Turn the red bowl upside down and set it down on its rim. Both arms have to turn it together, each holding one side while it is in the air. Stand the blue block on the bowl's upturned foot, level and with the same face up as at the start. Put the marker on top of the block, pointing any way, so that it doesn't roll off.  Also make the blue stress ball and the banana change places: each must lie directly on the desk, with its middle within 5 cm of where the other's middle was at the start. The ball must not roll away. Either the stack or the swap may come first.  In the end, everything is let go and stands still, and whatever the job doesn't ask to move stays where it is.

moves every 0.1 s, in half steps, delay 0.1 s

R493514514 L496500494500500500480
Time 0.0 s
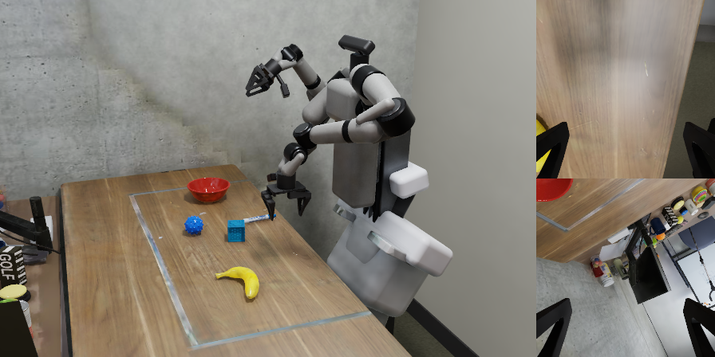C521 R481612760428563471501459409090e560638824 L512685657500600500594499534089e580598622

R484530526 L494498487500498500480
R478544539 L492498480501498498489
R476546545e510544482 L490496475
R480538540e500542481 L491498478e498478506
R478528539501500503500 L492498480e495476507
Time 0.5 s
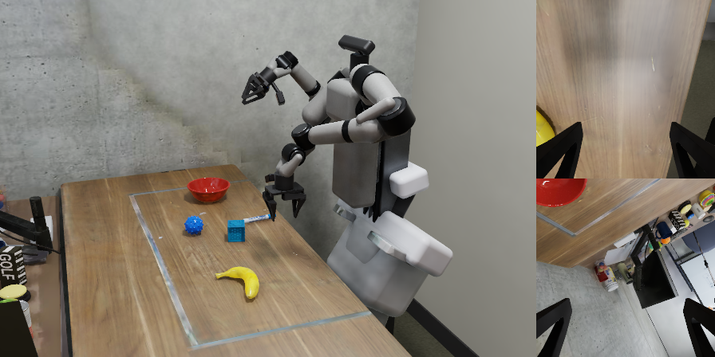C521 R477621769429564470501458409090e564644821 L510684653501600500594499534067e580598622

R478538539 L486496478499498502500
R474548544 L484496484
R484528533 L493500489
R483532526500500500500 L491498484
R475544529503498499500e486528485 L489498482503498499500
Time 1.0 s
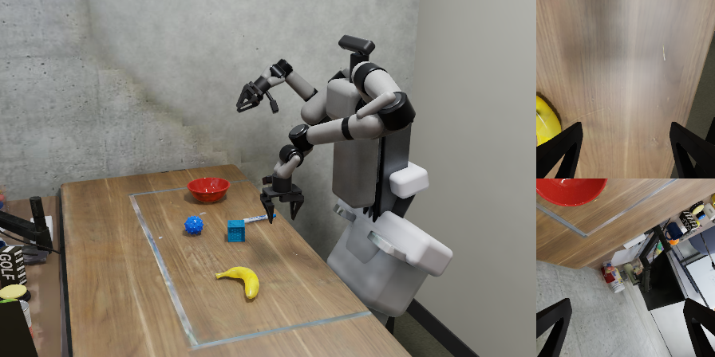C521 R472631778429564471501460408090e565650818 L508684649500600500594500535067e580594623

R470556538503498499500e481534481 L486496474
R480524527 L493498485
R479530512500498500500 L494498487501496498500e494490504
R471548505503496499500 L493498483e494488504
R467562510 L485496476
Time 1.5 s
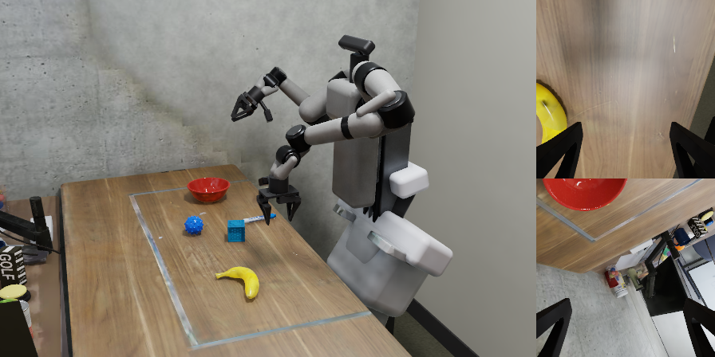C521 R466643783431566472502462407090e562655815 L505683644501600500593500537067e580593623

R479530505 L490498492
R480530491502498501500 L493500491
R473544480506496500500 L490498486502498501500
R469560474505494498500 L486496478
R481530481e495506496 L491498488
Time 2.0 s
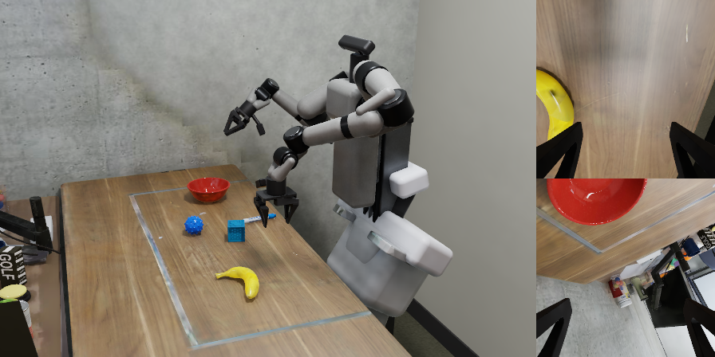C521 R460657783433569473502465406090e559661811 L503683639500600499593500538067e579593623

R482524473504496501500e497498503 L494500487
R478540460507496498500 L491500484
R476554447506492496500 L487498476501496498500
R481522470 L491500488
R483516464504496501500 L491500490
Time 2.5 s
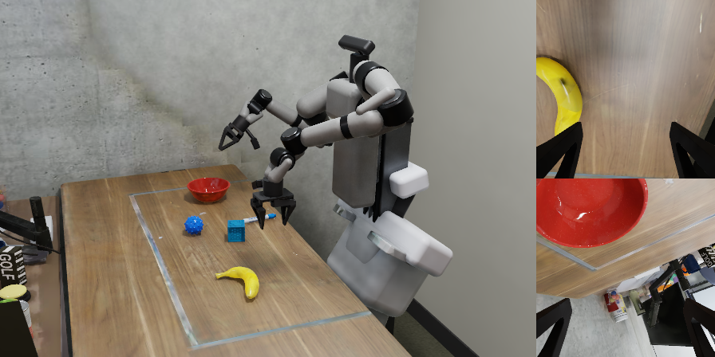C521 R455669776436572473505468405090e556663809 L501682635500600499592500539067e579592623

R479526452506496500500 L490498486
R480538436507492498500 L486498478
R485516465506496500500 L489498488
R487510459506496500500e477488511 L491500490502498501500
R483516445509494499500 L489500488
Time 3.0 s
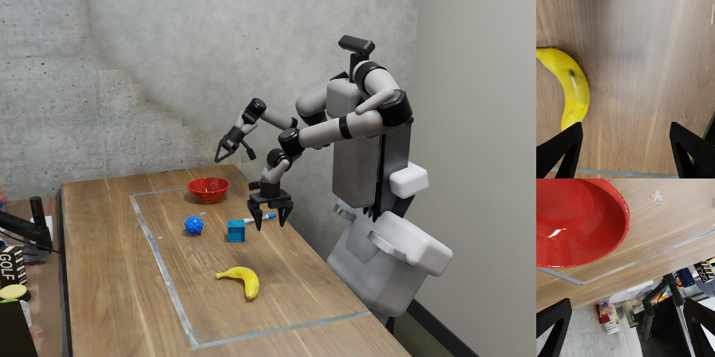C521 R451677765439574473507471405090e552664809 L499681631500600499592500540067e578593623

R486524430510490497500 L486498478
R486508461508496501500 L491500488
R487502459508496501500 L491500490
R487508445510494497500 L488500487503498499500
R489510428510490495500 L486498478
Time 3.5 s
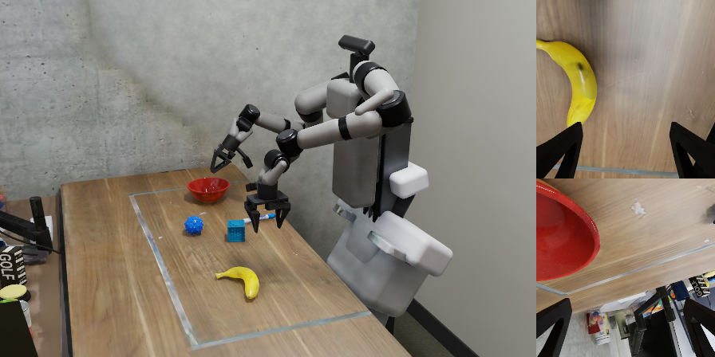C521 R449682751444578474511476404090e544662810 L497681627500600499591500541067e578593623

R486500461508496501500 L491500488
R486496461508496501500e463496485 L491500490
R491504448510494497500e453496477 L488500485
R492500427508490494500 L486498478500498500500
R485492459506496500500 L491500488
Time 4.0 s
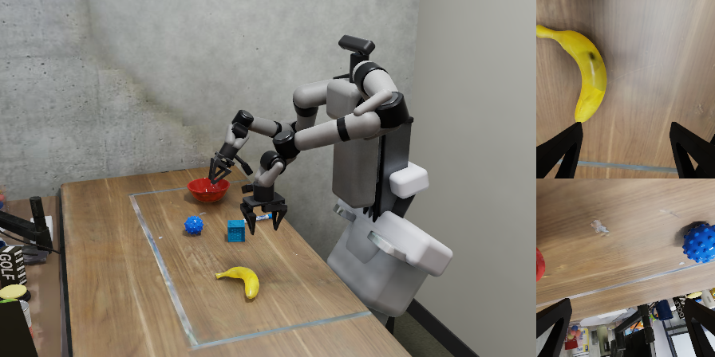C521 R450686736450583475518481403090e533660807 L494680622500600499591500542067e576594623

R485490459506496500500 L490502492
R491498446510494497500 L488500485
R494496426508490494500 L486498478502498501500
R486486455504496499500 L491500488
R485490457507494498500 L490504492
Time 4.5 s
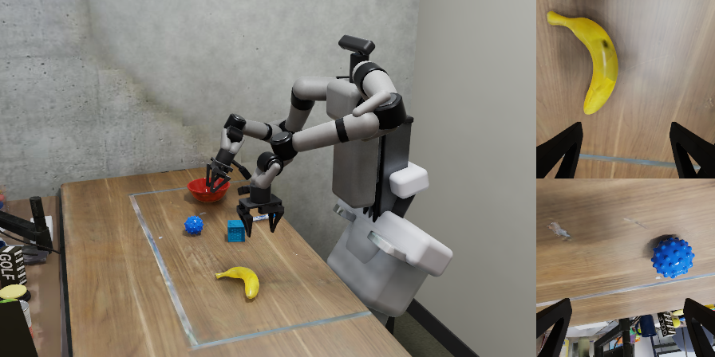C521 R449686721456587477524486404090e521657799 L492679617500600498590501543067e575595623

R490502444510492495500 L489508488
R495500430508488494500 L488506481502498501500
R489490452505492498500 L491506488
R487498466504496499500 L494510498
R490508467505496498500e474480478 L496512501
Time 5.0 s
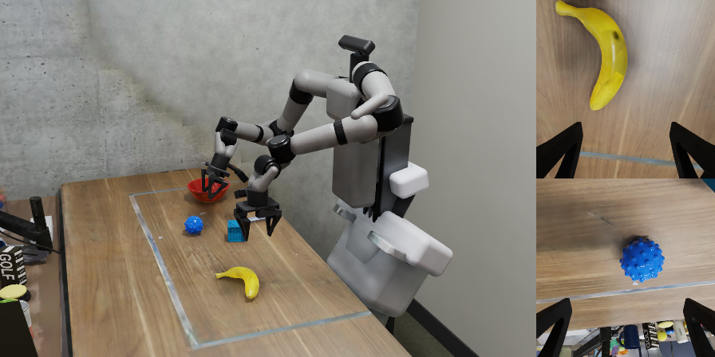C521 R448687709462590479530491405090e512655790 L490681613499600499590501544067e573596623

R495510466505496498500e475478481 L496512499
R487500476502498501500 L494510498
R488496481499498502500 L494508500
R493500483 L494506500
R497504484501496498500 L496506499
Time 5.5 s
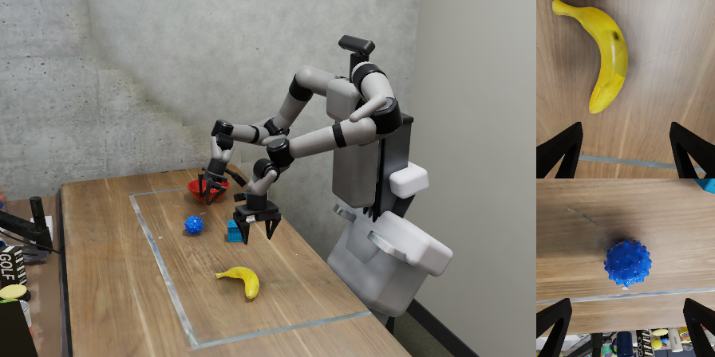C521 R447690703464592481532493405090e507652785 L490683613500600499590500544067e573598623

R497504484e486484493 L496504499
R496500486e485482495 L496504501
R493498489502498501500 L494504500
R491502497 L494504500
R496500494 L494504500
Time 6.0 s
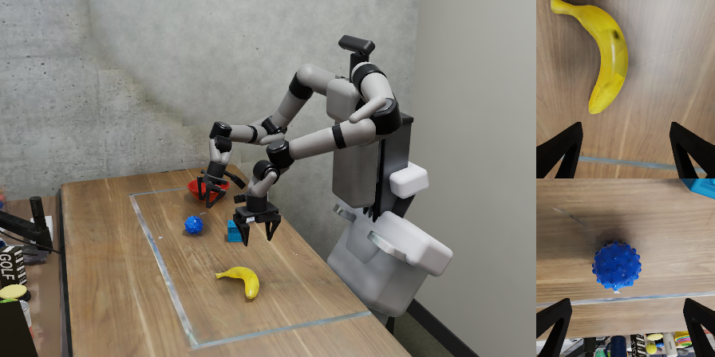C521 R447691700467592481534493406090e505650783 L490684612500600499590500544067e572598623

R500496494 L496502501
L496502501
R496498501 L495500502
R497498501 L495500502
hold
hold
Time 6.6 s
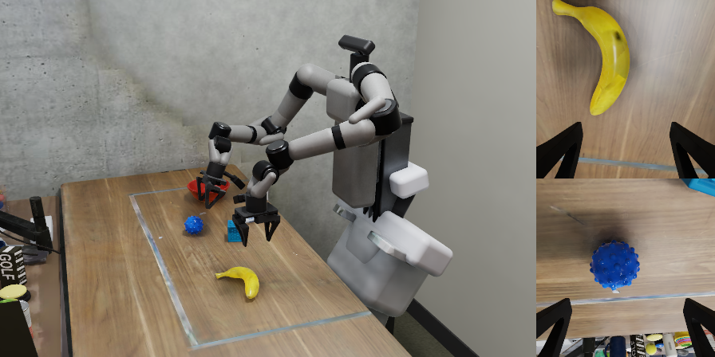C521 R447691699467592481534493406090e505650782 L490684612500600499590500544067e572599623

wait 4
R491510501 L496516501
R483520505 L490532503
R477534507 L487556508501508498500
R473542505 L483570511501514498500
R473546499 L486576510501516498500
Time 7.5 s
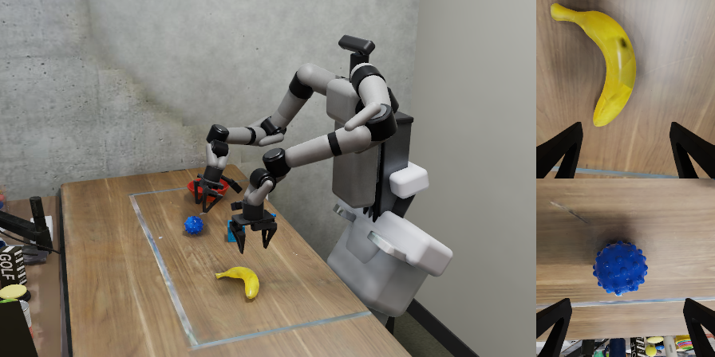C521 R443696700466592482535494407090e505650780 L487691613500600499591501541067e569603623

R481546493 L491570507501514498500
R489540490 L494558506500512500500
R494522492 L497530503500506500500
R496518494 L497524501
R496520494 L496524499
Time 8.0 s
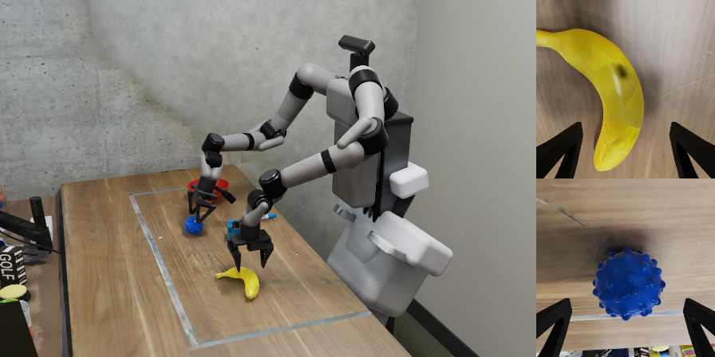C521 R438704699466592482534494406090e505652776 L485705614501600500595499532067e564612624

R495522496 L500526500
R496516494 L504528506
R498514493 L502520501
R498512495 L500516500
R499510496 L498512499
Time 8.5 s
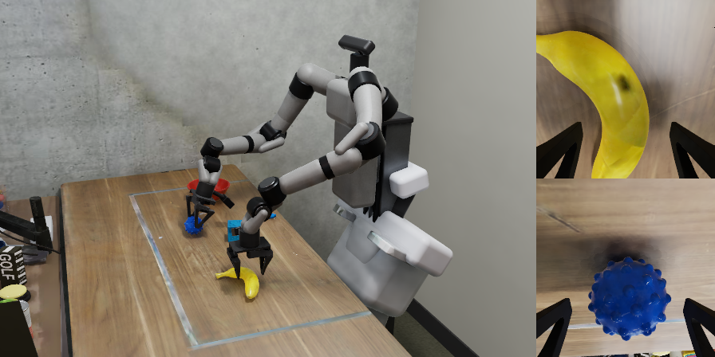C521 R437708699466592482534494406090e505652774 L485710614501600500595500532067e563615624

R498510495 L500512500
R498508495 L500512500
R498508495 L500512500
R497506497 L500506500
R497502497
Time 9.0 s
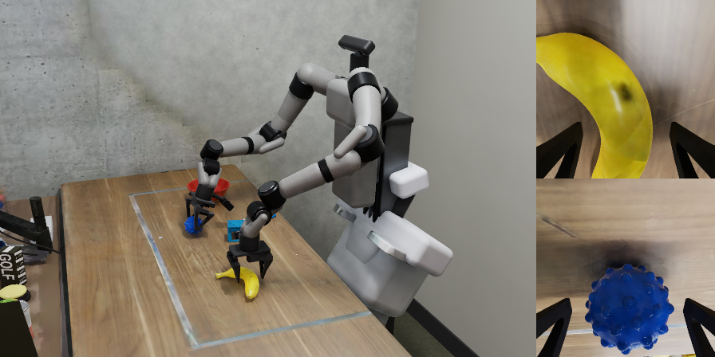C521 R437710698466592482535494406090e505653773 L485713614501600500595500532067e562617625

hold
hold
hold
hold
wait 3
R500500500500500500460 L501500498500500500460
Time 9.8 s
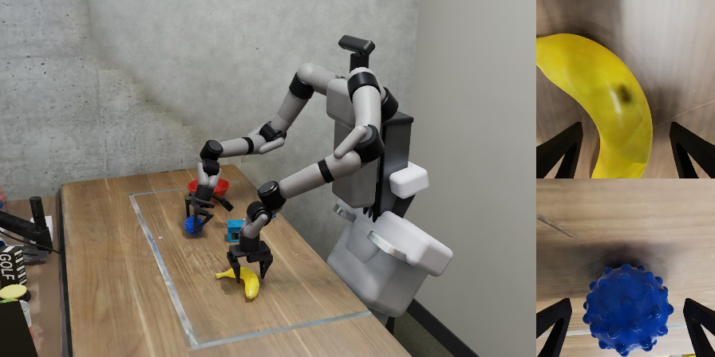C521 R436710698466592481534494406090e504653772 L485713614501600500595500532067e562617625

R500500500500500500460 L501500498500500500460
R500500500500500500460 L500500500500500500460
R500500500500500500460 L500500500500500500464
R500500500500500500460 L501500498500500500464
R500500500500500500460 L500500500500500500464
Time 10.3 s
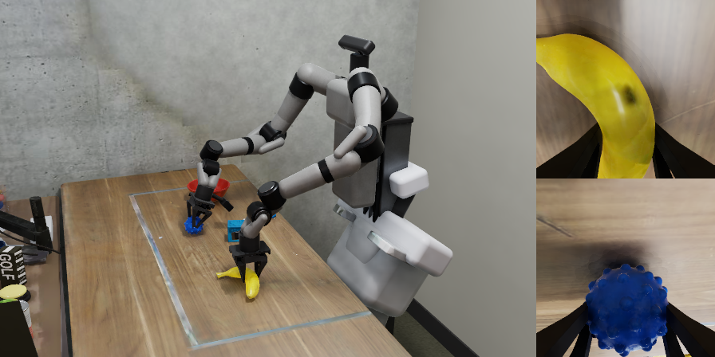C521 R436710698466592481534493406050e504653772 L485713614500600500595500532036e562617625

R500502500500500500460
R503480499 L498490499
R504458495 L501482498
R512444477497502501490 L499470497
R513436462493504502490 L501464496
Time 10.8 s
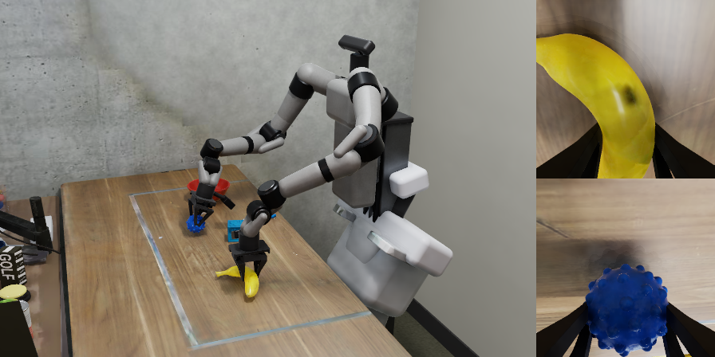C521 R438707697468593481534493406050e504652772 L484712614500600499595500532036e562616625

R513448462493504502490 L503470497
R518466453492504499490 L505474493
R527478442490504499490 L505472491
R536478428488504498490 L504468489
R532486445492502497490 L503476492
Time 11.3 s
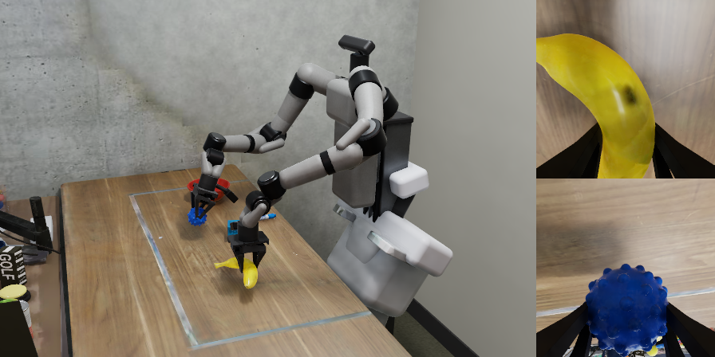C521 R442698686467591477529486405050e505653769 L484704612500600499595501532036e564612624

R530492449492502497490 L501480490
R531492443492504499490 L500478489
R534490432490504499490 L498472480
R529490447492502499490e518520466 L500476483
R525492452492504499490e518520466 L503480480
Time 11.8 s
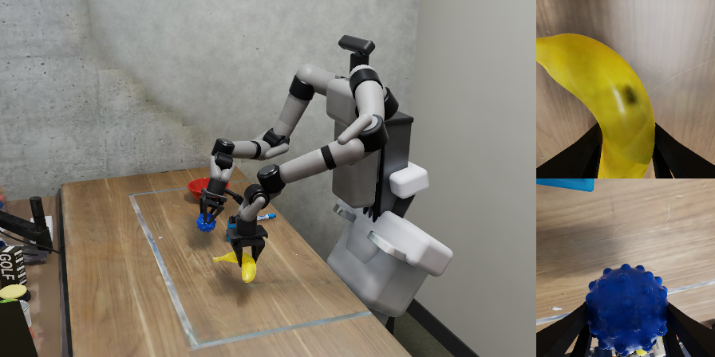C521 R450697671469590471526479406050e507657762 L483699610499600499595501531036e564609624

R530496445492506497490 L503480478
R534492432491504497490 L499474472
R529492447492502497490 L499478478
R523496453492504497490 L500480481
R528502444492506497490 L500482481
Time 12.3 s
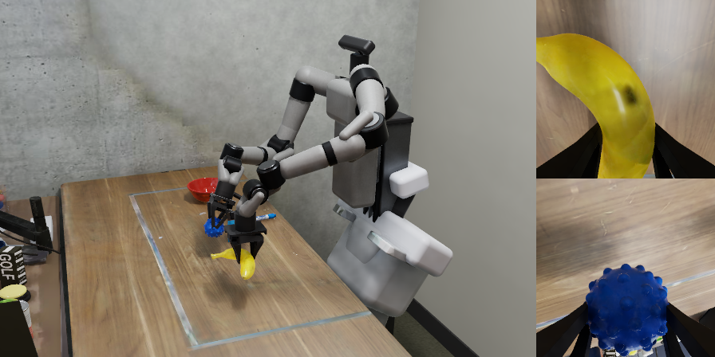C521 R456695658469589466522472407050e511660753 L482694605499600499595501531036e564607623

R537502430491504497490 L501476473
R532494445491500497490 L498480480
R525494452491502497490 L497480484
R526498443491506497490 L501480479
R538500428489506496490 L498476474
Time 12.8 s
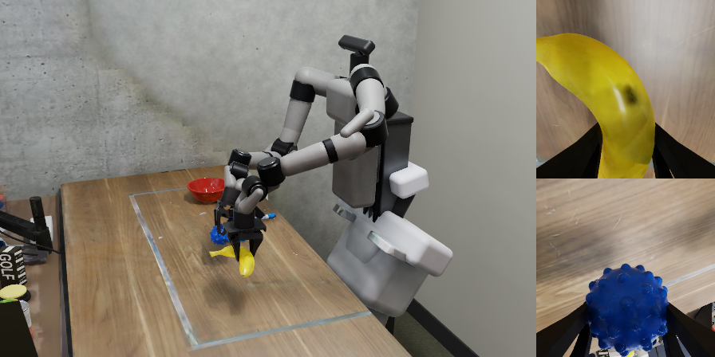C521 R462695646469587462517466408050e514661746 L482690601500600500595500532036e564606623

R534498446491500497490 L498480482
R525496452491502497490 L499482485
R526502443491504497490 L498480482
R535502430489504496490 L496474475
R532498445492502497490 L495480483
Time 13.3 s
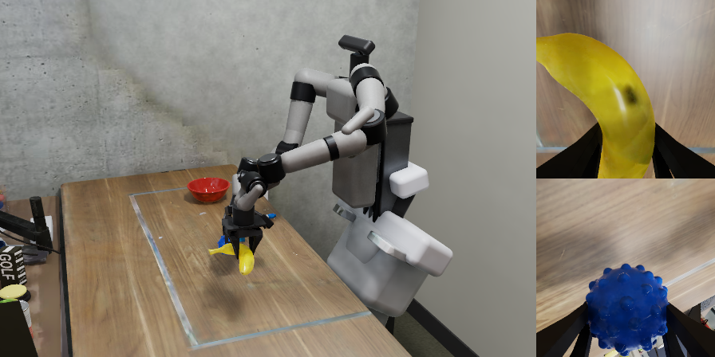C521 R470697632470585456513458410050e518660737 L482685595500600500595500532036e564605623

R525502452492504497490 L496482488
R528512444491504495490 L496482486
R534516438489504494490 L496478482
R528508450491502497490 L495480485
R516514467494500498490 L495486490
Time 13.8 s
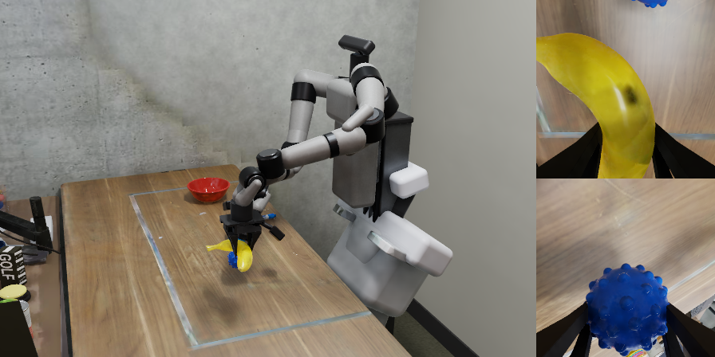C521 R477700619472583452508452413050e521658728 L481680590500600499595500532036e563604624

R509524480496500499490 L498490493
R507526486 L498488493
R505520487 L498488493
R505514487496502499490 L498490495
R503508491 L499494497
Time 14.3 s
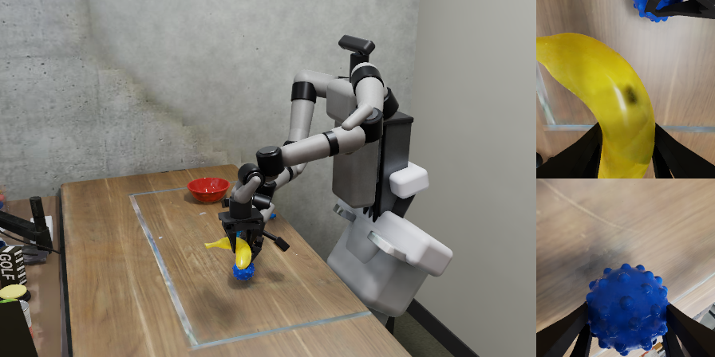C521 R480707614473582450508450414050e522656724 L480677588500600499595500532036e562604624

R501506492 L499494497
R503508492 L499494497
R503506492 L497494497
R501506492 L499494497
R501504492e491486495 L498494499
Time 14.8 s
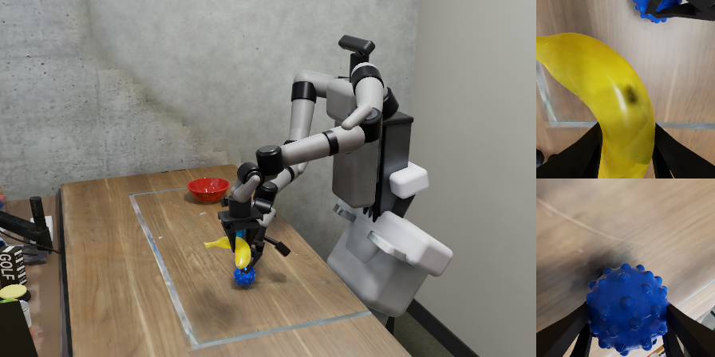C521 R480710613473582450507450414050e522655722 L480676587500600499595500532036e561604624

R499502496 L500496500
hold
Le494492504
Le494492504
L497498501
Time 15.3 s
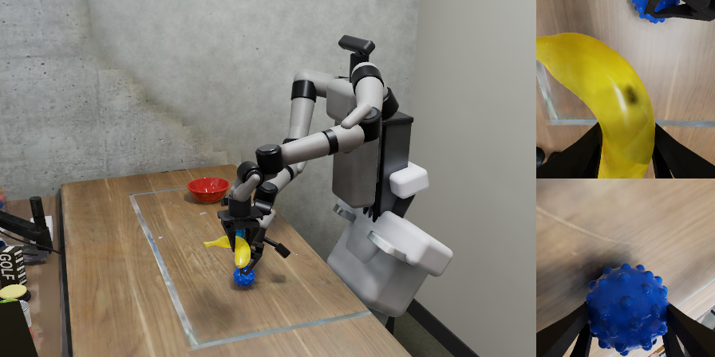C521 R480710612472582449506449414050e521653721 L480675586500600499595500533036e561603624

L498502506
L501504504
hold
hold
hold
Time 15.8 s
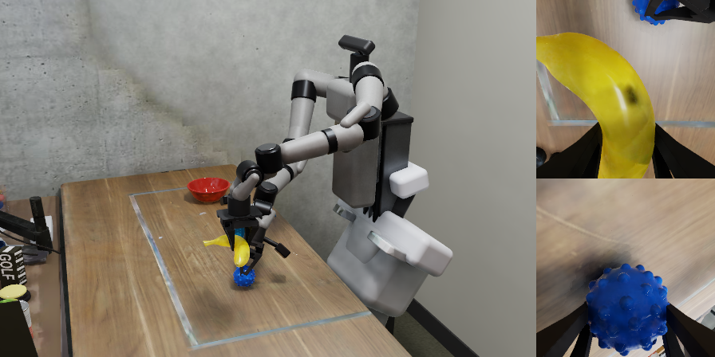C521 R480710612472582449506449414050e521653722 L479675587500600499595500532036e560603625

hold
hold
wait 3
R500500500500500500521 L496502511500502500490
R502498501500500500521 L492506523
R503480510500500500518 L487510538500506500490
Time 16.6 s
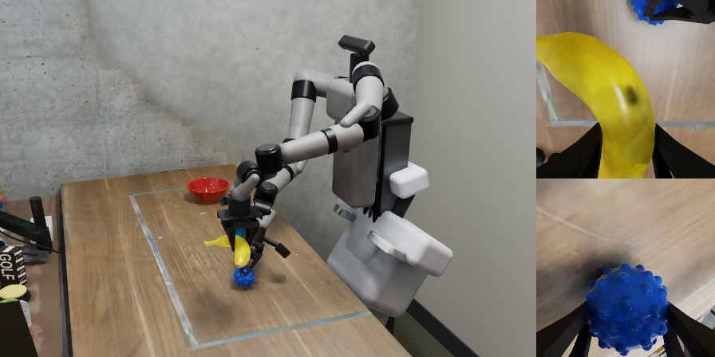C521 R480710612473582449506449414059e521653722 L479676587500600499595500532036e560602625

R506464519 L481510548500508500490
R500448532 L480508552499508502490
R496448543 L479510554499508502490
R492464542 L483508543500506500490
R478482545 L485506537500504500490
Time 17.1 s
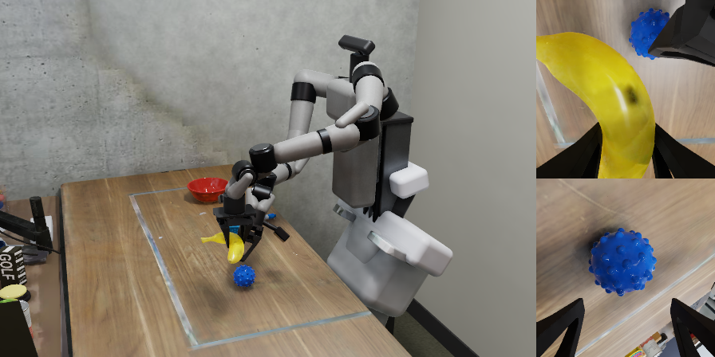C521 R479699618472581449506448415069e521659730 L476679598500600499596500526036e560603625

R463490553 L484506539500506500490
R447490562 L482508547499508502490
R464494543 L487504531
R476494545 L489504530
R482494557 L487504531500504500490
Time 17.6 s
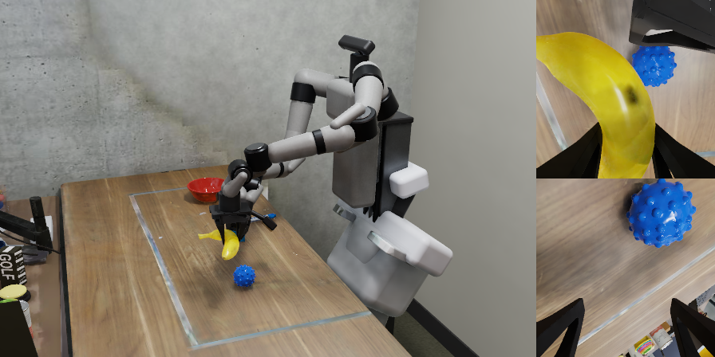C521 R471696629472582449506449414069e518662739 L472681607500600499597500523036e558604626

R474496574 L483508543500508500490
R480508557 L487506536
R487508555 L489506532
R487498561 L487506531500504500490
R480496576 L483508543500508500490
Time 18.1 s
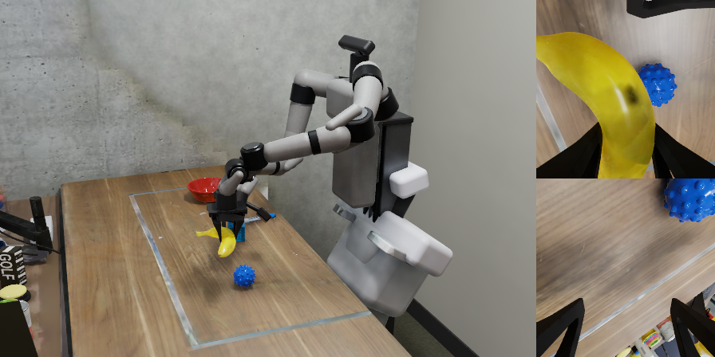C521 R467695642473581449507448415069e518665750 L470683614500600500598500520036e556605627

R482506557 L487506536500506500490
R491506556503502499500 L488506534497506501490
R491498562 L486506533
R484498575 L486508542500506500490
R486506559 L486506535500506500490
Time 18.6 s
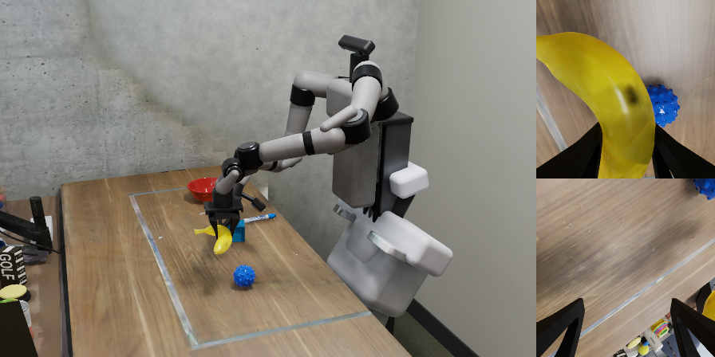C521 R462694658472581448506448415069e518667761 L467685623500600500599500516036e554606628

R494504555503500497500 L489506532500506500490
R493498563 L490508535
R483498579 L487510544500506500490
R488504557 L488508534500506500490
R497504552 L488506534500506500490
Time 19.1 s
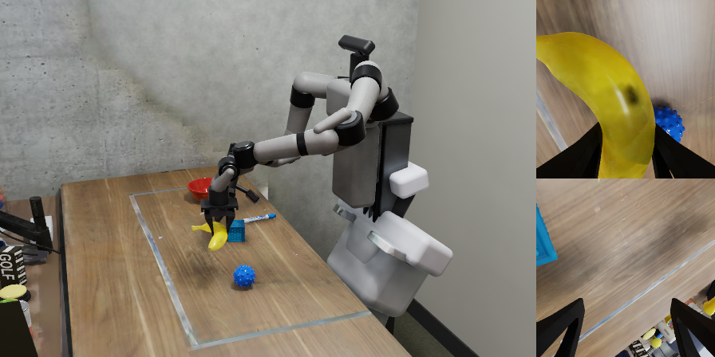C521 R458694673473582449504448414069e519667773 L463686631500600500599500512036e550608630

R493496561501500498500 L488508534498506499490
R488498578 L487512542498506499490
R492502554 L491508533
R499502551503500499500 L491508531500504500490
R497496558 L490510535500506500490
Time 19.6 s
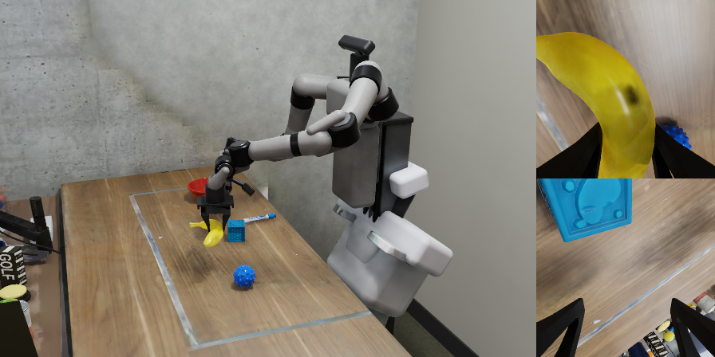C521 R456693688473583450502449414069e521665783 L460688639500600500600500508036e547609632

R488498578501502498500 L489514545500506500490
R494502553 L493512533
R498502548e514498526 L491510531500504500490
R497496556501500498500e517496531 L488510534500506500490
R491498575 L485512543500506500490
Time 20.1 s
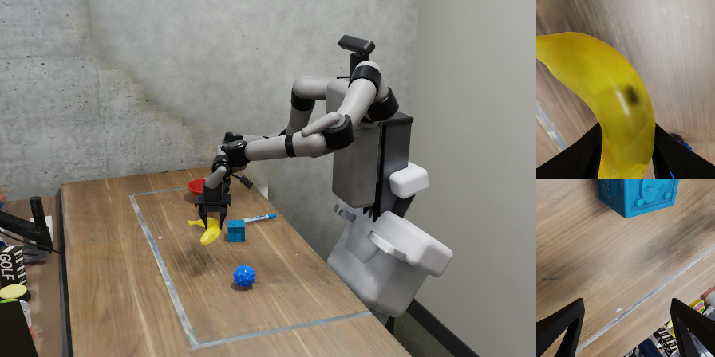C521 R453692702474583450500448414069e523663792 L458690647500600500600500504036e544611634

R497500552 L491510531
R500500549501500498500 L495512526498504499490
R497496558499500496500 L492512529
R493500576501502496500 L488514540501504498490
R497502550 L491510531
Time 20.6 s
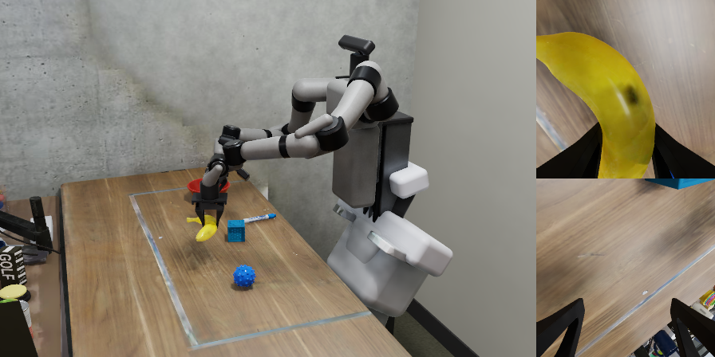C521 R451691718475583451497448414069e525660801 L455692656499600500600501500036e540613638

R499506551501502496500 L492508529500504500490
R499502559 L489510530498504499490
R489504581503504497500 L488514540498506499490
R497504552 L495512532
R501506551502502494500 L495510528501504498490
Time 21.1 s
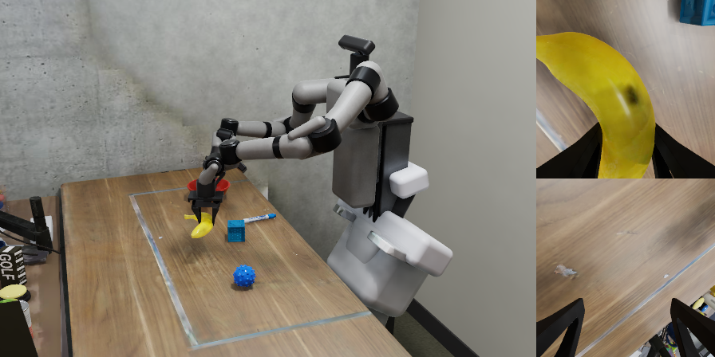C521 R448690733475584452494449414069e528655808 L451694665499600500600501495036e536616642

R500502561500502494500 L490512528501504498490
R491504580504504495500 L489514537
R497504552 L492508535501504498490
R499504551501502496500e509494510 L491506533500504500490
R497502563500502494500e509492512 L489510530498504499490
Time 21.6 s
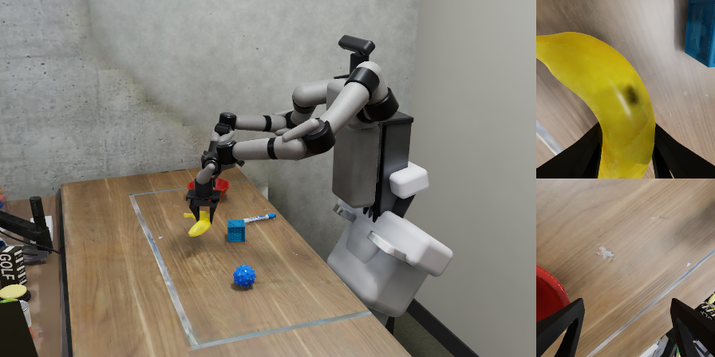C521 R446689746477585453491450414069e529651813 L449696672499600500600501492036e532618647

R494504578503506492500 L489512538500506500490
R499504552502504494500 L493510532
R501502551501502496500 L494510530501504498490
R501502564502502494500 L489512530499504497490
R496502579503506492500 L489512543501506498490
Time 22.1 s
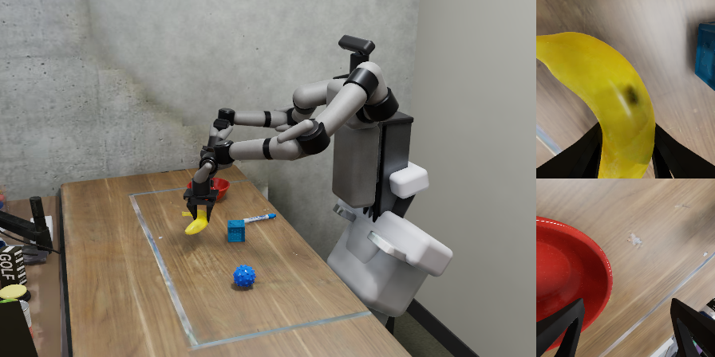C521 R445689761479586453486450415069e530648816 L446698679499600499599501489036e529620651

R499500551 L493508538500506500490
R502500549501504496500 L493510532500506500490
R504502561502504494500 L488512530
R500502580503506492500 L489516538501504498490
R501500551 L492510535503506499490
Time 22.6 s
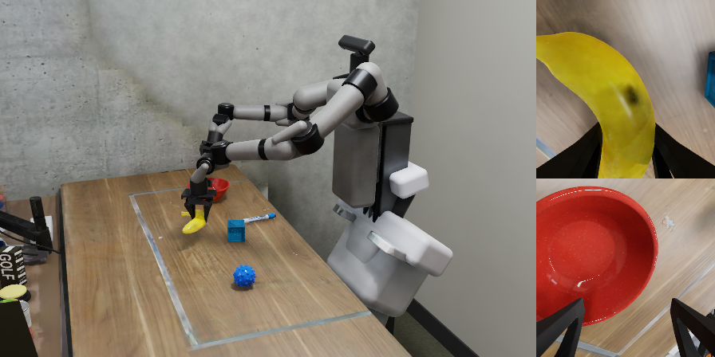C521 R444688777481587455479452415069e531643819 L444702687500600499599500485036e525622658

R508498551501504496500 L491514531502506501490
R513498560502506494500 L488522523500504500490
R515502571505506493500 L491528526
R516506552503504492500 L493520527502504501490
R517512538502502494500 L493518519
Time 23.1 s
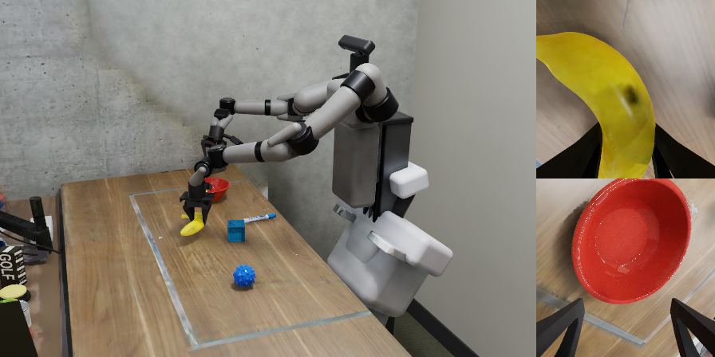C521 R446687791482588457473453416069e531639822 L442707694501600498598499481036e523625665

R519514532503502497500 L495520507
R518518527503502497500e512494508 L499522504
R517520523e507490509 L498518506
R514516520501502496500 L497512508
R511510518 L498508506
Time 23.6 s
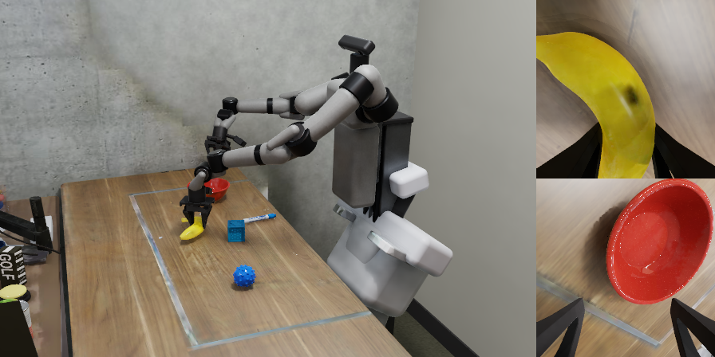C521 R449690798484589458470455416069e533637823 L441711695500600498598500480036e522627669

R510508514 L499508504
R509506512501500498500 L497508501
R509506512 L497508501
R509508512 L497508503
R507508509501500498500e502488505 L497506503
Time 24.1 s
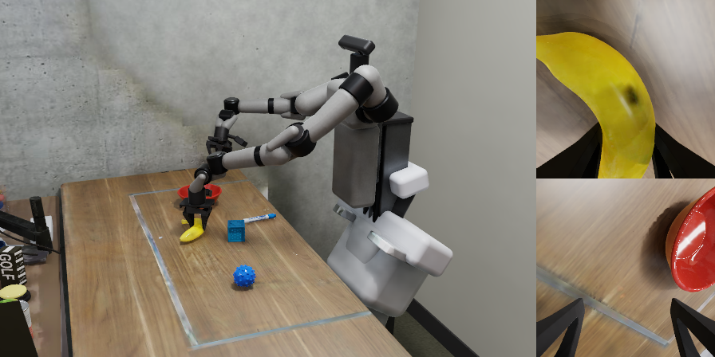C521 R450691801484589458468455416069e534637823 L441713696500600499598500480036e521627670

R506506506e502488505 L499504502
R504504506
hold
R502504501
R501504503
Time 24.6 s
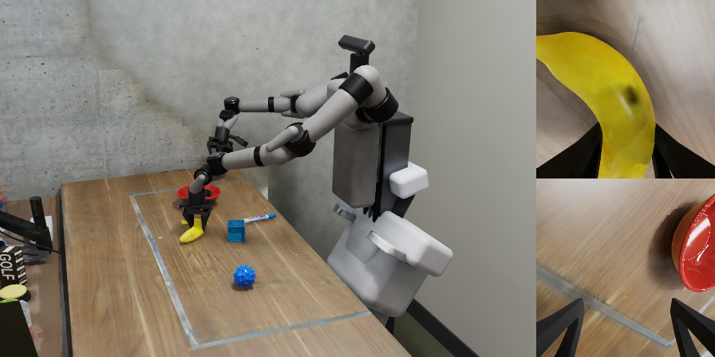C521 R451692802485589458468455416069e534636824 L441714696500600499598500480036e521628671

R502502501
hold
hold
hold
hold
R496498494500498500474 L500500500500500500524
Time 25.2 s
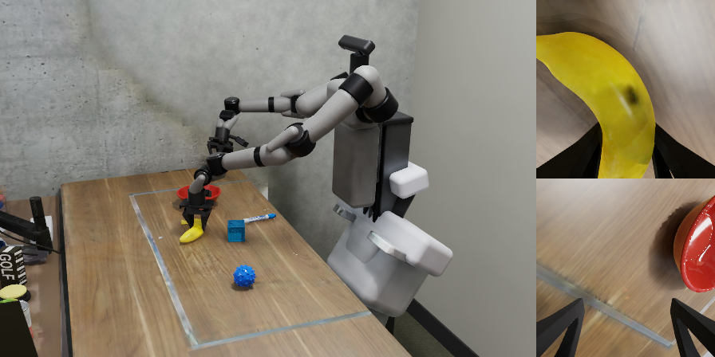C521 R451692802485590458468455416069e534636824 L441714696500600499598500480036e521628670

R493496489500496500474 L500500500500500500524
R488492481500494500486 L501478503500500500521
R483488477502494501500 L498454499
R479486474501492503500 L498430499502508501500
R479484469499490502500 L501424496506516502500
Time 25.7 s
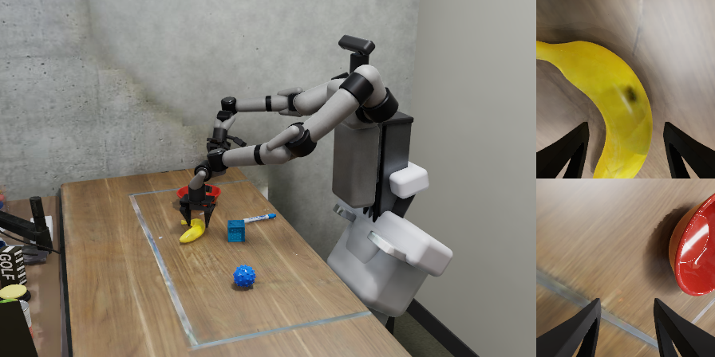C521 R449692799487590458470456415042e531633824 L441709698499600501598501479057e522627668

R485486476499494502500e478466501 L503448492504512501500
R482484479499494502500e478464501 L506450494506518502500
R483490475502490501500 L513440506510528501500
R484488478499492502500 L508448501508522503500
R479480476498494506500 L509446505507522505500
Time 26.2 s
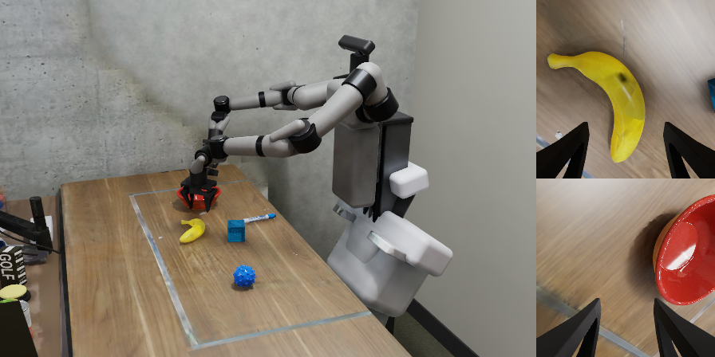C521 R446691792491590458476457413042e525627823 L442695700498600508592505462057e524621659

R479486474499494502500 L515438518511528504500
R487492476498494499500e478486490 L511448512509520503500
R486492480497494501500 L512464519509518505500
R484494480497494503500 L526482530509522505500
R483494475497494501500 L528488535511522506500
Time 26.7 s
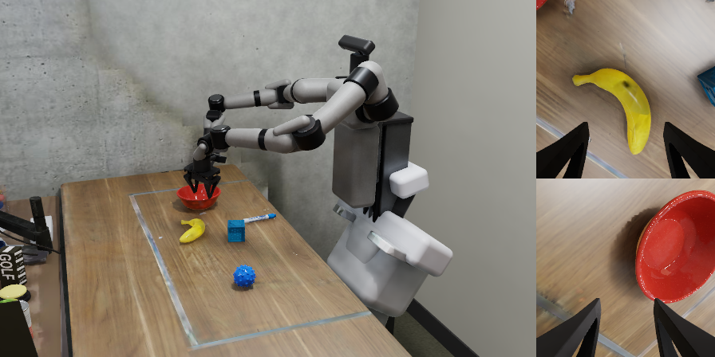C521 R442689787491590457481456412042e520626820 L446684705496598517583513445057e527618654

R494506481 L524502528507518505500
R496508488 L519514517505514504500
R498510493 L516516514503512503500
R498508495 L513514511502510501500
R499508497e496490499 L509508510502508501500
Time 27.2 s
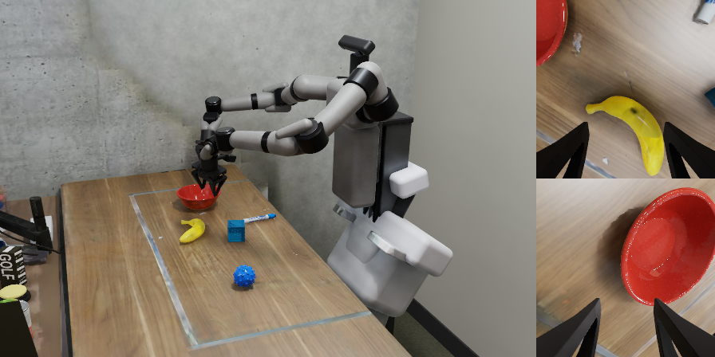C521 R441690783492589456483455412042e518628818 L450685711495597524574520436057e528619652

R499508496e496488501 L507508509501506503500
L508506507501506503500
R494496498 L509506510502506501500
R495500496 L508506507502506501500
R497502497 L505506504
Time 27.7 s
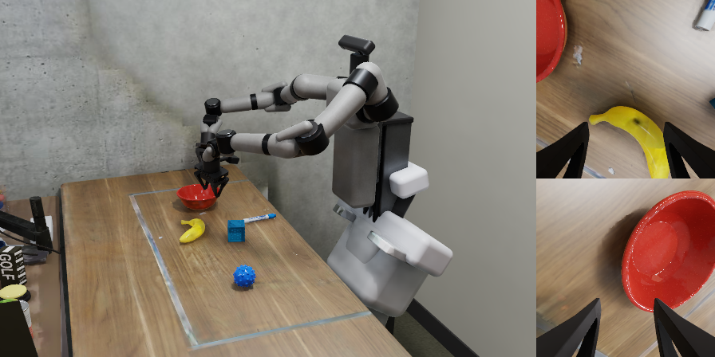C521 R441692783493590457483456412042e517627817 L452687714495596527570522433058e529621652

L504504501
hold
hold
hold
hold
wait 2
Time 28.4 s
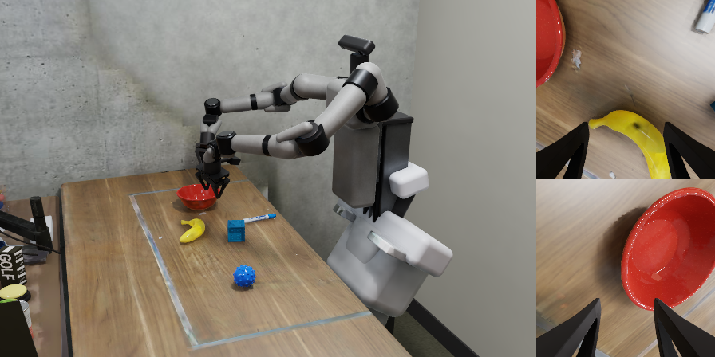C521 R440692782492590457483456412042e517627817 L452688714496596527570522432058e529621651

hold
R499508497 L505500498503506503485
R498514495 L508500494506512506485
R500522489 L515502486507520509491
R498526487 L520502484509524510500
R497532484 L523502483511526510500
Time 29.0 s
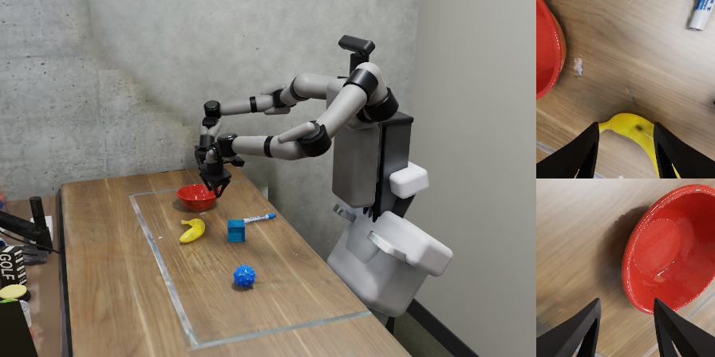C521 R440695781492590457482456412042e517630816 L455688714495595532560528425042e531621649

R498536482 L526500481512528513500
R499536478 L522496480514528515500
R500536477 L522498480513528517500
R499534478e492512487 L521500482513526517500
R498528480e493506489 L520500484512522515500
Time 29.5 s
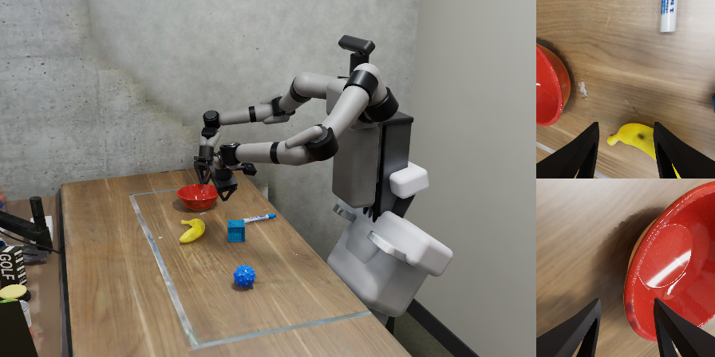C521 R439704777492590457482456412042e515637812 L462688710493590543533543416042e535622644

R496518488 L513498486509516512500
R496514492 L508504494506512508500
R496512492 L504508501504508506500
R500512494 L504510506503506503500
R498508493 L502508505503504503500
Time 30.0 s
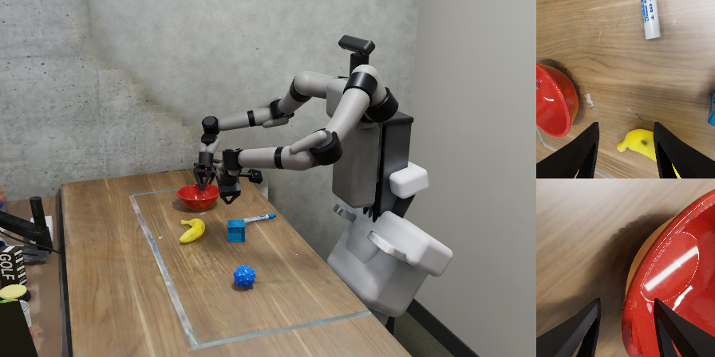C521 R439709775493590457483456412042e514638809 L465690708492587549519550415042e538625642

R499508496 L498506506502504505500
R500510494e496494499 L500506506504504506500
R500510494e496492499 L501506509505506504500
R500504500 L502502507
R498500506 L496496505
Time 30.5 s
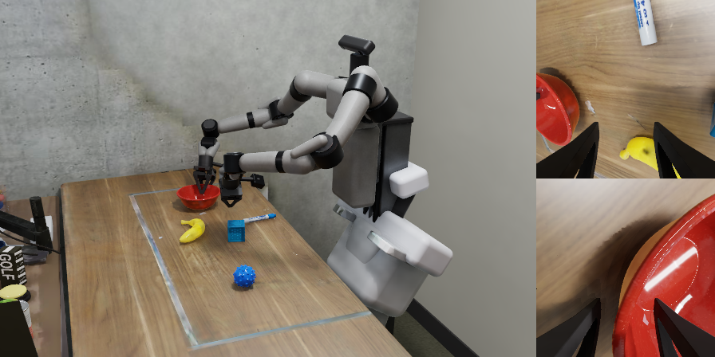C521 R439712773493589456483455412042e513639808 L467693709492586551514552415042e538627642

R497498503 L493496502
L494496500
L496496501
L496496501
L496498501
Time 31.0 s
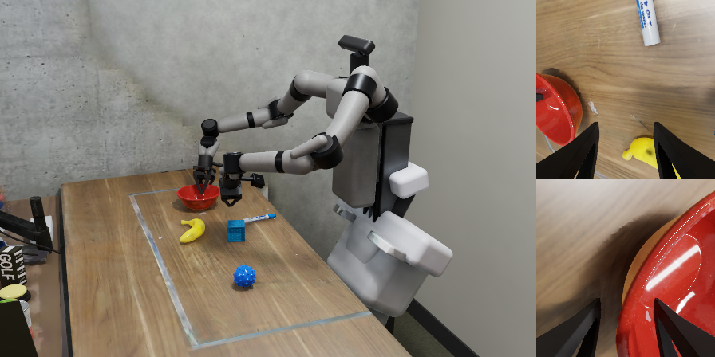C521 R439711773493590456483456412042e513638808 L467692709492585552513552416042e538627642

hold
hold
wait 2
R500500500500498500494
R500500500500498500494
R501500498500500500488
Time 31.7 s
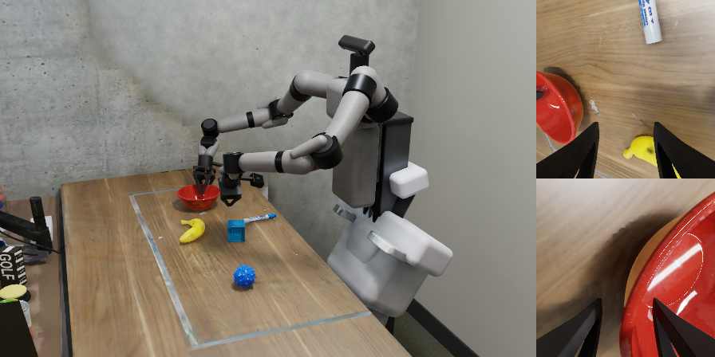C521 R438712774493590457483456412038e513638808 L466692710492585552513552416042e538627642

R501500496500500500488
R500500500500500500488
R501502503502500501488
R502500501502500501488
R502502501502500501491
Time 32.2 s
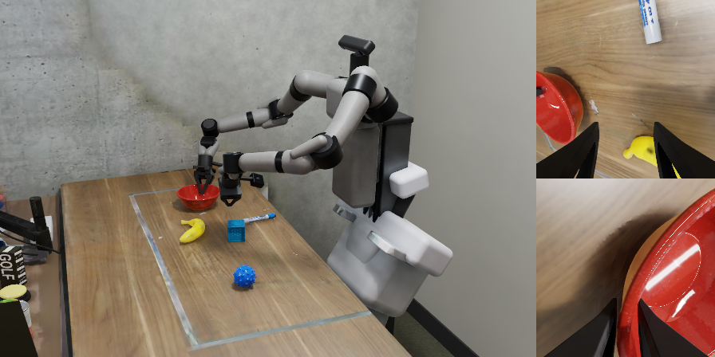C521 R438711774493590456483456412014e513638808 L466692710492585552513552416042e538627642

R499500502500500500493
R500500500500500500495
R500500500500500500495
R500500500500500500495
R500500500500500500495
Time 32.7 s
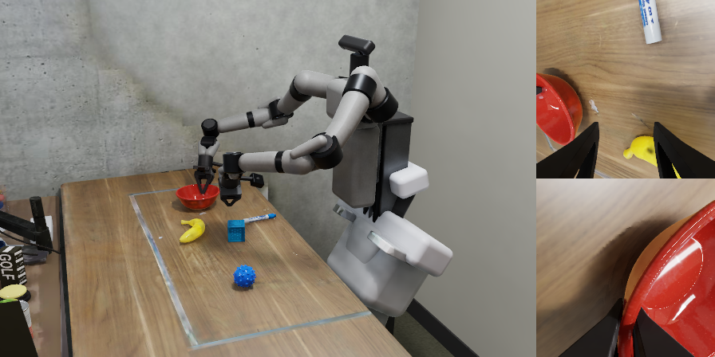C521 R438711774492590457483456412007e514638809 L466692710492585552513552416042e538627642

R511500487500494500504
R524502474500488500500
R540500459500480500500
R549500449498478499500
R533500467500486500500
R532502469500486500500
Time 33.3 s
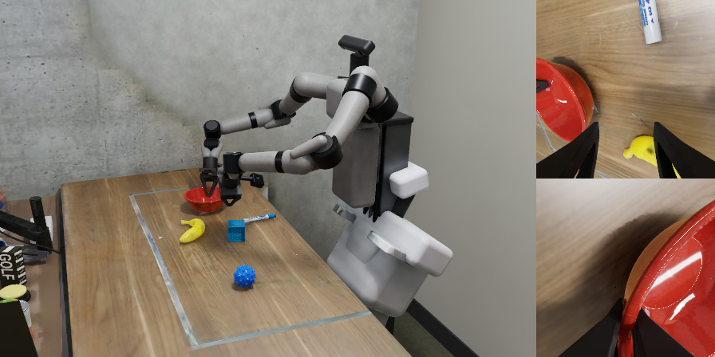C521 R446711765498589455494455411007e516639810 L466692710492585552513552416042e538627642

R536500464502482501500
R541500455500480500500
R526502475500490500500
R519500483500492500500
R519500483502490501500
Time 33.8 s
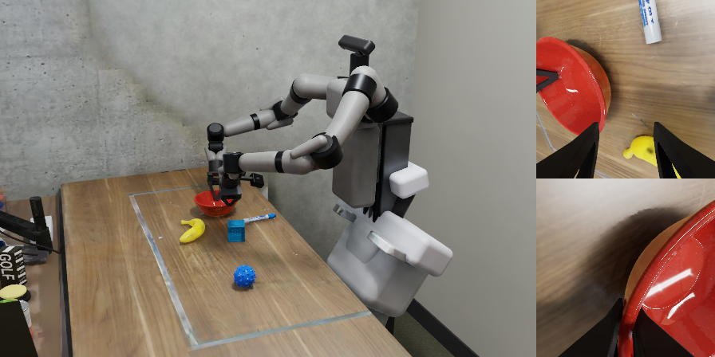C521 R453712758503590455505455411007e517640811 L466692710492585552513552416042e538627642

R521498478500490500500
R519500481500492500500
R515500486500494500500
R513500488500494500500
R512500489500494500500
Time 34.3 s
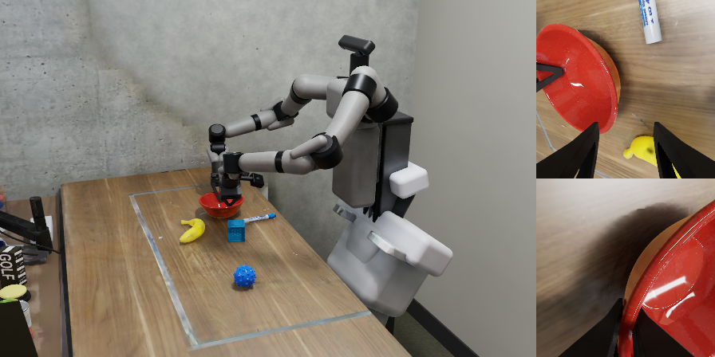C521 R457712754505589456510455411007e518640812 L466692710492585552513552416042e538627642

R513500488500494500500e496490501
R513500486500494500500e496488501
R507500492
hold
hold
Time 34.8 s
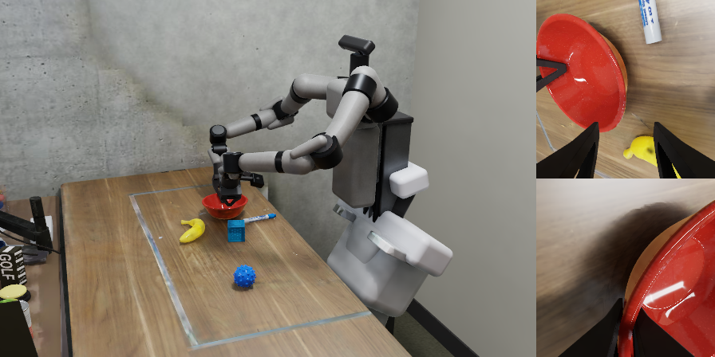C521 R459712751507590456513455411007e518639812 L466692710492585552513552416042e538628643

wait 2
L497514509
L493528519
L494546534
L493548538
L494538534
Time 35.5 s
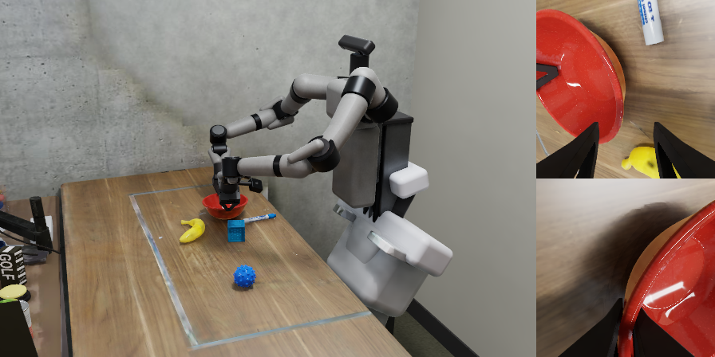C521 R459712751507589456513455412007e518639812 L465699713492586551513551415042e536631646

L493528527
L493524521
L493522519
L497518516
L495514513
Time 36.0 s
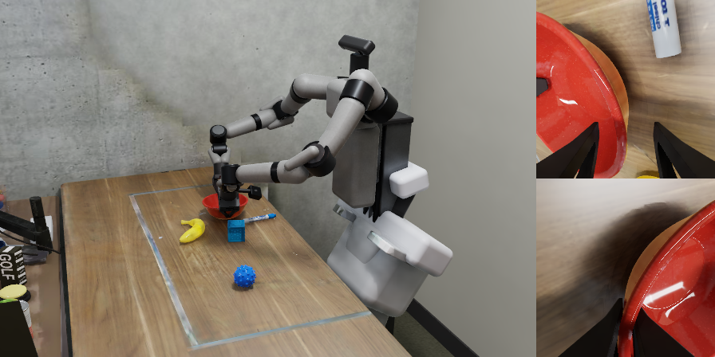C521 R459712751507589456514455412007e518639812 L464707718493586551513552415042e534636651

L494510511
L495510509
L495508507
L495508507
L495508509
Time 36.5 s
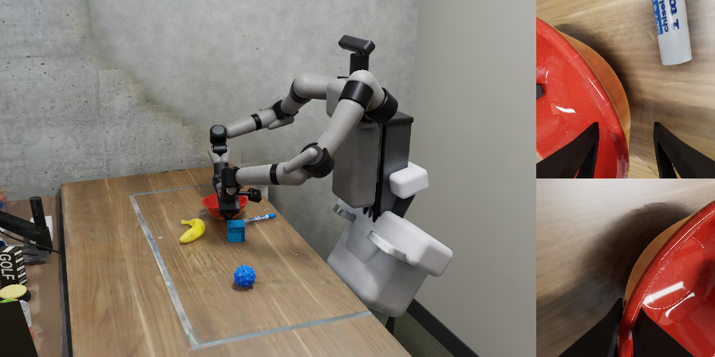C521 R459712751507589456514455412007e518639812 L464710720493585551512552415042e533638654

L495506507
L496502505
L496498501
L496498501
L496498501
L496498501
hold
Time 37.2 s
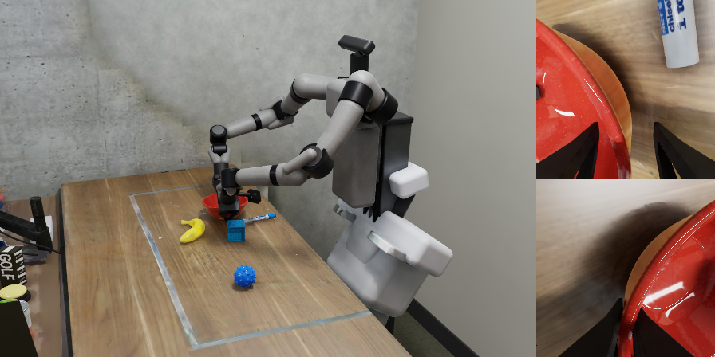C521 R459712751507589456514455412007e518639812 L464711721492585552513552416042e533639655

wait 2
R500500500500498500508 L500500500500500500495
L500500500500500500495
L500500500500500500495
L500500500500500500495
L500500500500500500495
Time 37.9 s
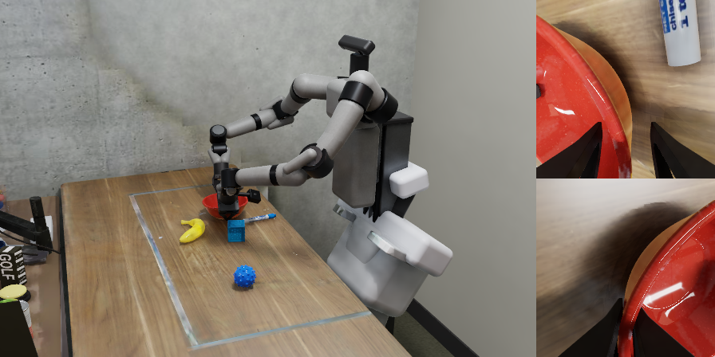C521 R459712751507590456514455412007e518639812 L464711721492585552513552416036e533639655

L500500500500500500495
L500500500500500500495
L500500500500500500495
L500500500500500500495
L500500500500500500495
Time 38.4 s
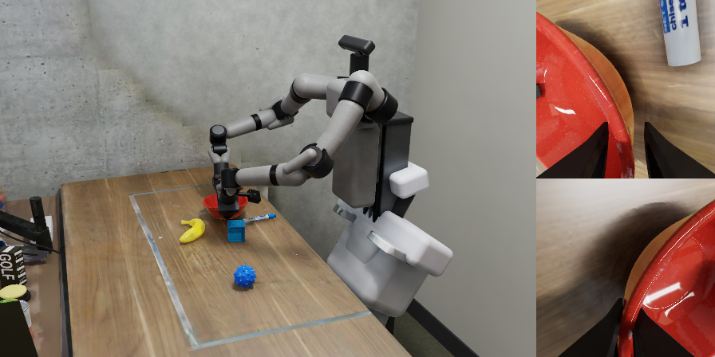C521 R460712751507589456515455412007e518639812 L464711721492585552513552416026e533639655

L500500500500500500495
L500500500500500500495
L500500500500500500495
L500500500500500500495
L500500500500500500495
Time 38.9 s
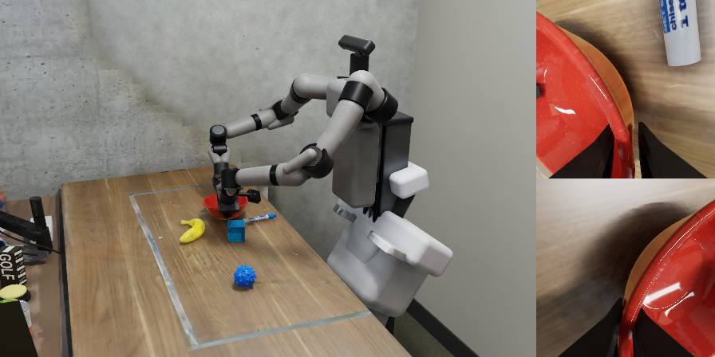C521 R460712751507589456515455412007e518639812 L464711721492585552513552416017e533639655

L500500500500500500495
L500500500500500500495
L500500500500500500495
L500500500500500500495
L500500500500500500495
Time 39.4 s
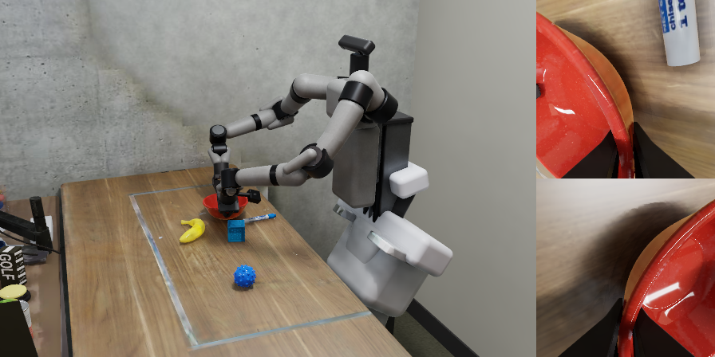C521 R459711751507589456515455412007e518639812 L464711721492585552513552416009e533639655

L500498500500500500495
L500498500500500500495
L500498500500500500508
hold
R504478495 L504478495502498501500
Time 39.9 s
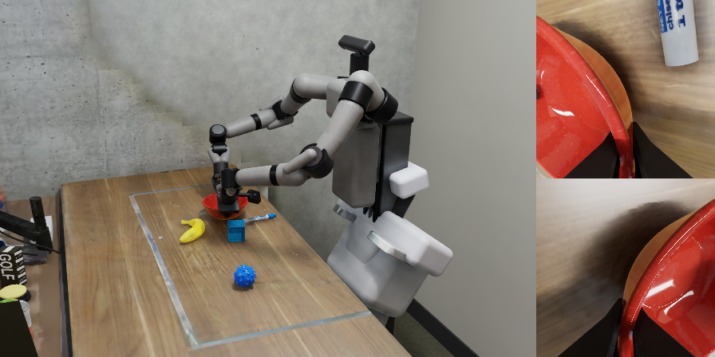C521 R459711751507589456515455412007e517638812 L464711721492585551513552415008e533639654

R506458489496500499500 L508458490504498501500
R512434477489498494500 L513430475511498500500
R516420465482498492500 L518416466518496498500
R523420453482496479500 L526420456522494486508
R525428447483496469508 L527428452523494476500
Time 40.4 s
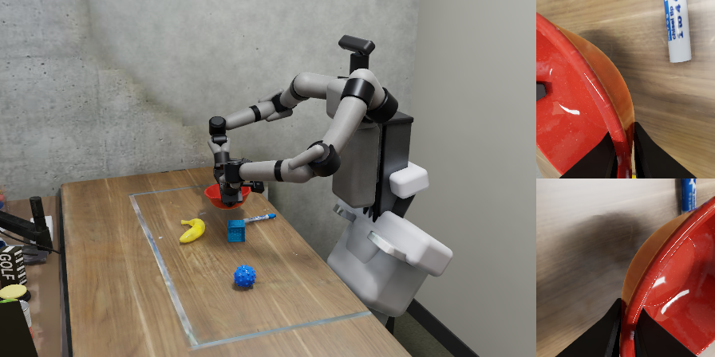C521 R463698746513585449513448416009e516631814 L467698717493581559517559421012e537634646

R520430441485498465500 L524436449523492472508
R519432441487498464508 L522438448521492471500
R519434439487498464500 L525442452523490470508
R518434436487500464500 L526446450521490469500
R519440434487502464508 L528452450522490467508
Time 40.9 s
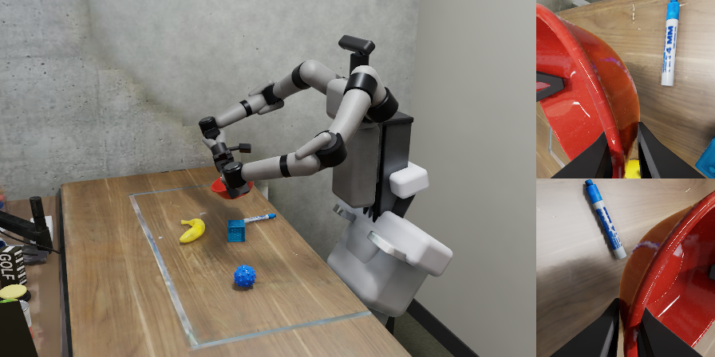C521 R470684734540571443494439421013e507622806 L475682706508567574539566436018e541624639

R519442434487502464500 L526456450521488469500
R519454434490504463500 L527466452523486470508
R519464433490504463508e487518470 L529476453523486470500
R517476432492506463500e493534478 L528490450521486469508
R522488436493508459508 L531498454521486469500
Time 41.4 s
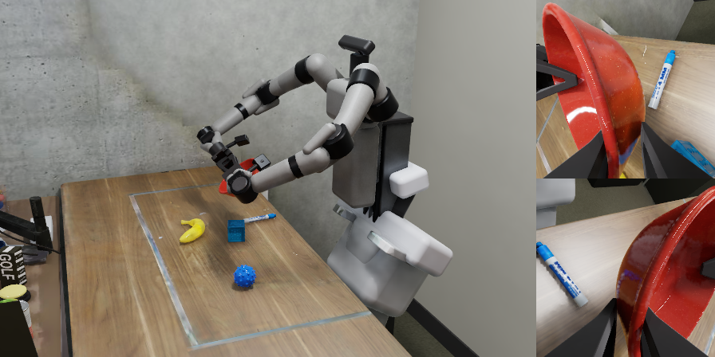C521 R476676721560551438472441424017e501619797 L481674693515549586564561454022e544619635

R524492436495510460500 L533502454521486469508
R520490437495512460508 L532504456522484467500
R519492441497512461500 L530504457522484467508
R517494445499512460508 L531502460521484469500
R518496447501512460500 L532502462519484469508
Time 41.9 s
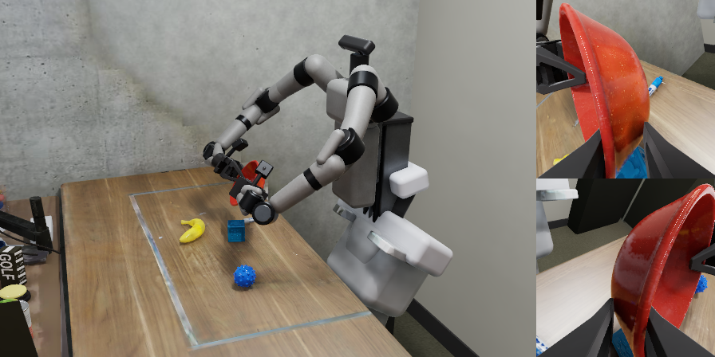C521 R482675708568529433449455427022e501626793 L488674680513529595585546474026e551621632

R518496447503512461508 L530504464520484467500
R516498448505512461500 L527502465520486467500
R513498450506512460500e505526493 L529502466520486467508
R513498450507512460508e506526494 L528502467518486468500
R515500450509512461500 L526502467516486467500
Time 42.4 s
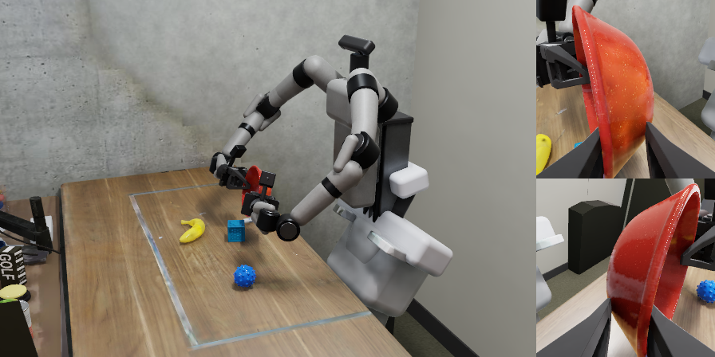C521 R487676697570511430433479429025e501630790 L494675669505511599598521493029e560622627

R515500452511512462500 L528502469516486465508
R513500451511512463508 L528502469516486465500
R515502452513512464500 L528504469516486467500e541498487
R516502453515512463500 L528504469516488467500e541498487
R516500453515510463508 L530506470516488465500
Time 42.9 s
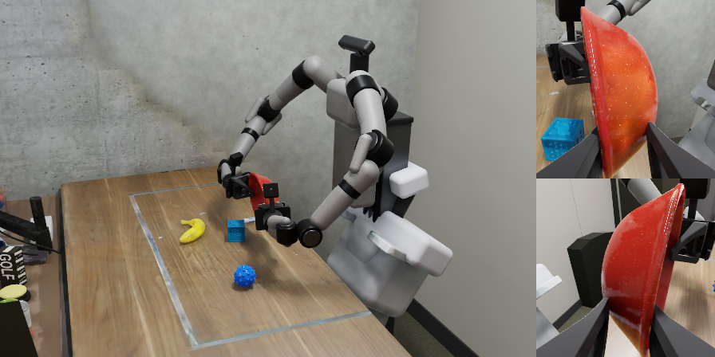C521 R492677687566498425426509434029e501633788 L501676660493499600599489507031e569620624

R515498452514510465500 L528502469514486465508
R516500453516510465500e503516492 L526500469512486466500
R520502454518508466508e504516495 L528504467512488466500
R522504455520510467500 L526502469512488466500
R521504457520508467500 L525500471512488466508
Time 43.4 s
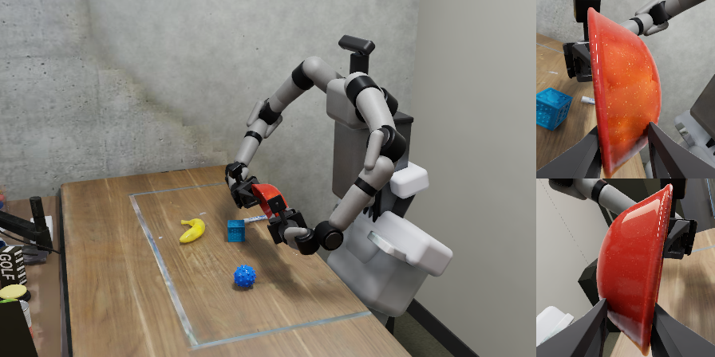C521 R496678677559490420429542443032e502635786 L507678650478492597589458516033e576616622

R523502457520506467508 L527502471511490463500e532482494
R523504457521506469500 L525504471511490463500e530484493
R523506457523506470500 L527510471511490463500
R525510460523506470508 L527514471511488463500
R526520461525504471500e504524482 L529524472509490463500
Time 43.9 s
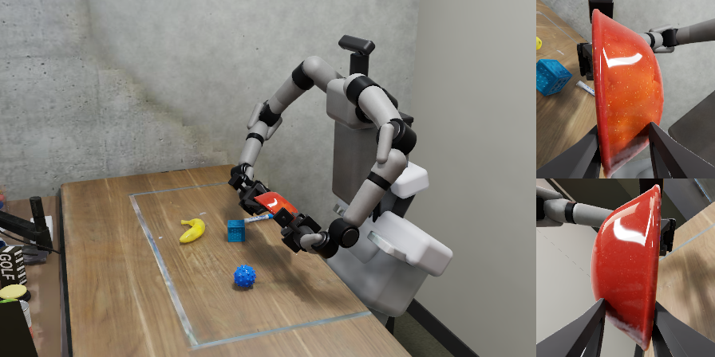C521 R501680669551490414443570458035e501637783 L513679642465491593568429519035e582612621

R529524459525504471500e506530477 L528530469509492463500
R533528459524502468508 L528534469509492463508
R529530459524502468500 L528536474509494463500
R531530460522500467500 L528540476511494462500
R533532461522500467500 L529540478513496462500e498526499
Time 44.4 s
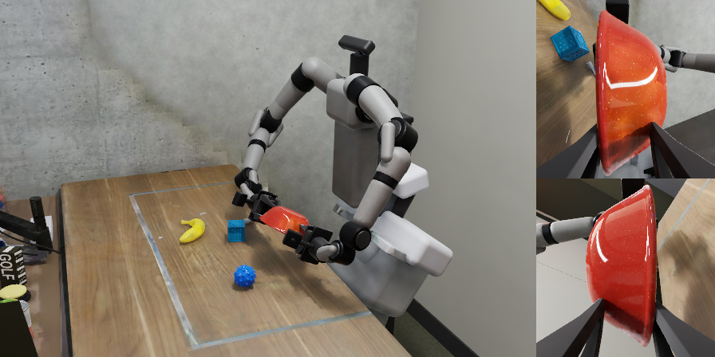C521 R507687660547496412464590477037e502642777 L520686633455497589539410517036e582612621

R532534462524498468500 L529540478513498462508e496530499
R530532462526498469500 L531542479511498462500
R531532460527498471500 L529544478511498462500
R530538462528498474500e515532452 L531548477509498461500
R526522473516496484508e511524468 L530536493507500475500
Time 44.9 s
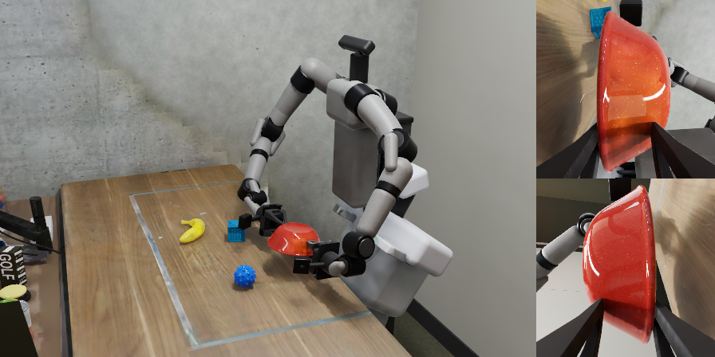C521 R512696652546504411490600499038e503647768 L526695624451506587506401510038e583619620

R527528484514496496500 L530540500497502484508
R517532487518496504500 L519542500489502488500
R512528483517498506500 L512540496485502488500
R512520483513498505500 L508532496488502492500
R511514487509498505508 L504524499492502493500e506512500
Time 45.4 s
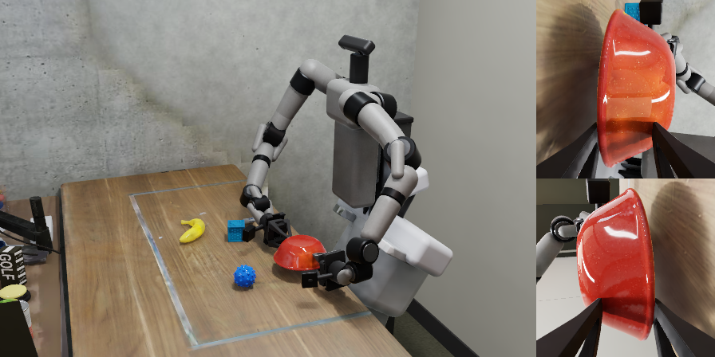C521 R515704650547516413492599514040e504650762 L531703621451518586492402516040e586624620

R508510490509498505500 L501520503492502493508e508506501
R506510494511498506500 L502520507489502494500
R509508493511498506500 L504518506489502494500
R507504492509498505500 L504514506491502495500
R506504494509498505500 L504512508491502495500
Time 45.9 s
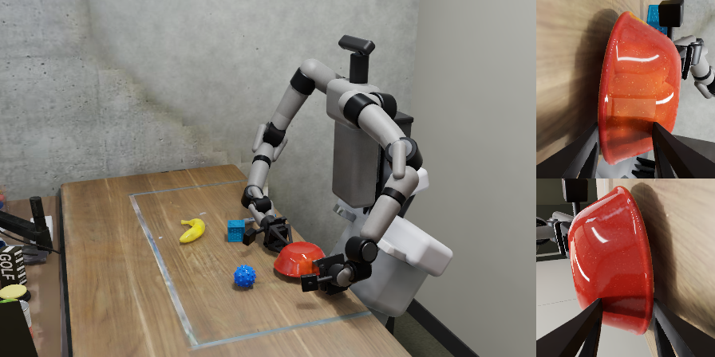C521 R515709650546528416487596525039e504649761 L531708619452529583486404525040e587625620

R505504493509498505500 L504514508491502495500
R505500491505498504500 L504512506493502495500
R506494489e504508495 L502506507
R506492489e505508498 L501502509
R510492491 L501502509
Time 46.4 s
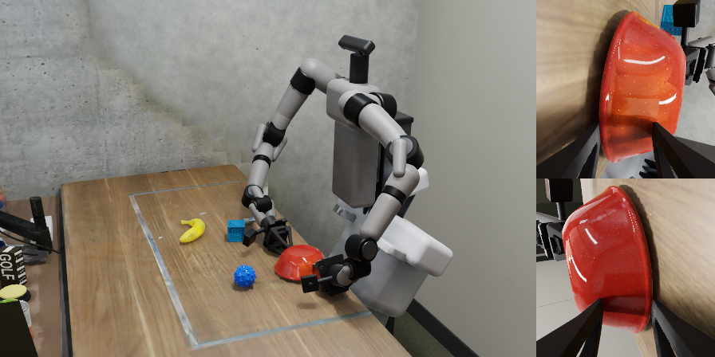C521 R515711650546535418484594530039e504649760 L531710619453535581483406531039e588623620

R510492491 L501502509
R509492493 L501502509
R507492492 L501502509
R509492493 L501502509
R509492493 L502502507
R507490492498500499514 L502502507500504500514
R507490492498500499506 L502502507500502500506
R499490502 L508490490
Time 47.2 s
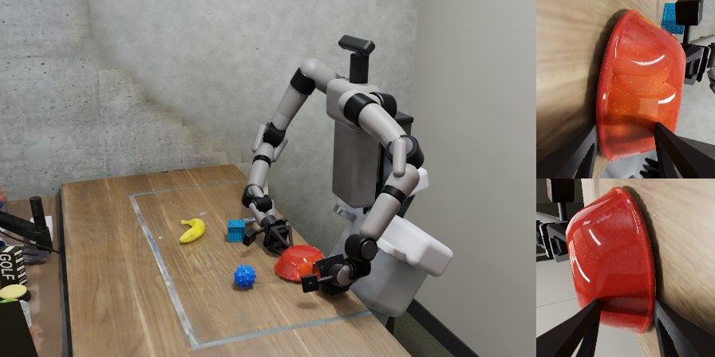C521 R515711649546534418483594530045e504649760 L531710620454536581482407531046e588623620

R492490516 L516478467
R486482529 L516454459494502504500
R475480540 L515438452487504506500
R470478549507502505500 L500428468476510513500
R471474553510502508500 L487432494470516519500
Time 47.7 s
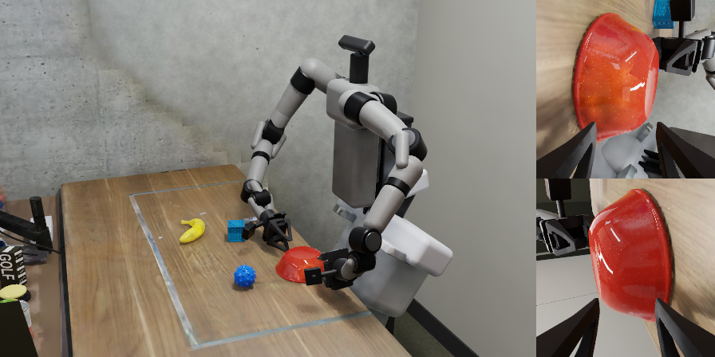C521 R514706653546533417484594529044e503647765 L533701615455537582488407535046e589616619

R473470552514502513500 L483444513470518519500
R474470550518504515500 L479448518471518517500
R477466547518504515500e490458547 L473456522469518517500
R475464546516504516500 L465460528468518519500
R478462545516504514500 L464470532471520517500
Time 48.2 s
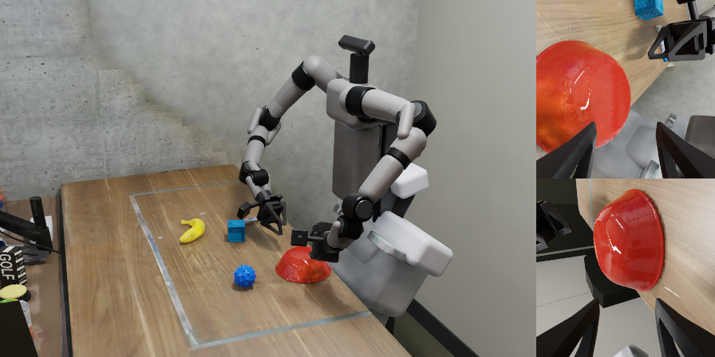C521 R509697664540547421475588540044e500637776 L526689622462549578511418557046e593599620

R480462546518504515500 L463476534473520518500
R479464548518504515500 L462484536471522517500
R480466550518504515500e490416528 L463488538471522515500
R476474555518506515500e493408527 L460490537473524516500
R470470555517504519500 L457492538473524518500
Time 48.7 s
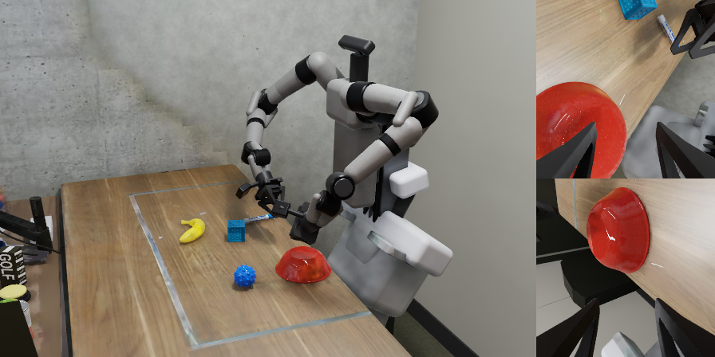C521 R507688675533562429468579553044e498624784 L517684633468561573535436569046e594594621

R469474557517504519500 L453494543475526517500
R475482561518504515500 L449492544475528517500
R478492564519504513500e513428524 L448494539475528517500
R474494563518506515500e515422518 L451498542477528517500
R473490560516504516500 L451500542478528516500
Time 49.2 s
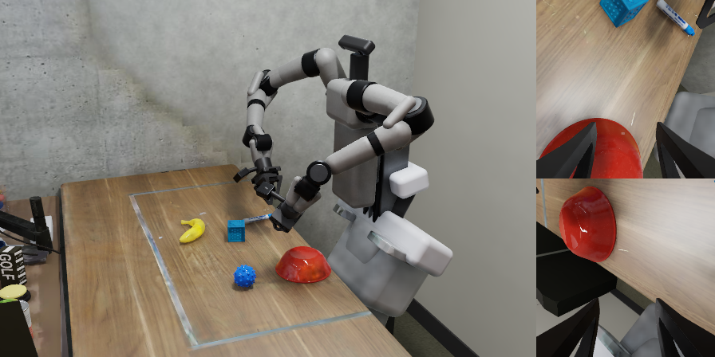C521 R503685689523575438460565564044e499608790 L506683645476571566560457568046e591598620

R474490557514504515500 L451500544478528516500
R476500562516504514500 L449498544478530516500
R476502564518504515500e521436505 L449498544478530514500
R473498560517504517500e523438502 L448498545481530512500
R469498557516504516500 L447496547483532513500
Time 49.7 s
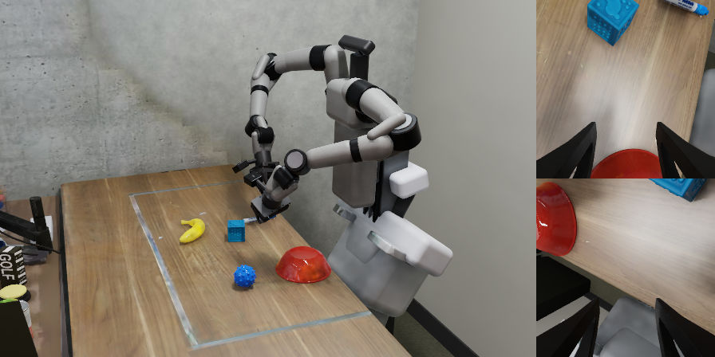C521 R499685703513585450454550573044e503593792 L495684656483581557580477555046e583608619

R470502555516504516500 L449500548483532513500
R475508559518504515500e520456496 L450502546482532511500
R476512557517502517500 L456508548483532507500
R470512551516502516500 L451510542482532509500
R474520550516502514500 L453512537484530509500
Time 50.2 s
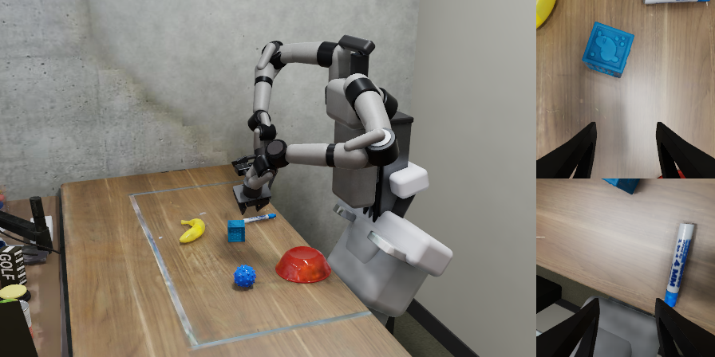C521 R496687717503592461451535580044e507583792 L483685669491588548595493531046e571619622

R477522543514502513500 L460514535487528506500
R479516529511502512500 L471514524490522503500
R483514517507502509500 L477516517493514502500
R486514510504500506500 L483518511495508502500
R488514509 L490520509496506501500
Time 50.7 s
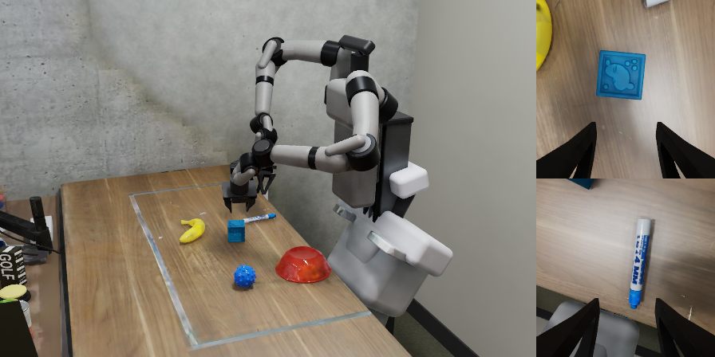C521 R493693725495595470449524583044e508580788 L475688677496591541599499512046e560623626

R488512509503502503500 L492518504496506501500
R493512508 L493516502
R494510504 L492512499497502501500
R491510507 L494512498497502501500
R492510510 L494514498498504499500
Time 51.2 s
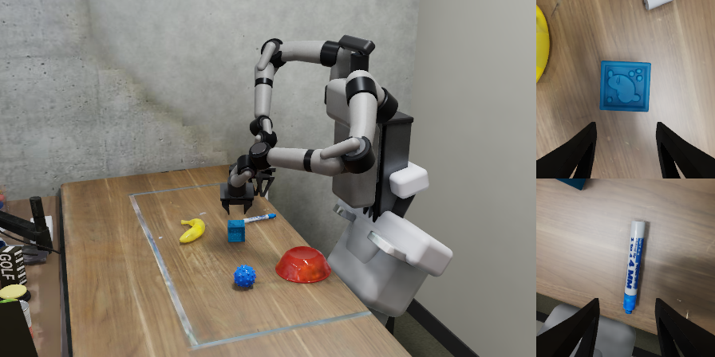C521 R492695725494596471449522583044e507581787 L474691680496592540600501507046e557626628

R493510508503500503500 L494514500496504499500
R494508506 L496512499
R492504504 L499506497
R494502506 L498504489
R494500504 L498504489
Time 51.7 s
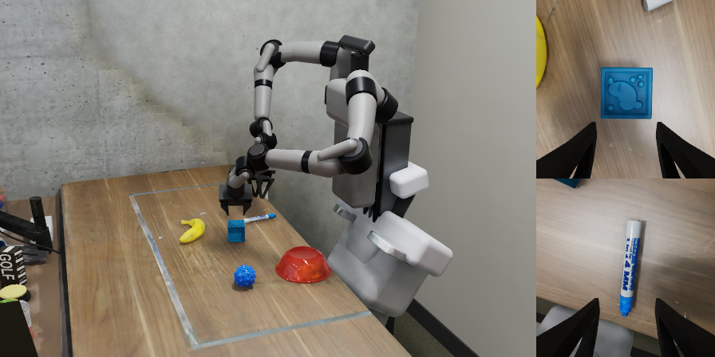C521 R491697726493596472449521583044e506582786 L473693682498592539600501504046e556626629

R494500504 L498504489
R494500504 L498504493
R494500504 L499502496
R495500502
hold
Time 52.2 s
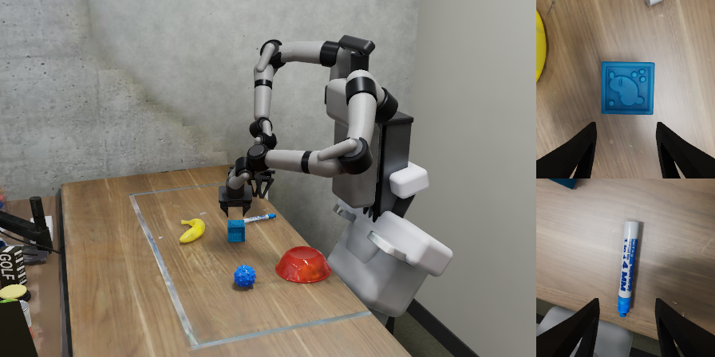C521 R491697726493596472449520584044e506582786 L473693681498592538600500505046e556627629

hold
hold
R507514498500504500500 L501514504500500500535
R514528496500506500500 L500528511500502500535
R516544491501506498500 L503546522502502501523
R512550485501506498500 L505554529502502501505
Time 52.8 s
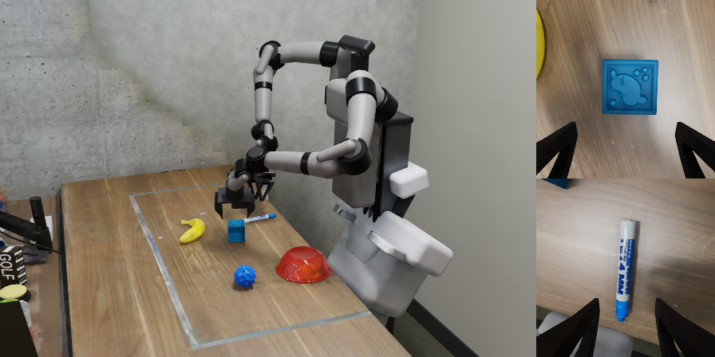C521 R491700726491596473451520585044e505583784 L472696681498593538600501505078e555628630

R508542488 L504544525
R508534490 L499534521
R503530491 L499528516
R501526490 L499526516
R503522491 L503524516
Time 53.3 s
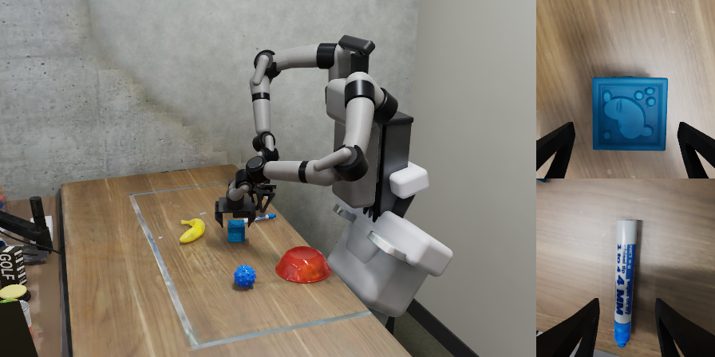C521 R492710724491596474453519586044e500590778 L473705685498593538600501504080e554633632

R500518494 L500518513
R500514494 L500516511
R503512492 L501516509
R503510491 L502516511
R501510490 L500514511
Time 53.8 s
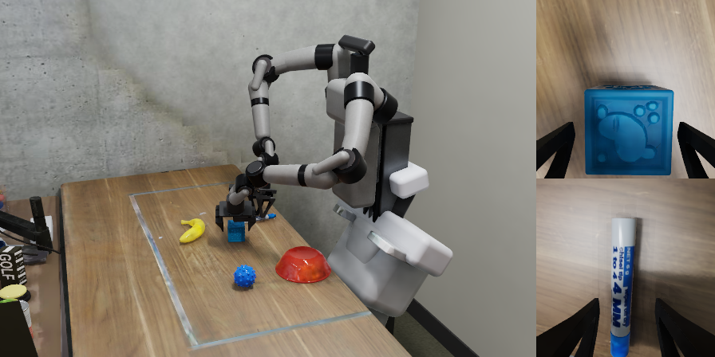C521 R492714724491596474454519587044e499594777 L473709687498593538600500504080e553635634

R501510492 L501512509
R500506494 L502508507
R502502494 L502506505
R500498494 L501504504
R500498494 L501504504
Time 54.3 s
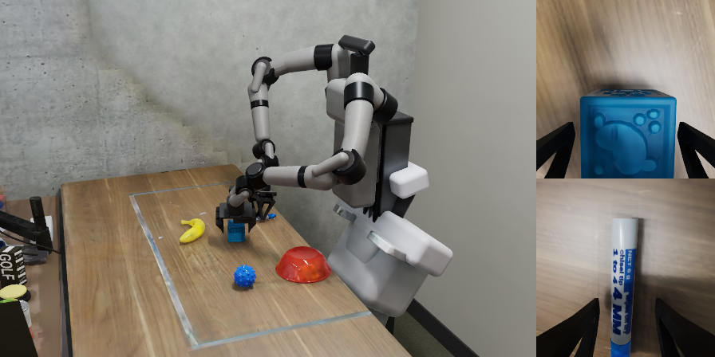C521 R492715723491596474454519587044e498595776 L473710687498592538600500504080e553636634

R501500496 L501502504
hold
hold
hold
hold
R500500500498502499460 L500500500500502500460
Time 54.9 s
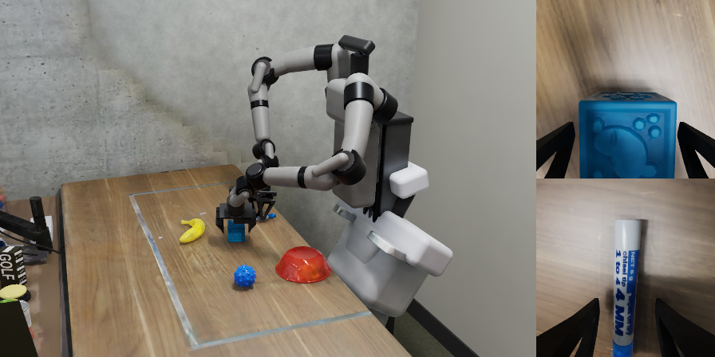C521 R492715723491596474454519586044e498595776 L473711688498592538600501504080e553636634

R500500500498502499460 L500500500500502500460
R500500500500500500471 L500500500500500500460
R500500500501500498485 L500500500500500500460
R500500500501500498486 L500500500500500500460
R498498499500500500486 L500500500500500500460
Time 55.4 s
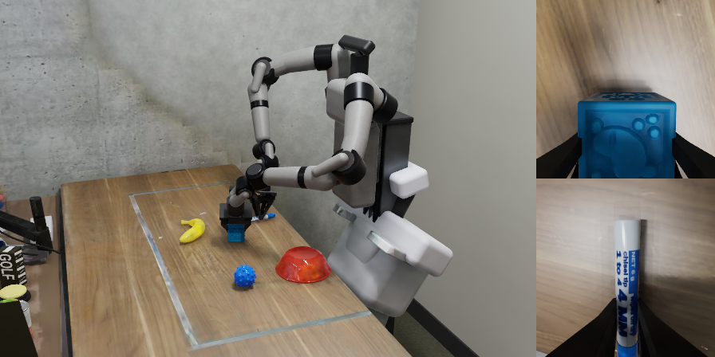C521 R492715723491596474454519586016e498595776 L473711688498592538600501503048e553636634

R502486501 L503478497
R503472499 L504458495
R502456494500498500490 L514432484498510499490
R505446491503494499490 L521418469496520501490
R509450486503488499490 L530426456495526502490
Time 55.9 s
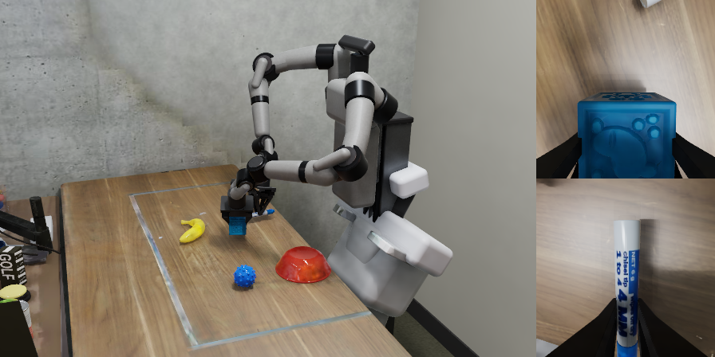C521 R492710722491596473453519586016e500591776 L475702687500592538600500499048e554632632

R509456480502484501490 L535438453495526502490
R512462477502484501490 L541448451496524501490
R517466470502482501490 L542456447496524501490
R514468465504480501490 L541462442497526501490
R518472466504480499490 L546470440497526501490
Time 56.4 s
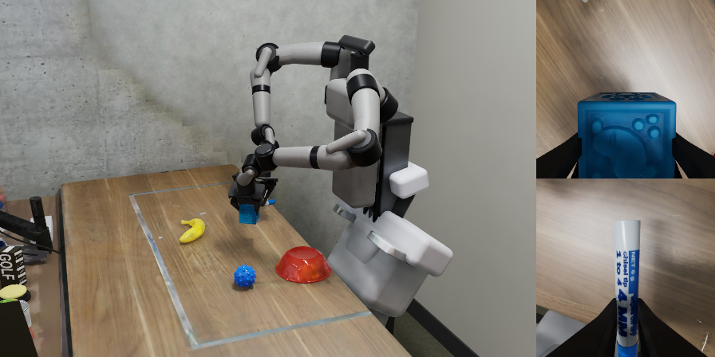C521 R493700717494597474443518580016e502583774 L485690677509594534597501474048e562619625

R519470464503482499490 L551478439496524501490
R518470466503482499490 L551482439496524501490
R520472467503482499490 L550484441498524499490
R520472467502482501490 L550488441500524500490
R520472467502482501490 L551492439500524500490
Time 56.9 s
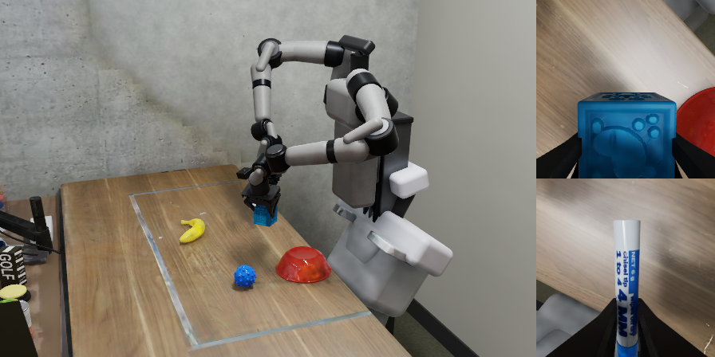C521 R496693709498597476431516571016e503578768 L498686664516594530588501452048e572611621

R519472469503482499490 L552498436499524497490
R519472469503482499490 L553498434499524497490
R518472468503482499490 L551498437499524497490
R516472467502480501490 L551498437499522497490e517472500
R512482479500488500490 L531498460498512499490e508478501
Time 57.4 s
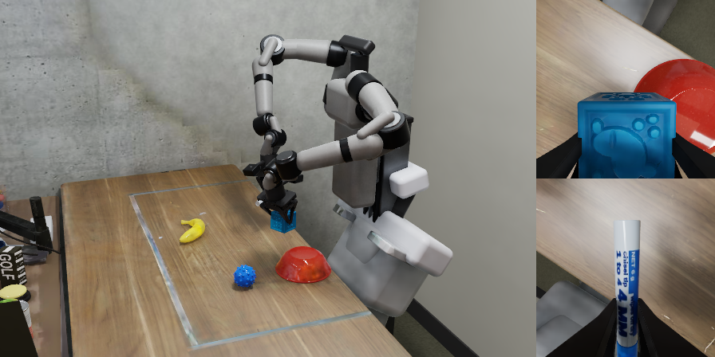C521 R501686701502597477422516560016e505575763 L511686651524593526573500432048e578606620

R509484480500488500490 L529496459500514500490
R512480477503486499490e514478471 L537496454503520499490
R511474470502484501490e518472466 L542498447501520498490
R506478477501488503490 L532498456498512499490
R507486486502490501490 L524504468500510500490
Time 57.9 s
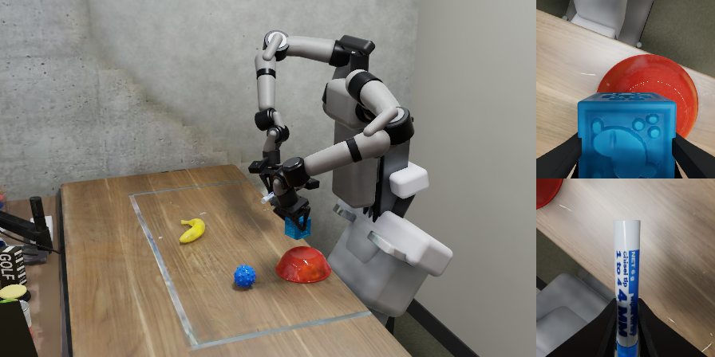C521 R503681695505597478415516551016e507571758 L521686641530593523562500421048e580604620

R507488486500490500490 L521510471500508500490
R506486483500492500490 L518514472500508500490
R504488489502494501490e515482480 L514510479500506500490
R503490491502494501490e518482479 L508508484500504500490e493494502
R503492492 L506504487e493492502
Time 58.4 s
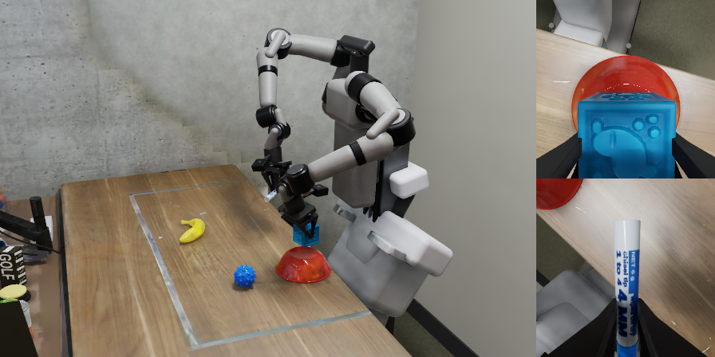C521 R505678691507597478412516545016e509569755 L526689635532592521556499417048e581604620

R501496496502496501490 L504502489499504502490
R503496497 L502502494
R503496497501496498490 L503502492502504501490
R502494494 L504502489
R500494494e510490489 L501502490
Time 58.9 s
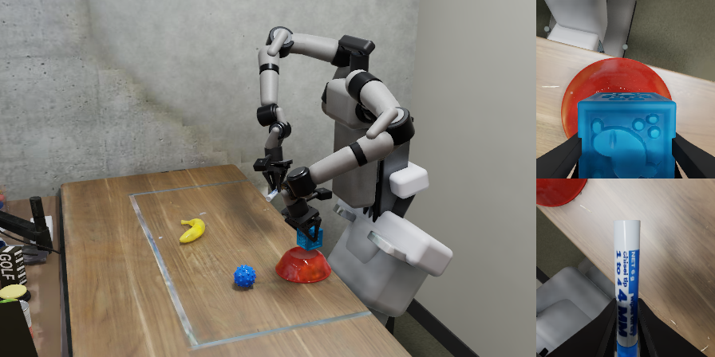C521 R506677690508597479411517543016e510567753 L528691633534592521553500415048e580604620

R501496496e510490491 L498500495
L497498497
L494496498
L494496498
L495496496
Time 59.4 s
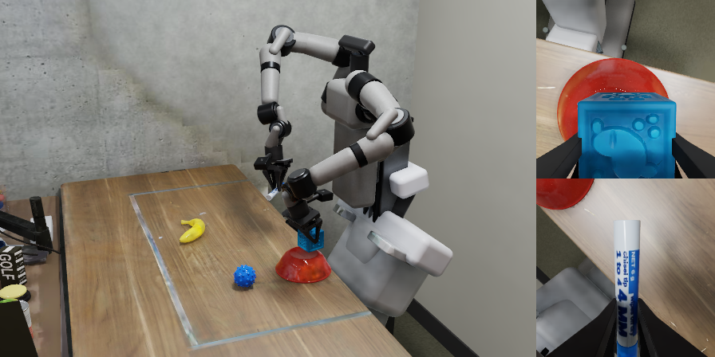C521 R506676689508597478411517542016e511566752 L529691633534592521553499415048e580604620

L496496499
hold
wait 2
L489506507
L479512512
L482510511
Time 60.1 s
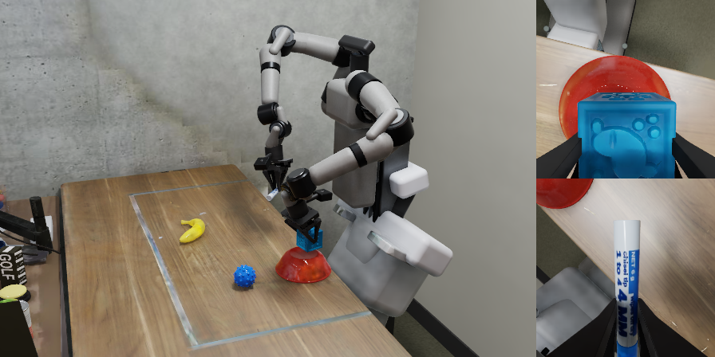C521 R506676689508597478411517542016e511566752 L527691633533592521553500415048e580605620

L490514505
L496518501
L497520501
L497516503
L495514502
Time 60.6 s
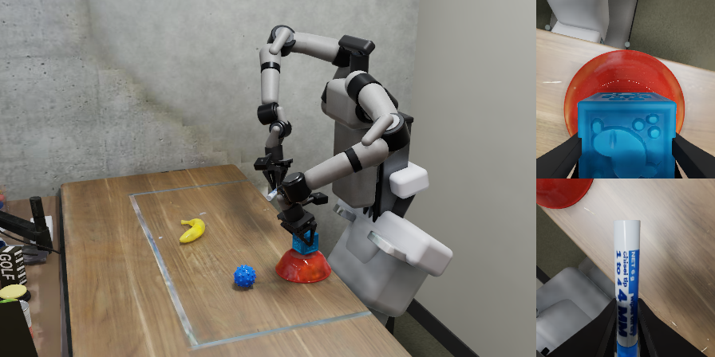C521 R506676689508597478411517542016e511566752 L525695635533592521552500415048e577608620

L493514502
L495514502
L497514501
L497508501
L500506500
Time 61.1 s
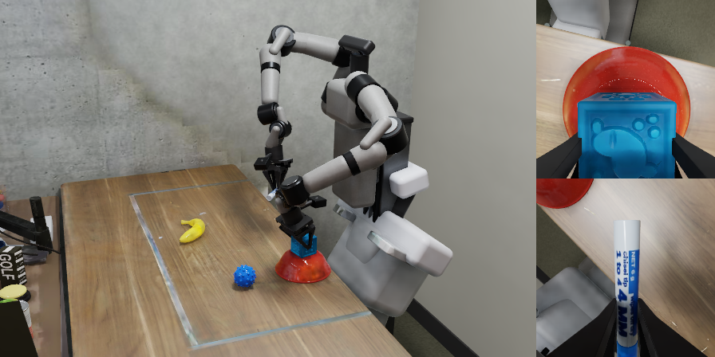C521 R506676689508597478411517542016e511566752 L524697635533592521552500415048e576610620

L502506501
L500506500
L502506501
L502506501
L501506503
L502506501
R501498490503496497490 L502502501498500499528
R503494478509494493490 L502500501498500499528
R509490456512492485490 L499488497500500500525
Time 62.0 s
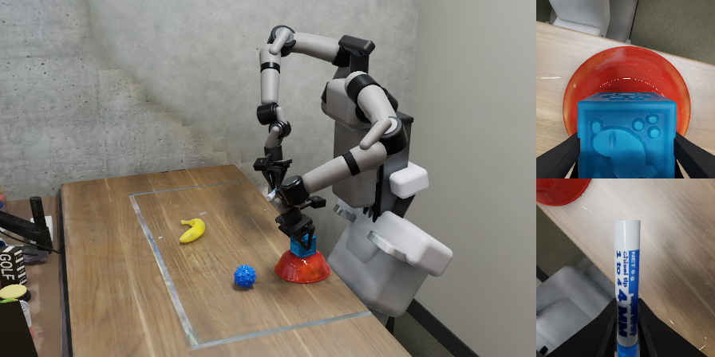C521 R505676689509598481410516541016e511567751 L523697635533592520553500415059e576610620

R517486438512492479490 L495474496500502500506
R523490434510492472490 L490454486
R522498438511492468490 L489440477
R516500461507494479490 L496460482
R522496455501492479490 L502464469494494504500e509458503
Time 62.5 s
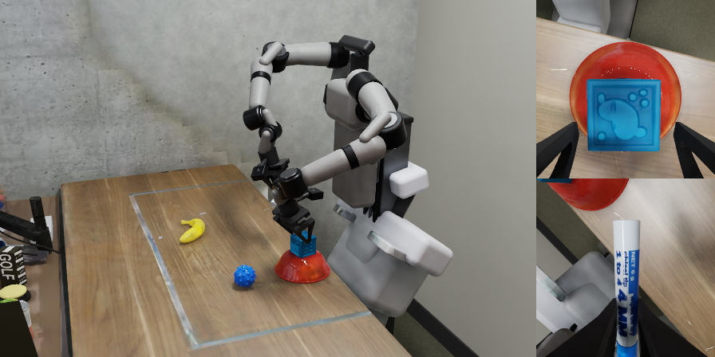C521 R508673674529595491413530539016e505579740 L521689632532593520553500415074e576606620

R524496449501486473490e503540444 L510462453489486507500e524448504
R515498457499492478490e506530453 L506464451487488506500
R523500459498488480490 L507476443488486511500
R523498451496482475490 L517492440490486511500
R518502460496488482490 L524498449490488505500
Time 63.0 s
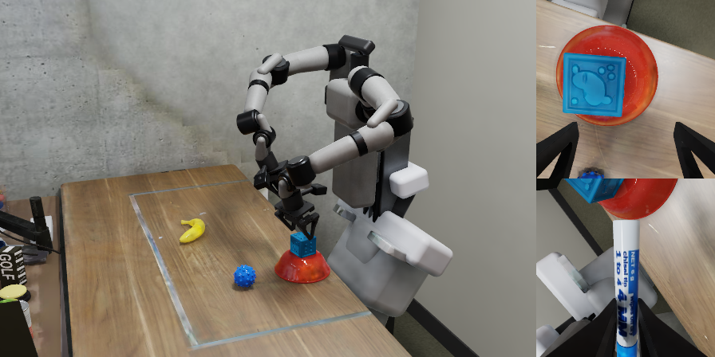C521 R512672663546589494416545529016e505588729 L522683623524596517560499420074e580599621

R527508465496486482490 L524498445489486507500
R523504451491480482490 L519498441490484511500
R526504456493486483490e516532459 L522496450491488507500
R530510462493482491490e532500456 L525496447491486507500
R521504446487476502490 L521496440492484512500
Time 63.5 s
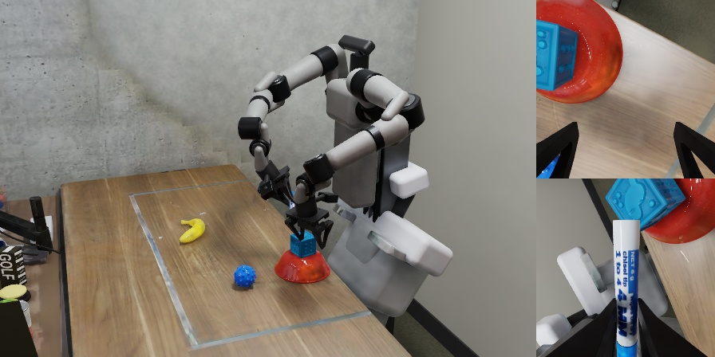C521 R517673652559581496420559515016e506600720 L527683609516598511570497428074e587595621

R520496454489480502490 L522496450491488507500
R524502462488482509490 L523496447491486507500
R515508463486484516490 L520498437492482512500
R507508473488488515490 L520498448493486508500
R515510476490488516490e511496493 L526496443491486507500
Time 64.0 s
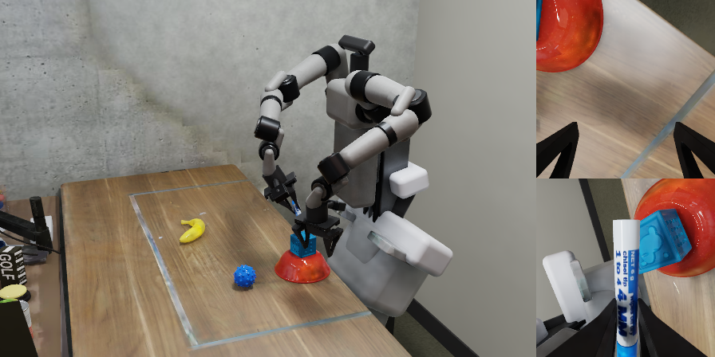C521 R520674642553584495415553496016e512599713 L531684597506600507578500437074e591592622

R514514473488486521490e508496494 L522494438491484514500
R512508479490488518490 L522496444492486510500
R510506482490490518490 L526494443491486507500
R505512485489494519490 L515494450494486511500
R507512486490494518490 L520496450495486509500
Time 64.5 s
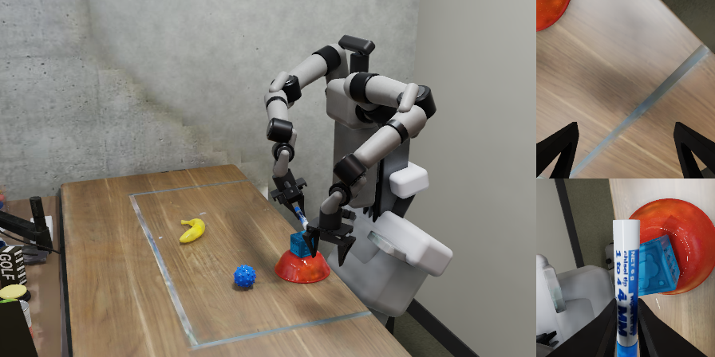C521 R523677636539592492409538484016e513599713 L535684585496600501584504446074e593590622

R500508494495496509490 L517496464494490504500
R496510499495498507490 L509496474496494505500
R498510499495500509490 L509496475498494506500
R500512500497500509490 L512496470496492505500
R498508499497500509490e499500504 L511494474497494503500
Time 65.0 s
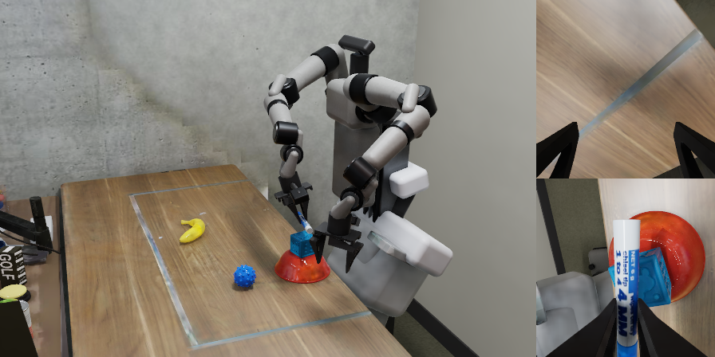C521 R523679634531594487406528480016e512601714 L538684577491600499587508452074e594590622

R498506499497498508490 L508494477497496503500
R500504500496498505490 L507494481497496503500
R496504499498500506490 L506498487
R497504501498500506490 L508496484497496501500
R498506499498500506490 L508496484497494501500
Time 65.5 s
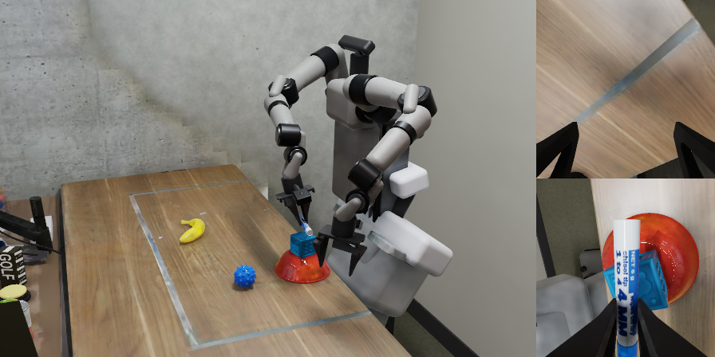C521 R523680634526595485405522479016e512602714 L539684573488599497589509455074e594590622

R502504501 L504494489
L503494491
L502494494
L501494498
L501496498
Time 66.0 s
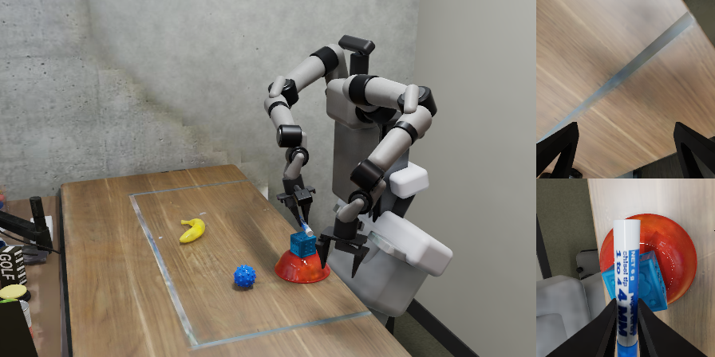C521 R523681634524596484405521479016e511602714 L540684571488599495590509456074e594590622

L501496498
L501496498
L501496498
L501496498
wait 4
R504510501
R505518504
R506516502
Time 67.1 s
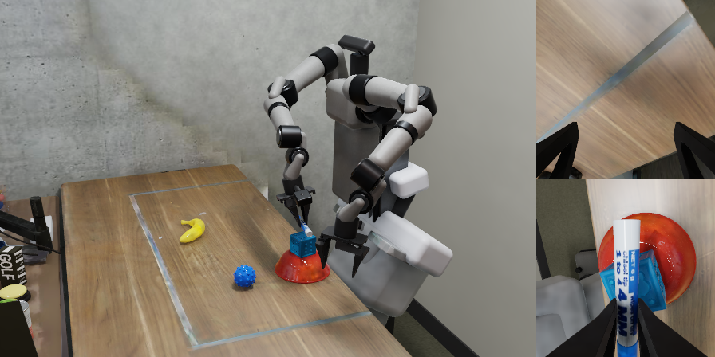C521 R523682634524596484404520479016e511603715 L540683571488599495590509457074e594590622

R504512499
R503514499
R500516500
R501514496
R499514496
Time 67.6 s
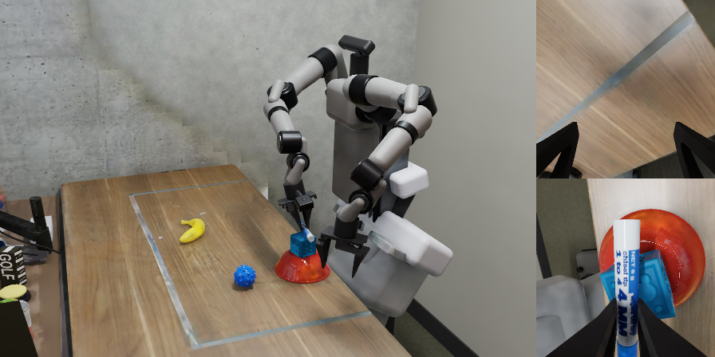C521 R525686635525596485405521478016e511605715 L540683571488599495590509457074e594590622

R501516498
R501510498
R499504496
R498500495
hold
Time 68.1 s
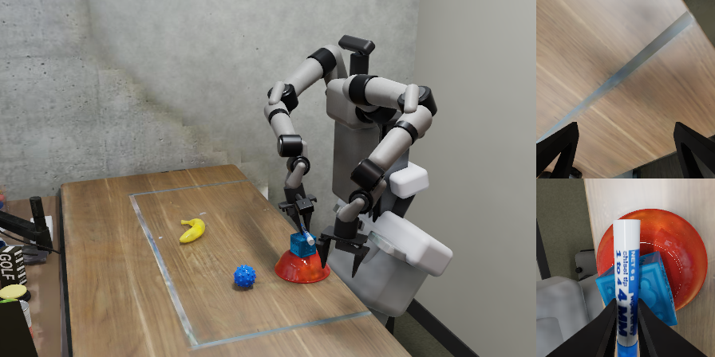C521 R525688635525596485405521478016e511606714 L540683571488599495590509457074e594590622

hold
hold
R501500498499498502522
R503498499499498502522
R499482502500500500519
R494466504
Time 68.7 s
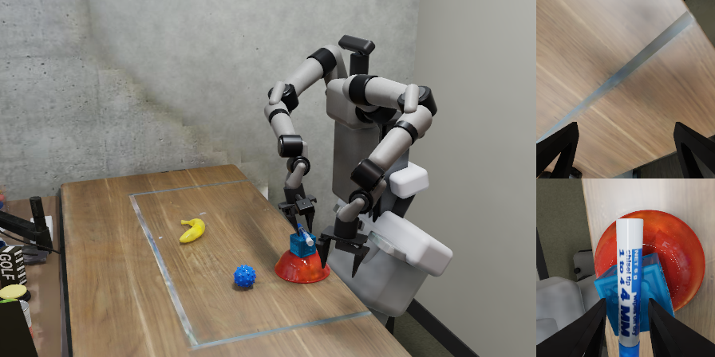C521 R524688635524596484405520478034e511606715 L540683571488599495590509457074e594590622

R489446513
R486432521
R490436547
R497446571
R500460580
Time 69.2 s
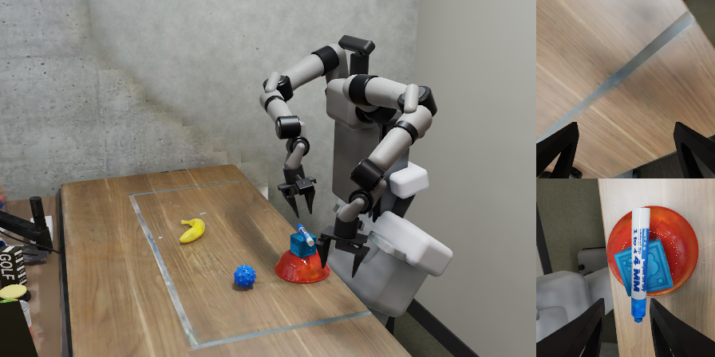C521 R525674640525596484405521477036e507600720 L540683571488599495590509457074e594590622

R493468568
R495474556
R497482533e496458528
R496458524e507436523
R500426525
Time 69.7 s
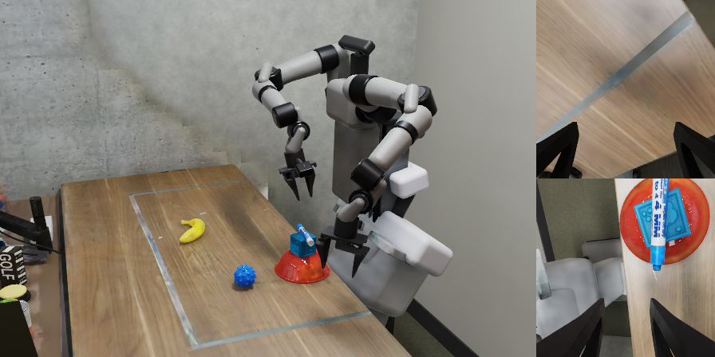C521 R526667653524596484405521478036e501595732 L540683571488599495590509457074e594590622

R499442516
R495482509
R497504508
R498502506
R498500506
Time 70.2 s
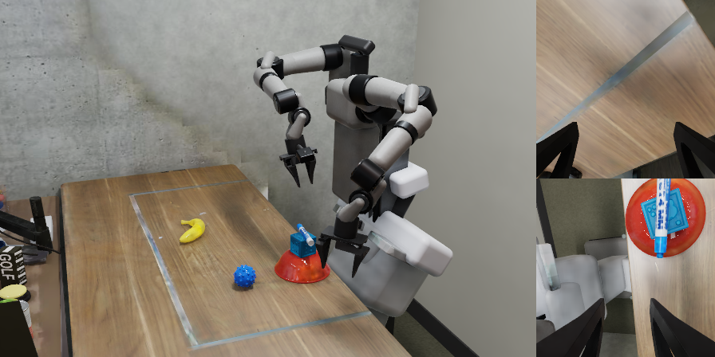C521 R526658655524596484405520478036e502587735 L540683571488599495590509457074e594590622

R496500505
R499500504
hold
hold
hold
hold
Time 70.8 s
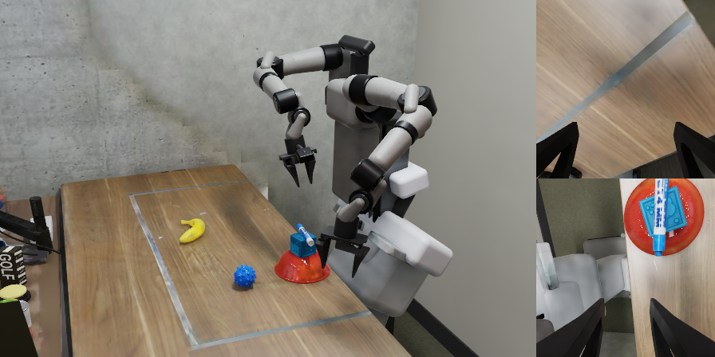C521 R526658655523596484404520478036e501587735 L540683571488599495590509457074e594590622

hold
hold
hold
hold
hold
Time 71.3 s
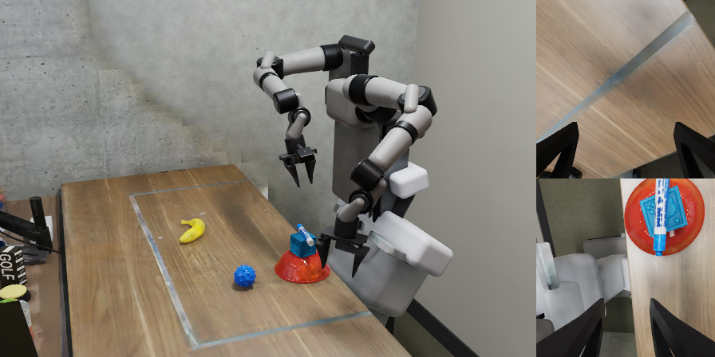C521 R526658655523596484404520478036e501587735 L540683571488599495590509457074e594590622

hold
hold
hold
hold
hold
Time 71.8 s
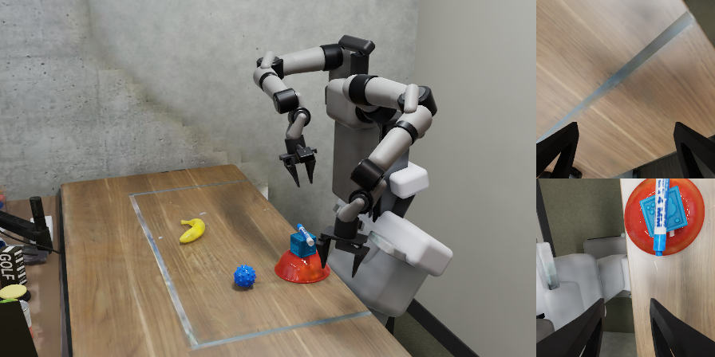C521 R526658655523596484404520478036e501587735 L540683571488599495590509457074e594590622

done
